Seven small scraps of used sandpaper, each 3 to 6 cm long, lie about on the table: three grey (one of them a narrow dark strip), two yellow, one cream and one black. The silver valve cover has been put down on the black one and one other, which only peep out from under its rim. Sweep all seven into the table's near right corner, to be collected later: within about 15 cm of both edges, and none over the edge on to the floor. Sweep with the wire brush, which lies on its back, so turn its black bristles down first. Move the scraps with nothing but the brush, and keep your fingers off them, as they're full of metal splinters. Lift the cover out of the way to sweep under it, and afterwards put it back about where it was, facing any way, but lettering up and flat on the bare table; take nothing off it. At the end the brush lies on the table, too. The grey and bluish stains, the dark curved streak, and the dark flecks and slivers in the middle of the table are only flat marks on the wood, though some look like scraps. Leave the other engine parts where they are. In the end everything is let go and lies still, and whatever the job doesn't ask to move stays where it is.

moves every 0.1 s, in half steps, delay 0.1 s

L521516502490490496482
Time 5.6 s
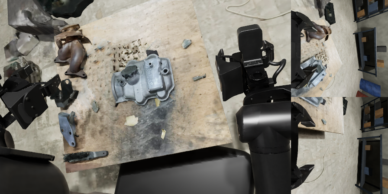C567 R515682327494559581600499508105e522647200 L374649313528556578594502465105e370644199

L544532503480478488482
L564532506478476485486
L565534507486478486500
L544516505486488491500
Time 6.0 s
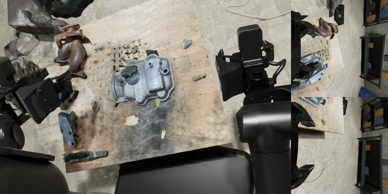C567 R515682327494559581600499508105e522647200 L379655313521563575597493479087e376647206

L535522502492496494500e580510529
L530520505493498496500e548506518
L531514504
L506502500
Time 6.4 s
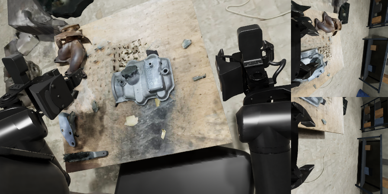C567 R515682327494559581600499508105e522647200 L387660314520566573598487485087e391650210

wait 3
L501502501e501500501
L504504504499502501500e500500503
L511506509500504503500e496500504
L518506516501506504500e491500505
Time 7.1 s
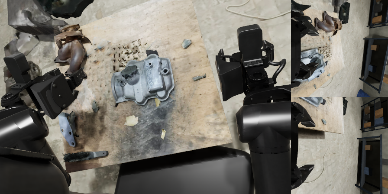C567 R515682327494559581600499508105e522647200 L387660314520566572598487485087e391650210

L521508522501506504500e490500507
L526510525501506504500e488500511
L532512528503508506500e488500511
L536512529503508506500e487500512
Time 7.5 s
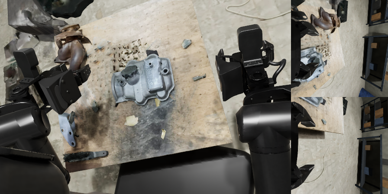C567 R515682327494559581600499508105e522647200 L393662319521566572598491481087e389650212

L540514531503508506500e484500515
L543512531504510504500e483500517
L547512530504508504500e480500516
L547514527504506504500e480498519
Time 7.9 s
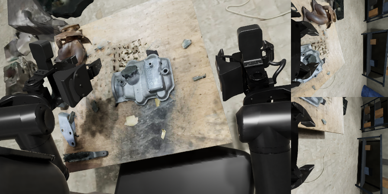C567 R515682327494559581600499508105e522647200 L401665325522565573597495475087e386650215

L550512524503506503500e480498519
L549514520501506501500e480498522
L549512517e480498522
L545514512e478496521
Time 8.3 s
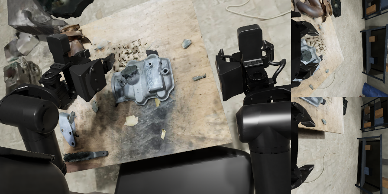C567 R515682327494559581600499508105e522647200 L411667329524564573596497472087e382650218

L544514508499500501500e478496523
L538516502496498501500e478496521
L533516497494498500500e478494521
L526518492493496501500e477494519
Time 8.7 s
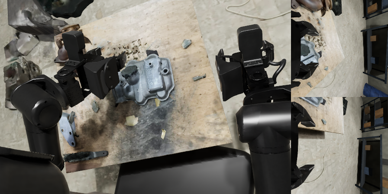C567 R515682327494559581600499508105e522647200 L420670330523565572596496473087e377649222

L520520489490494501500e480494519
L516520485490494501500e480494519
L507520485489492503500e478492518
L503522480486492502500e480492519
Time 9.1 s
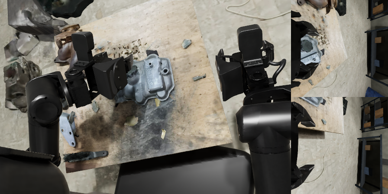C567 R515682327494559581600499508105e522647200 L423674327519570568597495477087e373648226

L498520480484492504500e483492519
L492520477484492504500e484494515
L489518477486492505500e486494514
L486518477484492507500e486494514
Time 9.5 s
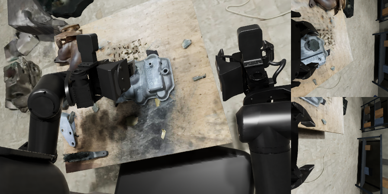C567 R515682327494559581600499508105e522647200 L423678322513578561599496484087e370646229

L486516480486492505500e487494515
L486514483487494507500e488494511
L486512483489494505500e490494510
L488508487490496504500e491496508
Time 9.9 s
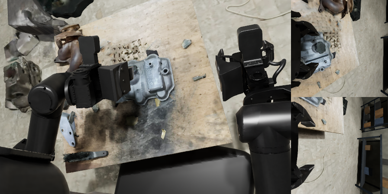C567 R515682327494559581600499508105e522647200 L420681318507584554599498489087e367645231

L489506491493498504500e494496506
L494504497e496498504
L497502497e497498500
hold
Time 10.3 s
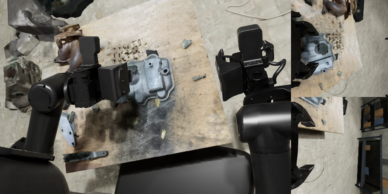C567 R515682327494559581600499508105e522647200 L419682316505586550600500491087e366645232

hold
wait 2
R481502477497490500460 L500518506
R460504452494478497460 L501536513
R455506444493474496465 L500542511
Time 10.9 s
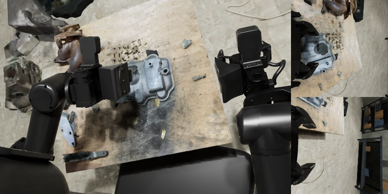C567 R513682325491560580599498513089e524646198 L419684317505586551600500491087e366645232

R453508442492474497484e550476469 L500542511497498500500
R453506439492474497500e552474470 L502542514
R458506444493476496500 L502540514
R453506442493476498500 L504530510
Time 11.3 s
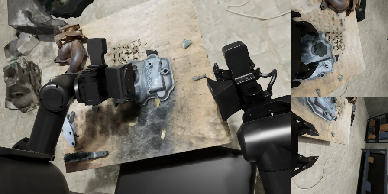C567 R504683314479564574595497530064e532642192 L419692319504587550600500492087e367645232

R451506439493474498500 L503524509
R455508441492474497500 L501520510
R453508442492474497500 L501516510
R449506444494474497500 L501514510
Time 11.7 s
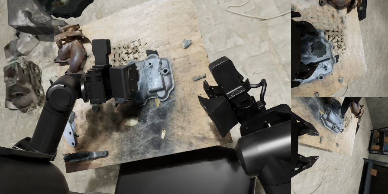C567 R495684303467568566589498546064e539638189 L419697321505587550600499492087e367645233

R449504444494474497500 L501514507
R445506445493474498500 L501514507
R443504446496474498500 L501514507
R441504446496474498500 L501514510
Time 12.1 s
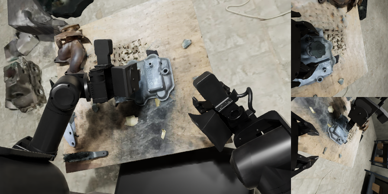C567 R485685293458571557579498561064e544634188 L419700322505587550600500492087e367645234

R438504449496474501500 L503514509
R436504453496474501500 L503514509
R436504456497476500500 L503514509
R457500472500484500500 L501508507
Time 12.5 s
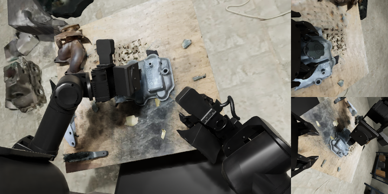C567 R475686284450572548569500573064e548633189 L420702323504587550600500492087e368644234

R455500473500484500500 L501502504500500500460
R444502470500480500500 L503500503500500500460
R430502461497476503500 L501500501500500500460
R455502476499486501500 L501500501500500500460
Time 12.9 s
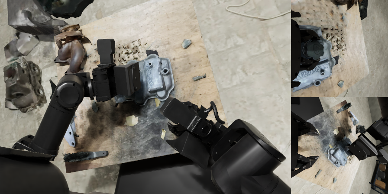C567 R463687276443572539557501582064e548634193 L419703324504587549600500492061e368644235

R457504480501486501500 L501500501500500500460
R443504477501482501500 L501500501500500500460
R429504468500478503500
R452502482500486503500
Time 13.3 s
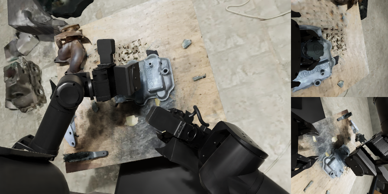C567 R453687271438572532547501588064e547636198 L419703324504587549600500492061e368644235

R452504482500488503500
R441504479501484501500
R426504471501478504500
R454502483500486503500
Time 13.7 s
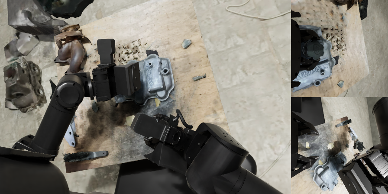C567 R444688268435571527540501592064e544638202 L420703324504587549600500492061e368644235

R454502483500488503500
R441504479501484501500
R426504471501480504500
R454502483501486501500
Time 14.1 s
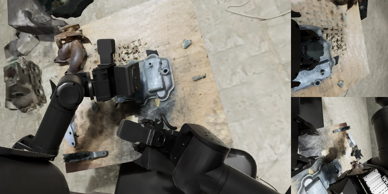C567 R431689263430569519528502596064e538642207 L420703324504587549600500492061e368644235

R454504483501486501500 L501486501
R443506480501484501500 L501472501
R429504471501480504500 L503460503
R454502483500486503500 L504466510
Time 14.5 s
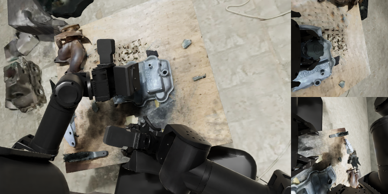C567 R420690259427568512517501598064e533644213 L419702322503588548600501492061e368645235

R454504483501486501500 L505462511506500497490
R443504480503484503500 L504456510
R433502473501480504500 L505450511
R455504482501486501500 L504462513
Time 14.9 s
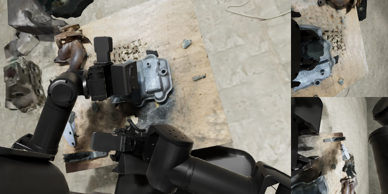C567 R409690254425566504506501600064e526646217 L419697322503588548600502491061e368644235

R464504488501490501500 L504466513
R464504488500490500500 L504466510
R466502488500490500500 L505466511
R473502492501492501500 L504470513
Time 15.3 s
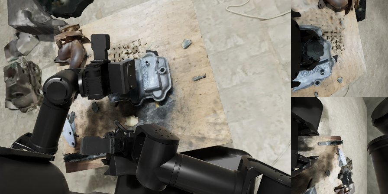C567 R402691252424565499500501600064e521647221 L419693322503588548600502491061e369645236

R479502492501494501500 L503474511
R482502492 L504476510
R485500495500496500500 L504476510
R487502495500496500500e494498520 L504478510
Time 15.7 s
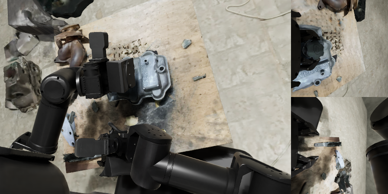C567 R397691250424565496495501600064e517647223 L419691323503587548600502491061e369644236

R489502497501496501500e497496520 L504478510
R489502497 L504478510
R489502497500496500500 L504478510
R492500497 L504480510
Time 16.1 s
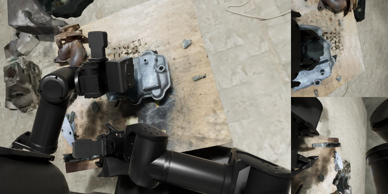C567 R396691249424564495493500600064e516647225 L419690322503588548600502491061e369644237

L504482510
L504484510
L504484510
L503490509
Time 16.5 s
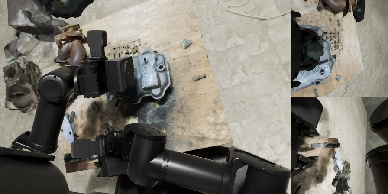C567 R395691249424564494492500600064e516647226 L419689323503587549600501491061e369644237

L503492506
L503492506
L503492506
L503492506
L503492506
L501494504
L501496501
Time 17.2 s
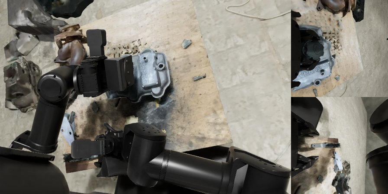C567 R395691249424564494492500600064e515647226 L419688324503587549600501491061e369644237

hold
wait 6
R487520498500500500494 L489500527500496500490
R475540499500500500494 L477500555500494500490
R473552498 L468496571500492500490
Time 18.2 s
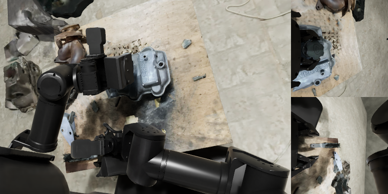C567 R393693249423564493492500600061e514647226 L419688327504587549600500492061e369644239

R473552498 L467496573500492500490
R472554494 L468500571500492503490
R473552495 L470500567500494503490
R483544497e477498511 L473500567500494500490
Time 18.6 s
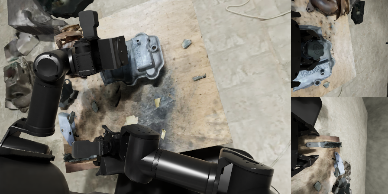C567 R387703249423564493492500600059e508648226 L413687341501587550600500498061e370640249

R490534498e487498512 L473500567500494500490
R496528501 L469498569500492503490
R496526501 L471498569500492503490
R496528501 L473498570501494501490
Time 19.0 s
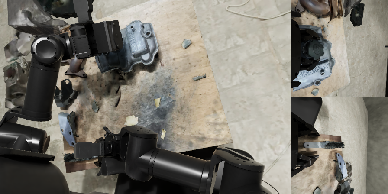C567 R385709248424564493492501600059e505647228 L408687352500587550600500501061e371636257

R496528501 L473498567500494500490
R499516499501500499460 L470500567499492501490
R501506499501500499460 L467502570500492503490
R500500500500500500460 L471502566500494503490
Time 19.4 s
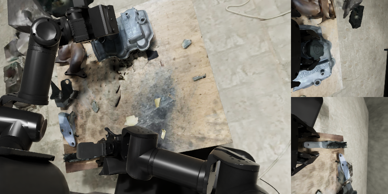C567 R384713248424565493491500600048e503647228 L403688365498587549600499506061e373630267

R499500501500500500471e502496514 L474518557
R500500503500500500479e504496516 L477536552501496501490
R501500504503500500479 L481554535
R503500503503500500479 L482562522
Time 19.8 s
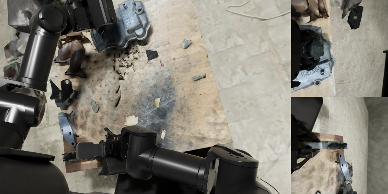C567 R384713248424565493491501600022e503647229 L399692377497586550600499509061e377622276

L490548510
L491532503
R508474503 L493522504
R517450506 L494522506
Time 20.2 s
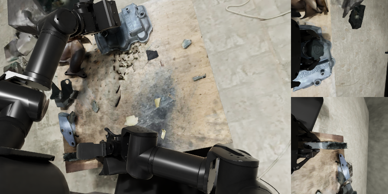C567 R384713248424565493491500600022e504647230 L397703379496587550600499510061e382619280

R518432510 L496512504
R518430513 L494506500
R520432512 L493506496497500503523
R518432510e529492522 L493506496497500503523
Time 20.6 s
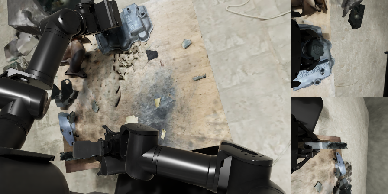C567 R388702249424565493491500600022e509646231 L398704381496586551600499510062e384618280

R511456509e518492519 L495480489497500503520
R503482509 L491460476497500503507
L492450477e443514477
L495462480e456506486
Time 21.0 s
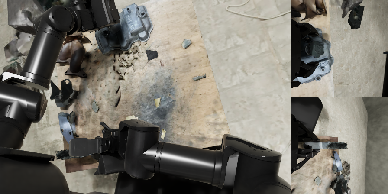C567 R390695250424565493491500600022e513645233 L398698380496586550599499510083e381619279

L493474481497502506500
L495492483
L489496486
L489496483
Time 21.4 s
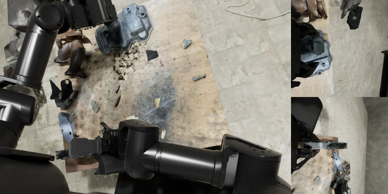C567 R390695250424565493491500600022e513645233 L399689378497586551599498510083e374620277

L491494484
L490498487
Re503496511 L489504486
Re504496513 L489504486
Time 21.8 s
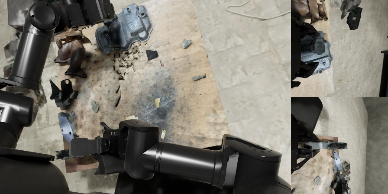C567 R390695250424565493491500600022e513645233 L399686377497586551599498510083e373620276

L490504487
L489504488
L489504488
L489508488
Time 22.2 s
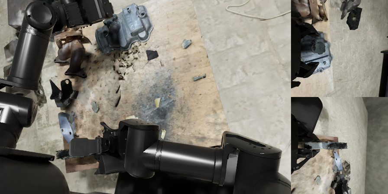C567 R390695250424565493491500600022e513645235 L399683377497586551599498510083e372620276

L490514490
L489516488
L489516488
L489516488
L490516490
L490516490
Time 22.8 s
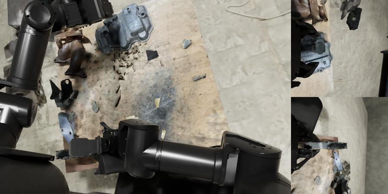C567 R390695250424565493491500600022e513645235 L399683376497586551599498510083e372621276

L490512493
L492512494
L493512493
L493510493
L493510493
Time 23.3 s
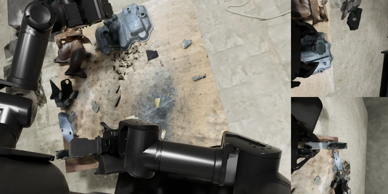C567 R390695250424565493491500600022e513645235 L398683376496586550599499510083e372621276

L493510493
L493510493
L494510494
L494510494
L496508496
L496508496
L496508496
L497506497
L497504497
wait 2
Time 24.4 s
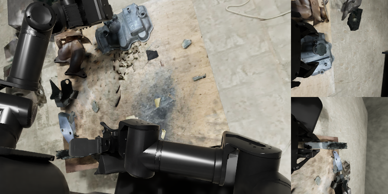C567 R390695250424565493491500600022e513645235 L398684375495587550599499510083e372621275

hold
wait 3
R525490515490508510490 L503490489503502492490
R549482531481516521490 L506480478506502480490
R540492528487512512490 L503486483505500485492
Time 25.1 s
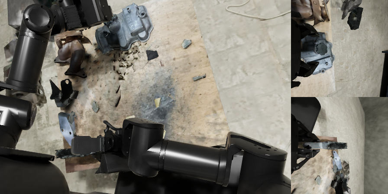C567 R391694251422562493492502600022e515645234 L398684374497586550600498509081e371622274

R539490524486512514490 L506486483506502483500
R546478525481516524490 L511478476508502476500
R542492527488514514490 L499484484506500486500
R542494524487512512490 L505484485506500486500
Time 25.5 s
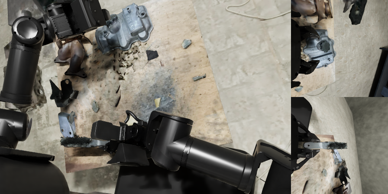C567 R401691258413550495502514599022e527644228 L399681369510584554598483508073e363626266

R547480527480514522490 L509478478506502478500
R542494527487512512490 L500486483505502485500
R542496527487512512490 L502484484506500486500
R547482530481516521490 L509478478508502479500
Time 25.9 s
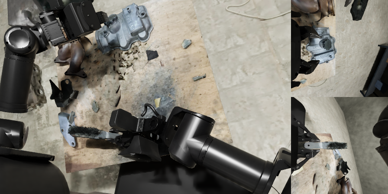C567 R409687262408539498508524597022e533643223 L400678366520580556596472506073e359628260

R564488541477520522490 L504476472508502473500
R561486538478520523490 L504474472508500473500
R557484540478520523490 L505474470509500475500
R554486540478520523490 L505476470509502475500
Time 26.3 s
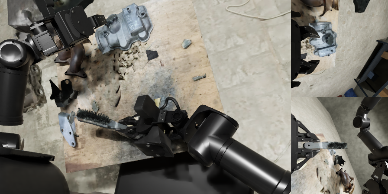C567 R420683270403523505514541590022e538642218 L401673360534572560590456503073e354631252

R550486541478520523490 L505476470508502476500
R546486539478518523490 L505476470508502476500
R543484539478518523490 L508476470508502473500
R541484541478520523490 L509480469506500475500
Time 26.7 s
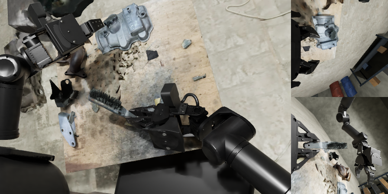C567 R429679278401507515517557581022e539641213 L403669354547561563580440498073e350633243

R536482541477520525490 L514480468508500476500
R532482539477518525490 L519480468509502475500
R529482539480518525490 L523482467508502473500
R527482540480518525490 L523484467506502475500
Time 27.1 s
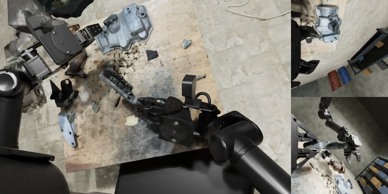C567 R435675285404495527516570569022e538642211 L406665348557550565570429494073e349635235

R524482540477518525490 L528486465506502475500
R523482539477518525490 L531488465508500473500
R523482539480518525490e472510479 L536490463508500473500
R522484540478520523490e471510478 L538492461508502476500
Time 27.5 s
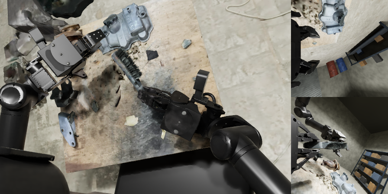C567 R441671295411482542509584554022e535643208 L413662340567534566554416488073e352638225

R523480542477520525490 L541492461508502476500
R523480539478518526490 L543494462508502476500
R523480539480518525490 L548496460506502475500
R522482540480518525490 L551496460506502475500
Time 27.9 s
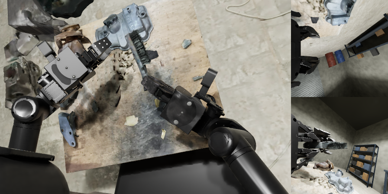C567 R446667304422475557500592539022e530645205 L422661332572518567538409482073e356641216

R523480539480518525490 L552498459506502475500
R522480540478518526490 L551498457508502473500
R512486522487512515490 L557496468508502476500
R503492506497504506490 L563498476506502478500
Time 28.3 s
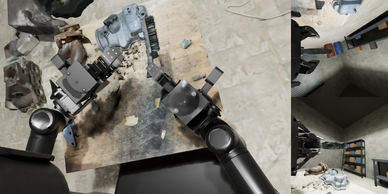C567 R450664311433473569489596527022e525646203 L431659325575502566523405477073e362644210

L558496503503500486500
Re513498507 L546500522
Re515496507 L536492532
R497498497 L522494520e496502528
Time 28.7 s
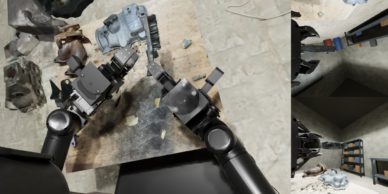C567 R451663312436473572487596525022e525646203 L443659325575494566514404475073e370647211

R497498497 L517496517e489500527
L518500516
L519498515
L510496510
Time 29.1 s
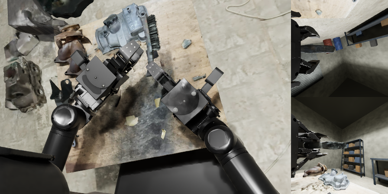C567 R450663312435473571487596525022e526646204 L446659328575493566514404475073e370647215

L507498510
L508498512e492498518
Re511498506 L511498512e491498520
Re513496507 L510498510
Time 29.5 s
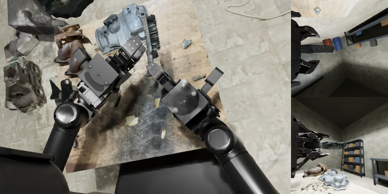C567 R450663312435472571487596525022e526646204 L448658329575493566514404475073e371647217

L508498509
L507496510
L507498507
L504498504500500497460
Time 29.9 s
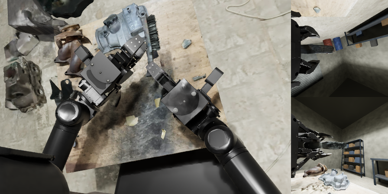C567 R450663312435473571487596525022e528646205 L450658331575493566514404475073e370647219

L500498503500500497460e491498508
L500496503501500499460e491498508
L500498503501500501460
L501498501500500500468
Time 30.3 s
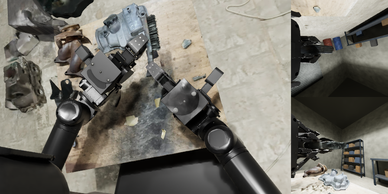C567 R450663312435472571487596525022e528646205 L450658331575493566513404475032e370647220

L501498501500500500469
L501498501500500500469
L501498501500500500469
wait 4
R499500499500500500537 L499498501501500499507
R499500499500500500537 L499498501
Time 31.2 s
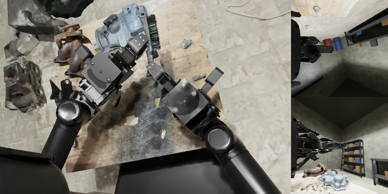C567 R450663312435472571487596526024e528646205 L450658331575493566513404475031e370647220

R500500500500500500531 L500500500
R500502500500500500513
hold
hold
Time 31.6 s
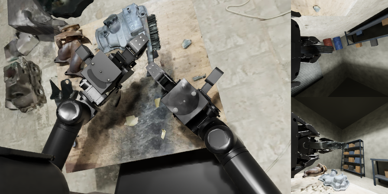C567 R450663312435472571487596526057e528646205 L450658331575493565513404474032e370647220

hold
hold
R520508478 L473504487499500501500
R539516457 L448508475498500504500
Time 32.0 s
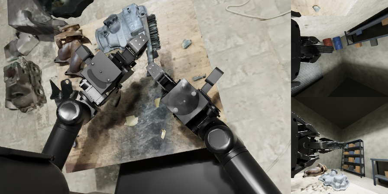C567 R451663311435472571487596526057e529645204 L450658331575493565513404474032e369647219

R551526446497500497500 L431510469
R536518463 L454504478500500503500
R542512466499494493500 L475514491497498514500
R551508460499490487500 L484520498495498521500
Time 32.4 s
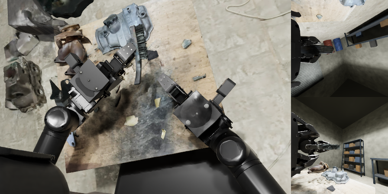C567 R458666303434473570488596525057e535642199 L440661326575496566517405476032e362644215

R563514456498488483500 L482524501495498524500
R562508458496482479500 L483532505494496531500
R566504462496478473500 L487536507492496535500
R543498481498486483500 L494518503497498520500
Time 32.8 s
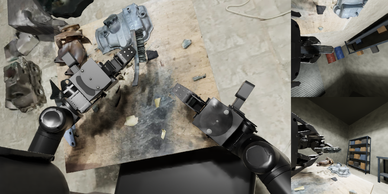C567 R469668295423484562498597523057e548634197 L436667327572515568536409481032e359642214

R542500480498486483500 L496518504498500521500
R552502467495478474500e558444503 L490532507494498531500
R572502468497474467500 L488534508493498537500
R570498469498476469500 L491534508493498537500
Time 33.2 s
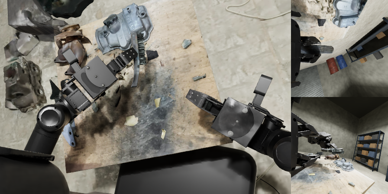C567 R477669290415496553508597521057e559625198 L434673328567529568551415485032e357642216

R567500466497474470500 L491534508493498537500
R566500465497474470500 L490534510493498537500
R567500466498474469500 L490534510492498538500
R566500465497474470500 L490536510492496538500
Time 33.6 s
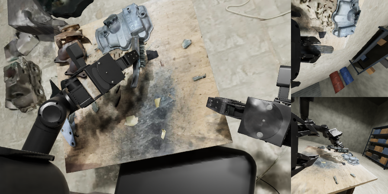C567 R493669282408518535527594522057e572608203 L431682330553552567575434492032e357642221

R567502464495474469500 L491534511493496537500
R567500464495474469500 L493538507492498535500
R566500465497474470500 L491538508492498535500
R566500465497474470500 L490538510492498538500
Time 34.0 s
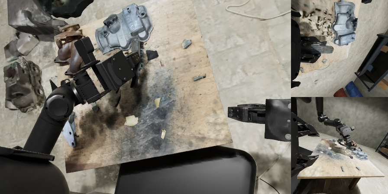C567 R506670275409539517542587526057e579591208 L428690331534568565590457498032e361643228

R566500465495474469500 L490536510492498538500
R566500465495474469500 L490536510492496535500
R562500466496474473500 L490536510493496534500
R555500470496478476500 L491534508494498531500
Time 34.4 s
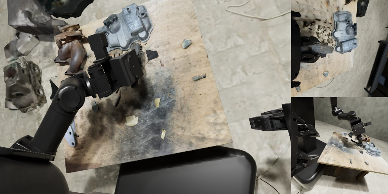C567 R518670268417556501554579531057e581578213 L426697333516577561598479502032e366644234

R540500478496484482500 L493524507494498522500
R519498488499492490500 L496526504497500514500
R503498497e498488507 L496528504498500510500
L497530500498500507500
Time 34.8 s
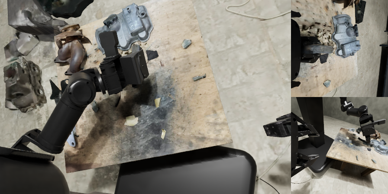C567 R527670264425566491559572536057e581571216 L424703334501581558600496504032e371644239

L499522501498498504500
L499518501
L499512501498500504500
L499506501
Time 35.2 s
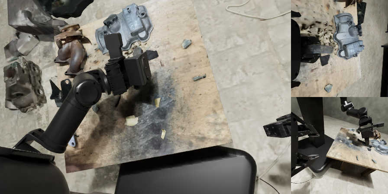C567 R527671264426566491560572536057e581570216 L424707334499582558600499504032e373645240

L499506501
L499510501
L497512500
L497516497
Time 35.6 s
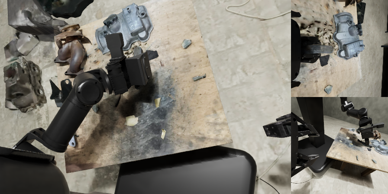C567 R527671264426566491559572536057e581570216 L424709335498582558600500504031e373645241

L497514494
L497512494
L497510494e493496504
L497510494e491496503
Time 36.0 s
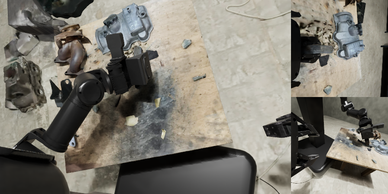C567 R527671264426566491559572536057e581570216 L424709336498581558600500504031e373645241

L496510493
L496508493
L496508493
L496508493
L496508493
L496508493
L496508493
L497508494
L497508494
L496508493
L496504493499500501490
L497498494
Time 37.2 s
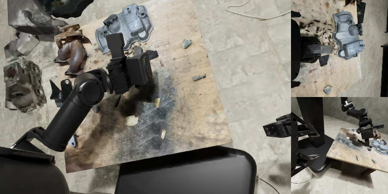C567 R527671264426566491559572536057e581570216 L424709336498581558600500504031e373644242

L517500495
L538500500
L539500507499520499490
L527500511499536499490
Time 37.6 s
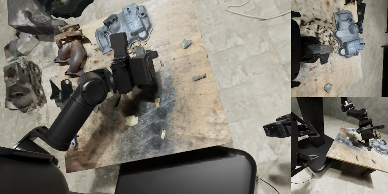C567 R527671264426566491559572536057e581570216 L428709335499582558600500502031e374644243

L509500516501540501490
L511500514501540501490
L511498512501540501490
L511498512501540501490
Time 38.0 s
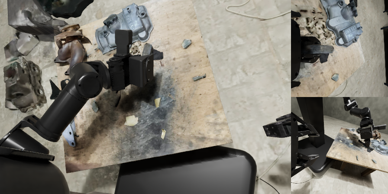C567 R527671264426566491559572536057e581570216 L432709337516582555596499474031e369640250

L514498512501540501490
L514498512500540503490
L514498509500540503490
L515498507501540501490
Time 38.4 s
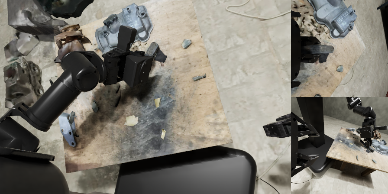C567 R527671264426566491559572536057e581570216 L435710339531582548585499447031e365634257

L515498507501540501490
L517498506501540501490
L518498505503540500490
L517498503503540500490
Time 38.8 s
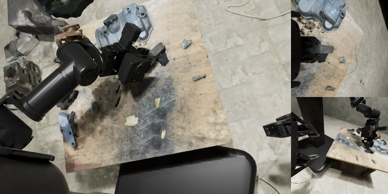C567 R527671264426566491559572536057e581570216 L439710339544582537566499424031e364628264

L517498503501540501490
L516498502501540501490
L518498496501536501490
L520498489501532501490
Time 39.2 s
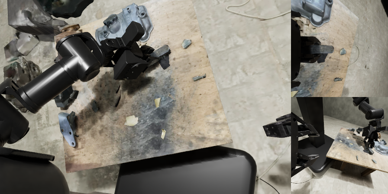C567 R527671264426566491559572536057e581570216 L442710339552582523542499409031e365624269

L522498471503518500490
L522498460501506499490
L525498448
L527498447
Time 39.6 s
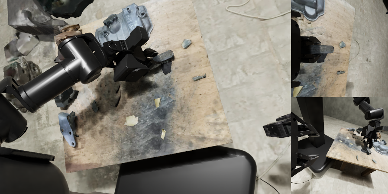C567 R527671264426566491559572536057e581570216 L445710334554582519532500405031e364623270

L524498447
L525498445
L523498445
L523498445499498499490
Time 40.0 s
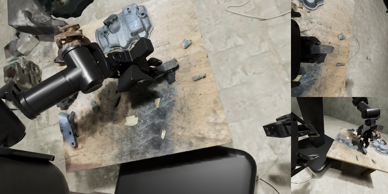C567 R527671264426566491559572536057e581570216 L449710324554582519532500405031e362625266

L521498447500496500490
L521498444499496499490
L521498444499496499490
L521498447499494499490
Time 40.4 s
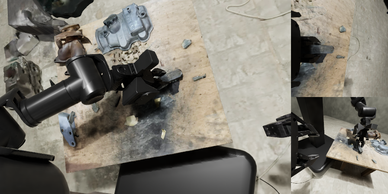C567 R527671264426566491559572536057e581570216 L452710315553582520535500406031e360627263

L523498445499494499490
L523498445499494499490
L523498445499494499490
L524498444499494499490
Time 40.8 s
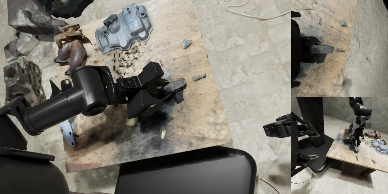C567 R527671264426566491559572536057e581570216 L456710305552582524540501409031e360631258

L527498444499496499490
L527496444499496499490
L528496446499494499490
L528496446499494496490
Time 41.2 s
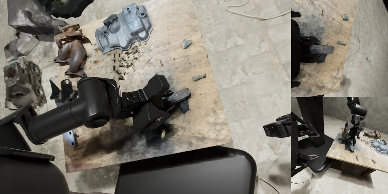C567 R527671264426566491559572536057e581570216 L459710295550582526545501410031e361634253

L519496465
L516496474499498499490
L518496475500496500490
L521496469
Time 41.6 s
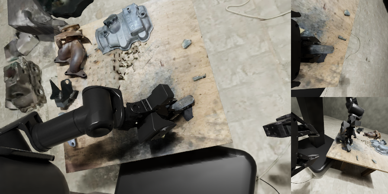C567 R527671264426566491559572536057e581570216 L462710289550582527547501412031e362637249

L513496479500498497490
L512496483
L512496486500498500490
L513496485
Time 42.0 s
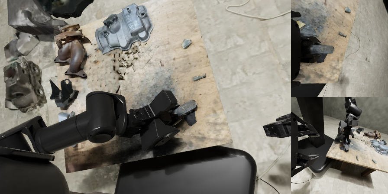C567 R527671264426566491559572536057e581570216 L464710284549582528549501413031e363639247

L513496485499498499490
L509496489
L509496489
L509496489500498497490
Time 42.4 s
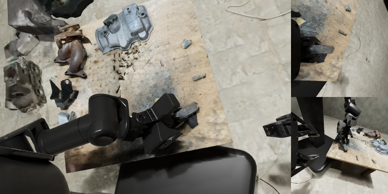C567 R527671264426566491559572536057e581570216 L466710282549582529550501413031e364640245

L510496488
L509496492
L506496497
L504496499
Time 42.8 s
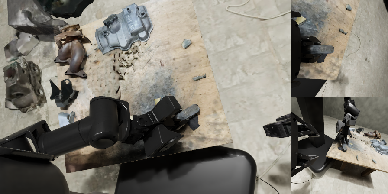C567 R527671264426566491559572536057e581570216 L466710280549582529551500414031e364640244

L504496499
L504496499
L504496499
L504496502
L504496502
L504498502
hold
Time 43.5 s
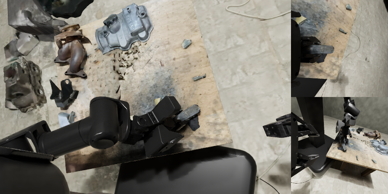C567 R527671264426566491559572536057e581570216 L467710280549582529550500414031e364640244

hold
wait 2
L488470511500496500507
L477442519
L453452517503484500500
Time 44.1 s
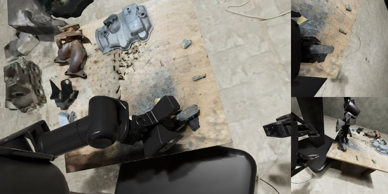C567 R527671264426566491559572536057e581570216 L466707280549582528551499414031e363640243

L435478507503472500500
L435498490499474499500
L439498491499474499500
L431498494500472500500
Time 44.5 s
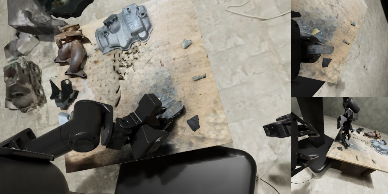C567 R526671264426566491559572536057e581570216 L454702281544582537565500424031e355638237

L439500491500476500500
L437500491500474500500
L431498491500472500500
L437500491500476500500
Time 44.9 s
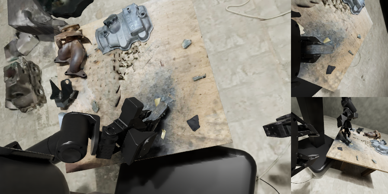C567 R526671264426566491559572536057e581570216 L441702279536582545578500437031e347634228

L439500491500474500500
L431500491500470500500
L435500490500476500500
L435500490500476500500
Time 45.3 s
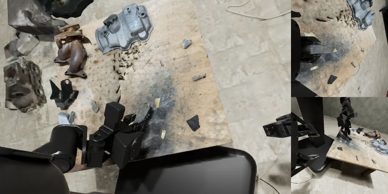C567 R526671264426566491559572536057e581570216 L429703278528582551588500452031e340629220

L431500491500472500500
L437502491500474500500
L437500491500474500500
L437500491500474500500
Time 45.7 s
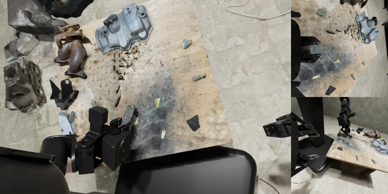C567 R526671264426566491559572536057e581570216 L415703276517582555596500470031e334622214

L442500491499478501500
L463500493499486501500
L476510498500492500500
L480518499500492500500
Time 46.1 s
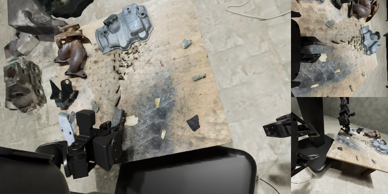C567 R526671264426566491559572536057e581570216 L406703274510582557599500483031e331618211

L477522499500494500500
L484518501500494500500
L486514500
L489510503
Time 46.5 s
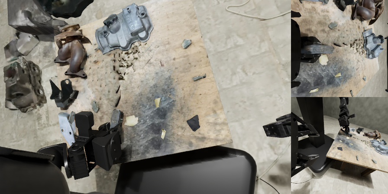C567 R526671264426566491559572536057e581570216 L403707274508582557599499487031e331618210

L493506501501498501500
L494506503
L499510501
L499512501
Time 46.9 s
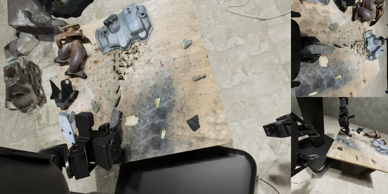C567 R526671264426566491559572536057e581570216 L402708274507582557599500488031e331618209

L499512501
L498506504
hold
hold
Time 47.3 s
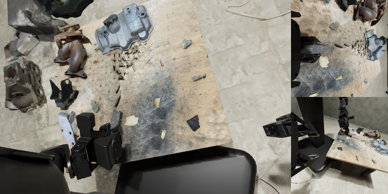C567 R526671264426566491559572536057e581570216 L402710274507582557599500488031e332619209

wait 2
L499500501500500500490
L499498501
L518498499
L538498497
L551498493
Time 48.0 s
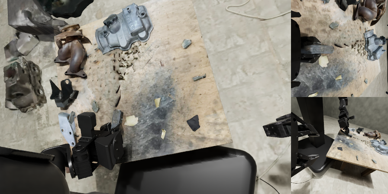C567 R526671264426566491559572536057e581570216 L403710274506582557599500489031e333621208

L551498493
L551498493
L551498493
L548498496
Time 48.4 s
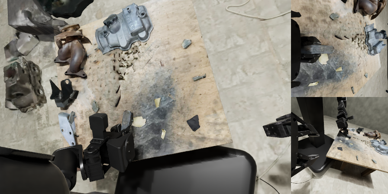C567 R526671264426566491559572536057e581570216 L413710273507582557599500489031e339627207

L548498496
L548498496500498500490
L550500494500496500490
L550500494500494500490
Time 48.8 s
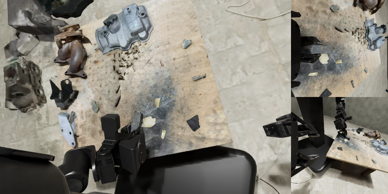C567 R526671264426566491559572536057e581570216 L422710271506582557599500489031e346633206

L547500494
L548498496500496500490
L547498497500494500490
L548498496500494500490
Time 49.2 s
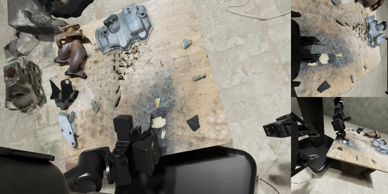C567 R526671264426566491559572536057e581570216 L434710270504582557600500493031e356640205

L548500496500494500490
L548500496
L547500497500496500490
L547500497501494501490
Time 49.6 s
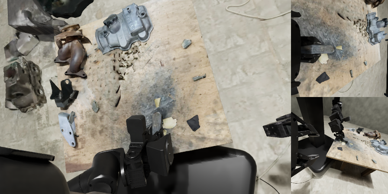C567 R526671264426566491559572536057e581570216 L442710269502582557600499497031e365644204

L550500497500494500490e557514487
L548500498
L545502498
L541502500
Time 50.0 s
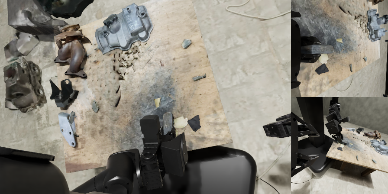C567 R526671264426566491559572536057e581570216 L454710269500582557600499500031e377647202

L537500501
L528500501
L516500502
L513498502
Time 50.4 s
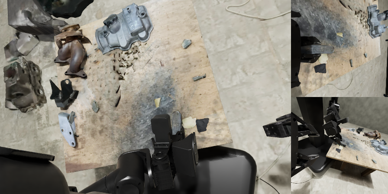C567 R526671264426566491559572536057e581570216 L460710269500582557600499500031e383648203

L513498502
L514498500
L511500500
L510500502
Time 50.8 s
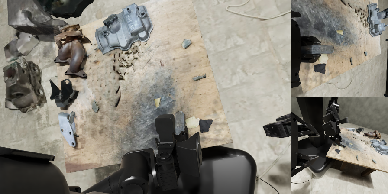C567 R526671264426566491559572536057e581570216 L463710269500582557600499500031e385649204

L510498502
L510498502e505504514
L508498500e502504514
L504500502
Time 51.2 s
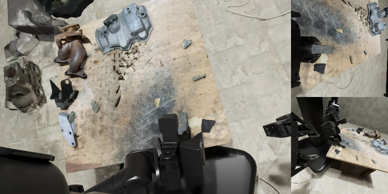C567 R526671264426566491559572536057e581570216 L465709269500582557600500500031e387649205

hold
hold
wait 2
L484472501
L469446502
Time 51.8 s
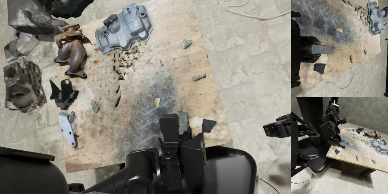C567 R526671264426566491559572536057e581570216 L466710269500582557600500500031e387649206

L450456509501498501490
L436480514
L425494514501496504490
L456494512e476492484
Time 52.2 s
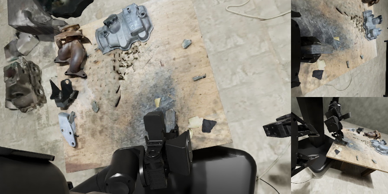C567 R526671264426566491559572536057e581570216 L456703270499582557600501501031e379648205

L457496510e478490480
L442498511499498501490
L422500516500496506490
L454498510
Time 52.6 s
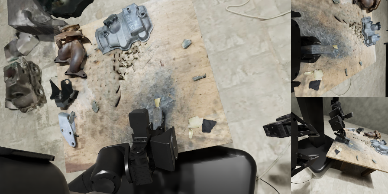C567 R526671264426566491559572536057e581570216 L443702273496582557600503502031e371645203

L453498509
L440498510499500501490e468482481
L422498516500498506490e464480479
L452498510
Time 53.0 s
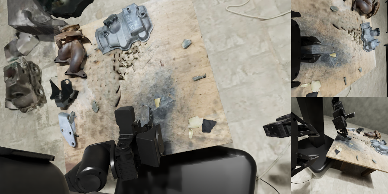C567 R526671264426566491559572536057e581570216 L432702275494582557600505503031e363642201

L452500510500498503490
L442500511500498503490
L423498518501496504490
L453496512
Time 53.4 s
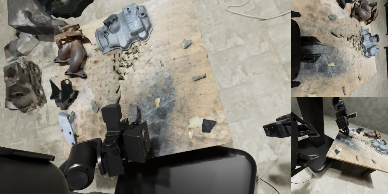C567 R526671264426566491559572536057e581570216 L423702277492582557600507504031e358639200

L453498509500498503490
L442500511e469478491
L423498518501498504490e462470492
L452498510
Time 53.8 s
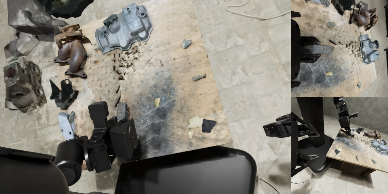C567 R526671264426566491559572536057e581570216 L412702279490582557600509505031e351635200

L453498509500498503490
L440498510500498503490
L420498518500496506490
L454498510
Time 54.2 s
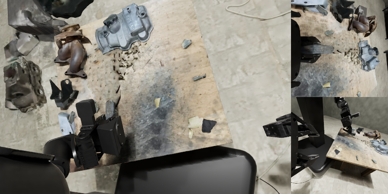C567 R526671264426566491559572536057e581570216 L398702282487582556599511506031e343629200

L453498512501498504490
L439500511
L422500516501498504490
L450500509
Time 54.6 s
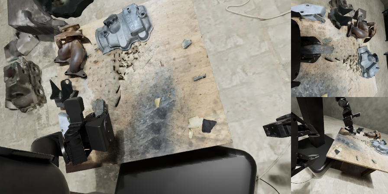C567 R526671264426566491559572536057e581570216 L390702284486581557599513507031e338624201

L452500507498498504490
L440500510
L420498518500498506490
L449500510
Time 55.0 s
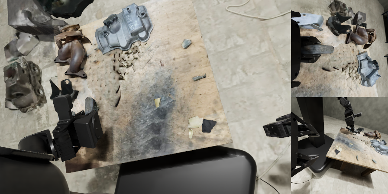C567 R526671264426566491559572536058e581570216 L376702287483581556599515508031e333618202

L460518507
L460536507501498501490
L465536503
L489528500
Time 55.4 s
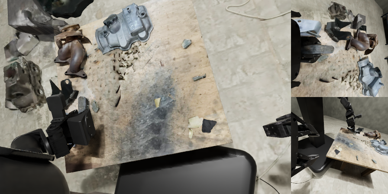C567 R526671264426566491559572536058e581570216 L368706288481580556598517509031e331616202

L532514502500500497490
L559504507500500494490
L562500507
L562498507502502496490
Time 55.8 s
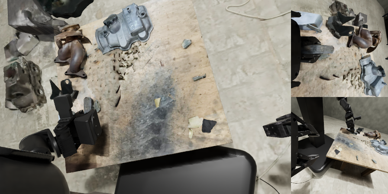C567 R526671264426566491559572536058e581570216 L374709289482581556598515510031e335621202

L571498507502502496490
L562498507
L561498509500500494490
L566500509500500494490
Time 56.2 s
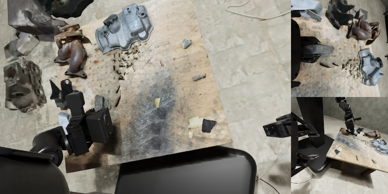C567 R526671264426566491559572536058e581570216 L386709290484581556599513510031e341628203

L558500506
L558500506502500496490
L565500507502500496490
L556502504
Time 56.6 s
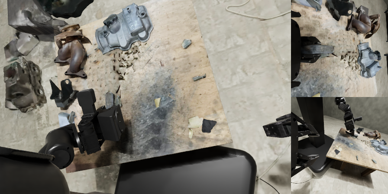C567 R526671264426566491559572536058e581570216 L398709291487581556599509510031e348634205

L555500506502500496490
L563500509500500494490
L556502504
L554500507502508496490
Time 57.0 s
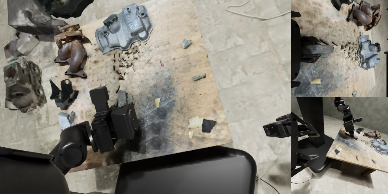C567 R526671264426566491559572536058e581570216 L411709292490582556599505510031e356640206

L563502509502512496490
L549500506500510497490
L545500507500522497490
L554500507500534497490
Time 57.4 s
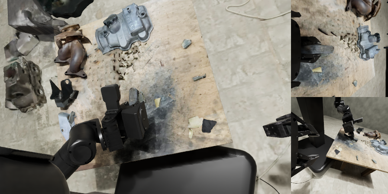C567 R526671264426566491559572536058e581570216 L421709294497582557600503502031e360642210

L561500506500540497490
L562500502500542497490
L561500497501542499490
L561498494501540499490
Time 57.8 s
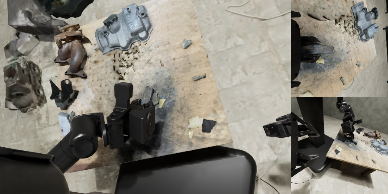C567 R526671264426566491559572536058e581570216 L434709294515582555597500474031e359643218

L563500485500536500490
L564500478500534500490
L563500470500520500490
L553498472
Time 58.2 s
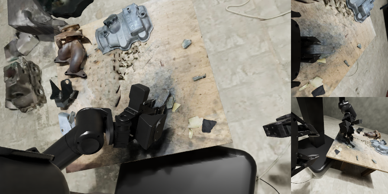C567 R526671264426566491559572536058e581570216 L445709291528582550588499453031e360643225

L545500474
L523502484
L519504485
L519502485
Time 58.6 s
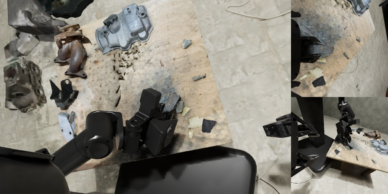C567 R526671264426566491559572536058e581570216 L454709287529582550587500450031e366645225

L523502484
L516502488
L512502489
L510502490
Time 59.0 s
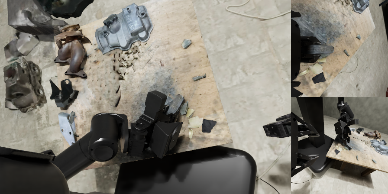C567 R526671264426566491559572536058e581570216 L458709285529582550587500450031e368646224

L510502490
L512502492
L510502490
L507502493
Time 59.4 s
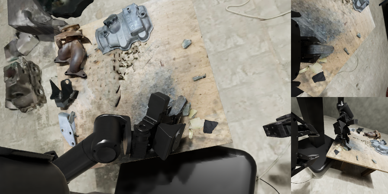C567 R526671264426566491559572536058e581570216 L460709284529582550587500450031e370647224

L503502494
hold
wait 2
L493474507
L484446518501502501490
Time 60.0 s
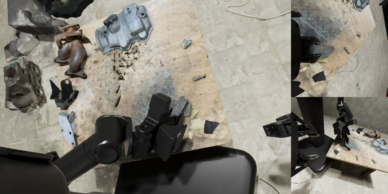C567 R526671264426566491559572536058e581570216 L460709283529582549587500450031e370647224

L493454551507512502490
L505476575510522504490
L504490574511522506490
L507494571511522506490
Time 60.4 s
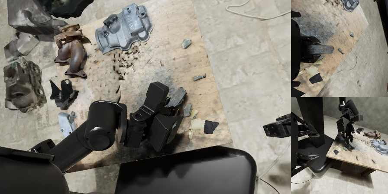C567 R526671264426566491559572536058e581570216 L460702292532581549581503441031e370646232

L508500570510524507490
L507498568510520507490
L507500568510520507490
L511502570510524507490
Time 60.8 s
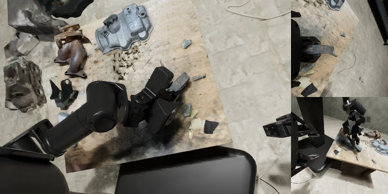C567 R526671264426566491559572536058e581570216 L462702304536579549572510431031e370643244

L507498568510522507490
L505498569510522507490
L508500572510524507490
L505498569510520507490
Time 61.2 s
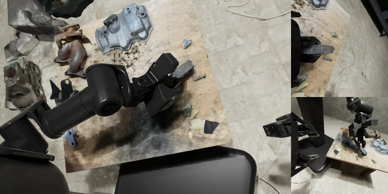C567 R526671264426566491559572536058e581570216 L465702318542578547557518420031e372636258

L510498568510520504490
L514498570510524504490
L507498568510522507490
L507498568510522507490
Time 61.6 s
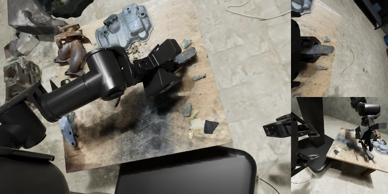C567 R526671264426566491559572536058e581570216 L467702331547576545543525413031e375630268

L510500571510524507490
L507500568510520507490
L505498569510520507490
L508500572510522507490
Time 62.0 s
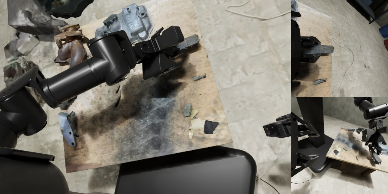C567 R526671264426566491559572536058e581570216 L470702344551576541527532409031e380624275

L505498569510520507490
L501518557508516506490
L500536550507514504490
L495540530503506503490
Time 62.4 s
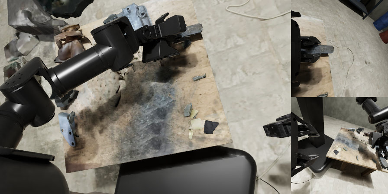C567 R526671264426566491559572536058e581570216 L473703356554575538512538408031e389621279

L488530517
L495516474490500501490
L504506438483500500490
L513498424480502497490
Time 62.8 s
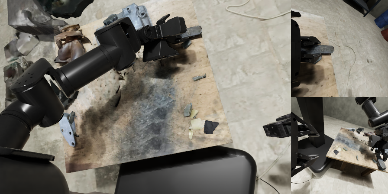C567 R526671264426566491559572536058e581570216 L471709355553577535511535407031e394621278

L518496423479502495490
L515496425479500495490
L513496427479500495490
L513498424479500495490
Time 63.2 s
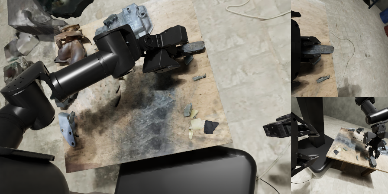C567 R526671264426566491559572536058e581570216 L473709340555580524511521403031e386623277

L512498425480500497490
L510498427482500498490e479502495
L512496428483500497490e480502494
L509500428487500498490
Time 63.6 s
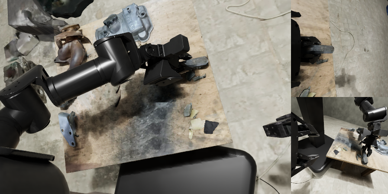C567 R526671264426566491559572536058e581570216 L475709325556582513512507401031e382624275

L509500425490498498490
L512498422492500497490
L512496425494500497490
L512498434
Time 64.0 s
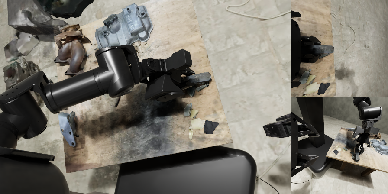C567 R526671264426566491559572536058e581570216 L477710310557582508513501401031e378626272

L510496441
L507496452
L503498475
L505498479
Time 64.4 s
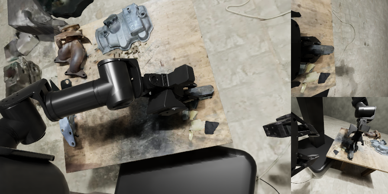C567 R526671264426566491559572536058e581570216 L478710300557582507512500401031e376629269

L503498480
L505498476
L502498482
L502498484
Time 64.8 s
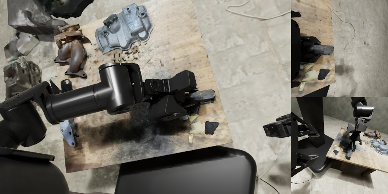C567 R526671264426566491559572536058e581570216 L479710296557582507512500401031e376630268

L502498487
L500498489
L500498489
L500500489
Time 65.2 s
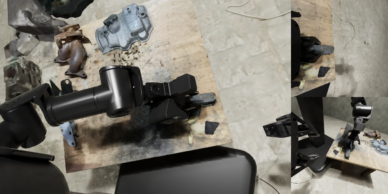C567 R526671264426566491559572536058e581570216 L479709293557582507512500401031e375631267

L502500490
L500500494
hold
hold
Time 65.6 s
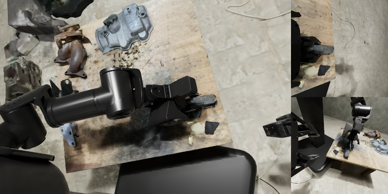C567 R526671264426566491559572536058e581570216 L479710292557582507513500401031e375631266

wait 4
L487476518
L472454535500498500490
L454460521501494499490
L444482487501494499490
L434500463499494501490
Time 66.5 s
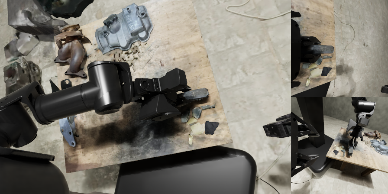C567 R526671264426566491559572536058e581570216 L474703296557581509515500401031e369628267

L461498474
L461496476499496499490
L448496472500494497490
L434502463500492500490
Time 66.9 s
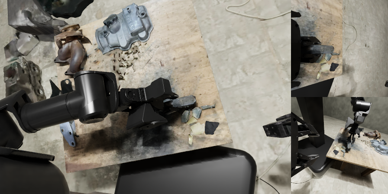C567 R526671264426566491559572536058e581570216 L461704290556582511519500402031e358627262

L463498472
L462498475499496499490
L450496473501494499490
L433502464500492500490
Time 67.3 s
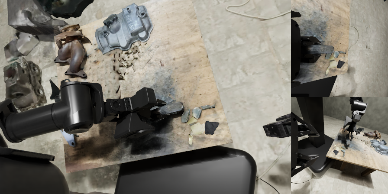C567 R526671264426566491559572536058e581570216 L451704284556582514524500403031e348624255

L461498471
L460500472500496500490
L450498470500494500490
L434504463499494501490
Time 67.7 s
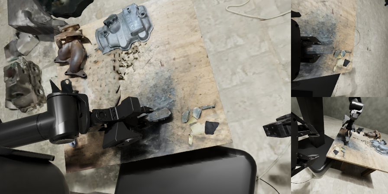C567 R526671264426566491559572536058e581570216 L440703279555582516528500404031e339619249

L460502472
L471520478499498499490
L475534482500496497490
L475538485
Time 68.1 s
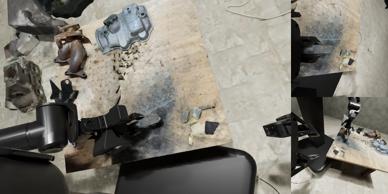C567 R526671264426566491559572536058e581570216 L432705275556581518531500405031e333615243

L490526493
L500510500500500500537
L502504496500502500537
L502502496500502500529
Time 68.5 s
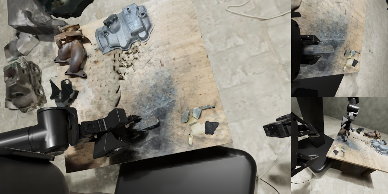C567 R526671264426566491559572536058e581570216 L430709274555582519532500405048e333615242

L502502496500500500510
hold
hold
hold
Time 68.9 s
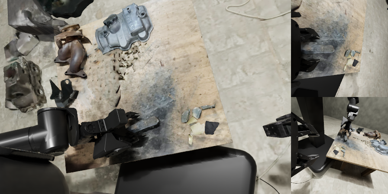C567 R526671264426566491559572536058e581570216 L429710273555582519532500405067e332614242

hold
L501454499
L500408500
L496396540503490500520
L487410568501480501520
L479446583501474501514
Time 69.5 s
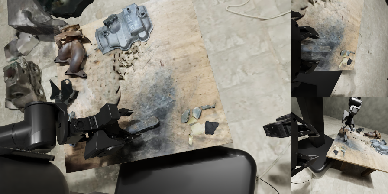C567 R526671264426566491559572536058e581570216 L429697274554582519535498406072e329609242

L478474584503474500500
L475492576501474501500
L477492577501474501500
L478492579500474500500
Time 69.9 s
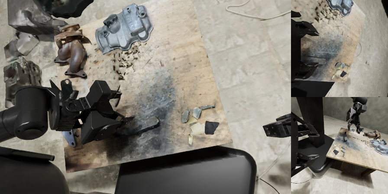C567 R526671264426566491559572536058e581570216 L425690288549583528551498414086e329607245

L477492577500476503500
L477492577500474503500
L477490577501474501500e514516512
L475492576501474501500e514516509
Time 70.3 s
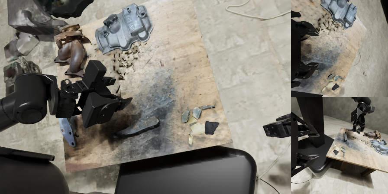C567 R526671264426566491559572536058e581570216 L420688304542583536568498426086e331609248

L475494573499474501500
L475494573499474501500
L475490576501474501500
L475490576500474500500
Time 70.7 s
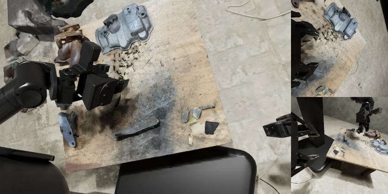C567 R526671264426566491559572536058e581570216 L417688316535584541579498438086e334611250

L475492576499474501500
L475492576500474503500
L477490574501474501500
L474490574500472500500
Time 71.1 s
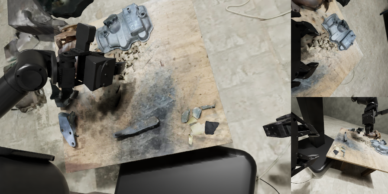C567 R526671264426566491559572536058e581570216 L412687331525585547589498455086e339614256

L474490574499474501500
L475490576499474501500
L475490576500474500500
L474492571500474500500
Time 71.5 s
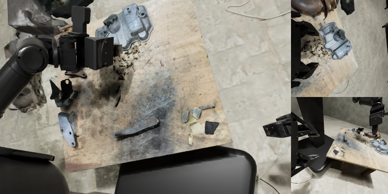C567 R526671264426566491559572536058e581570216 L408685343517586549595499470086e345616261

L474490571499472501500
L475490573499472501500
L477488569500476500500
L482492545500484500500
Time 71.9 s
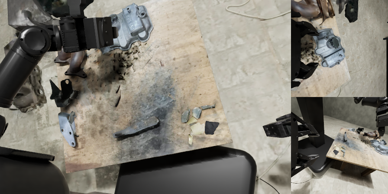C567 R526671264426566491559572536058e581570216 L403684358506586550600499490086e353617268

L485494536500488500500e526504516
L488494536500488500500e529504516
L486494535500486500500
L487494529501488501500
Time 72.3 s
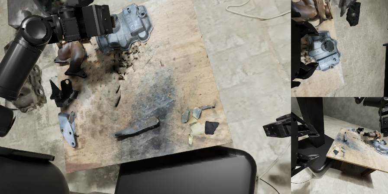C567 R526671264426566491559572536058e581570216 L401684366501587550600499499086e358617271

L491494525501492501500
L491494520500494500500
L491496517500494500500
L494496514
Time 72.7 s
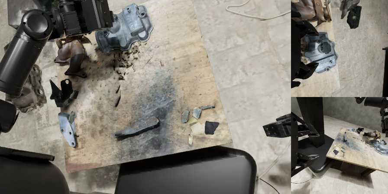C567 R526671264426566491559572536058e581570216 L400683369498586550600500504086e361616274

L495496515500496500500
L494494517500494500500
L494496514
L496496510
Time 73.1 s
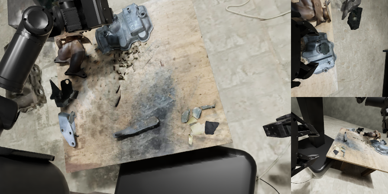C567 R526671264426566491559572536058e581570216 L399683372497587549600500508086e363616275

L497496506
L500496503
L500496503
L498498504
L498498504
L500496503
L500496503
L500496503
L500496503
L500496503
L500496503
L500496503
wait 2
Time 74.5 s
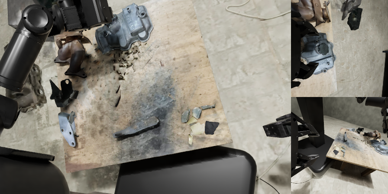C567 R526671264426566491559572536058e581570216 L398683372496587550600500508086e363615276

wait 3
L498528510
L499558520
L495564515
L494558514
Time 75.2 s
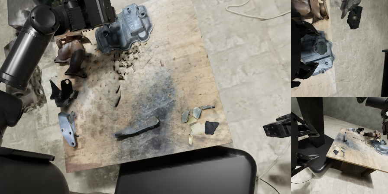C567 R526671264426566491559572536058e581570216 L399689375497586550600499508086e368615278

L492556521
L494552517
L490542512
L490536512
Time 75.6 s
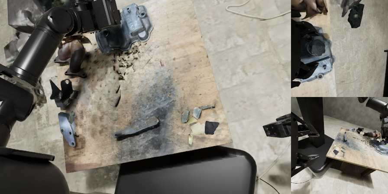C567 R526671264426566491559572536058e581570216 L399699379497587550600499508086e377615281

L491536511
L491522505500498503460
L489508500500498503460
L492502500500500503460
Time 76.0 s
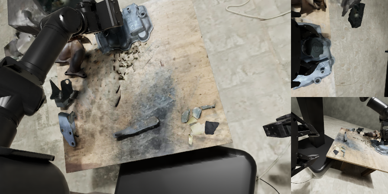C567 R526671264426566491559572536058e581570216 L399704381497587550600499508077e384613284

L501502499500502500460
L501502499500500500460
L501502499500500500460
L501482499
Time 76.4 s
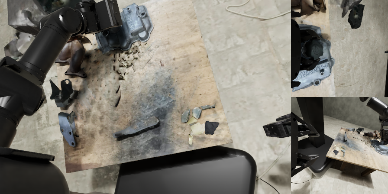C567 R526671264426566491559572536058e581570216 L398704381495586550600500509061e383613284

L501460499
L501442504
L508432512
L512430513503502494490
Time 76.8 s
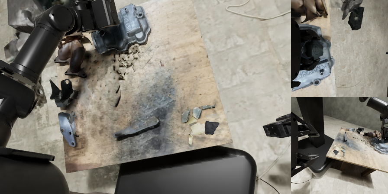C567 R526671264426566491559572536058e581570216 L396698379494587548600502509061e377613282

L511434512
L505452514
L504470516506500497490
L505484511
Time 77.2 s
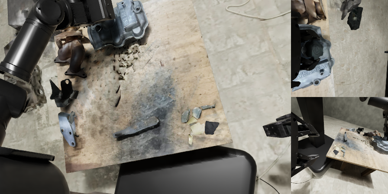C567 R526671264426566491559572536058e581570216 L397690380495587548600501508061e373612282

L503488509
L503488509
L503488509
L504488510
L504488510
L503488509
L503490509
L503490509
L503490509
L503490509
L503490509
L501490507
L501494504
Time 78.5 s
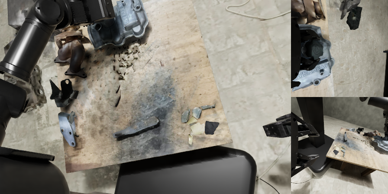C567 R526671264426566491559572536058e581570216 L398689381496587549600501508061e373612282

hold
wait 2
L512496472
L521496444500504500490
L531504431499508499490
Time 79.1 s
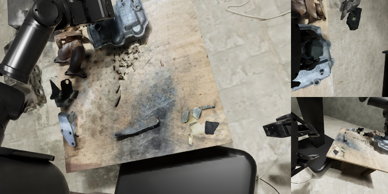C567 R526671264426566491559572536058e581570216 L398687380495586550600501509061e371613281

L534506429499510499490
L532500429500508500490
L527500433500508500490
L529500431501508499490
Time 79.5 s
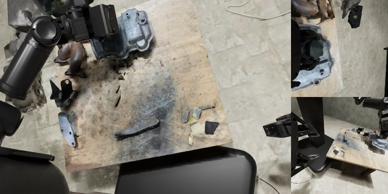C567 R526671264426566491559572536058e581570216 L403688366497587550600501504061e362619272

L530500430501506499490
L529502431499506499490
L530502430499508499490
L527500430500508500490
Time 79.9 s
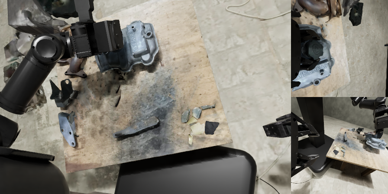C567 R526671264426566491559572536058e581570216 L409687351501587550600500499061e356624263

L527502430500506500490
L529504429499506499490
L530504427499508499490
L527506430499506501490e494520462
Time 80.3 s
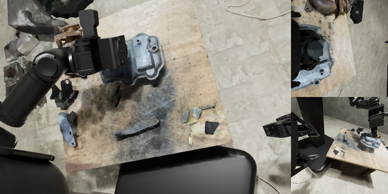C567 R526671264426566491559572536058e581570216 L414687338503586550600500495061e352627256

L526524437499506501490e500524462
L523542443
L515558455
L514568465
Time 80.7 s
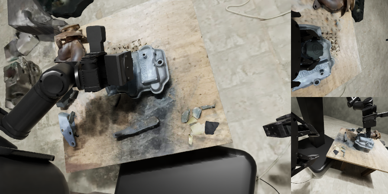C567 R526671264426566491559572536058e581570216 L418692327504586550600500492061e352630250

L509558478
L502544487
L502534493
L502532493
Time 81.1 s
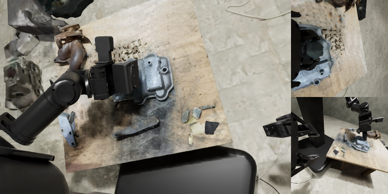C567 R526671264426566491559572536058e581570216 L419701325504586550600500492061e353633248

L502524490
L503514492
L504506493500502500532
L503506492500502500532
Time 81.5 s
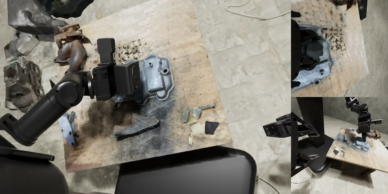C567 R526671264426566491559572536058e581570216 L420703325504586550600500492062e354633247

L502508490499502501528
L496514487497502503510
L496514487
L493516487
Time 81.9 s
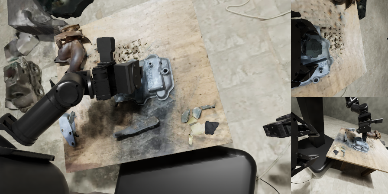C567 R526671264426566491559572536058e581570216 L421702326506586551600498492092e354633247

L493516487
L495516486
L495484477
L494454470
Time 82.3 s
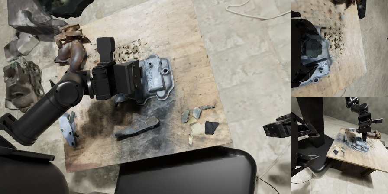C567 R526671264426566491559572536058e581570216 L421702326506586551600498492092e354633247

L497436467
L497438465
L497438465
L497438467
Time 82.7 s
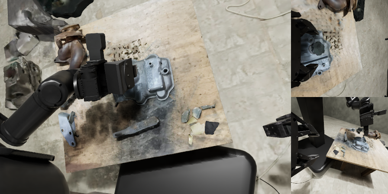C567 R526671264426566491559572536058e581570216 L420687321505586551600499492092e349630247

L498468477
L497498489
L495514489
L495516489
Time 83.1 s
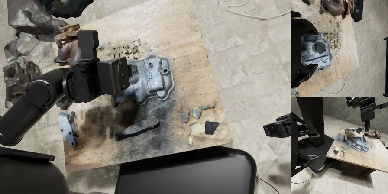C567 R526671264426566491559572536058e581570216 L420679319506586551600498492092e347628247

L495516489
L495514489
L495514489
L495516489
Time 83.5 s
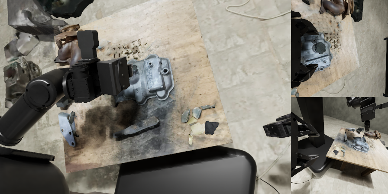C567 R526671264426566491559572536058e581570216 L420679319506586551600498492092e347628247

L495516489
L495514489
L496514487
L496516487
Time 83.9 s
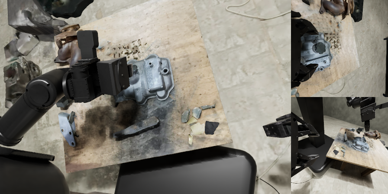C567 R526671264426566491559572536058e581570216 L420679319506586551600498492092e347628247

L496516487
L495516489
L495516489
L496516487
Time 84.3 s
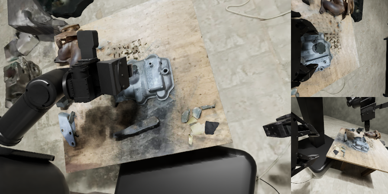C567 R526671264426566491559572536058e581570216 L420679319506586551600498492092e347628247

L497516489
L497516489
L496516487
L496516487
L497516489
L497516489
L496516487
done
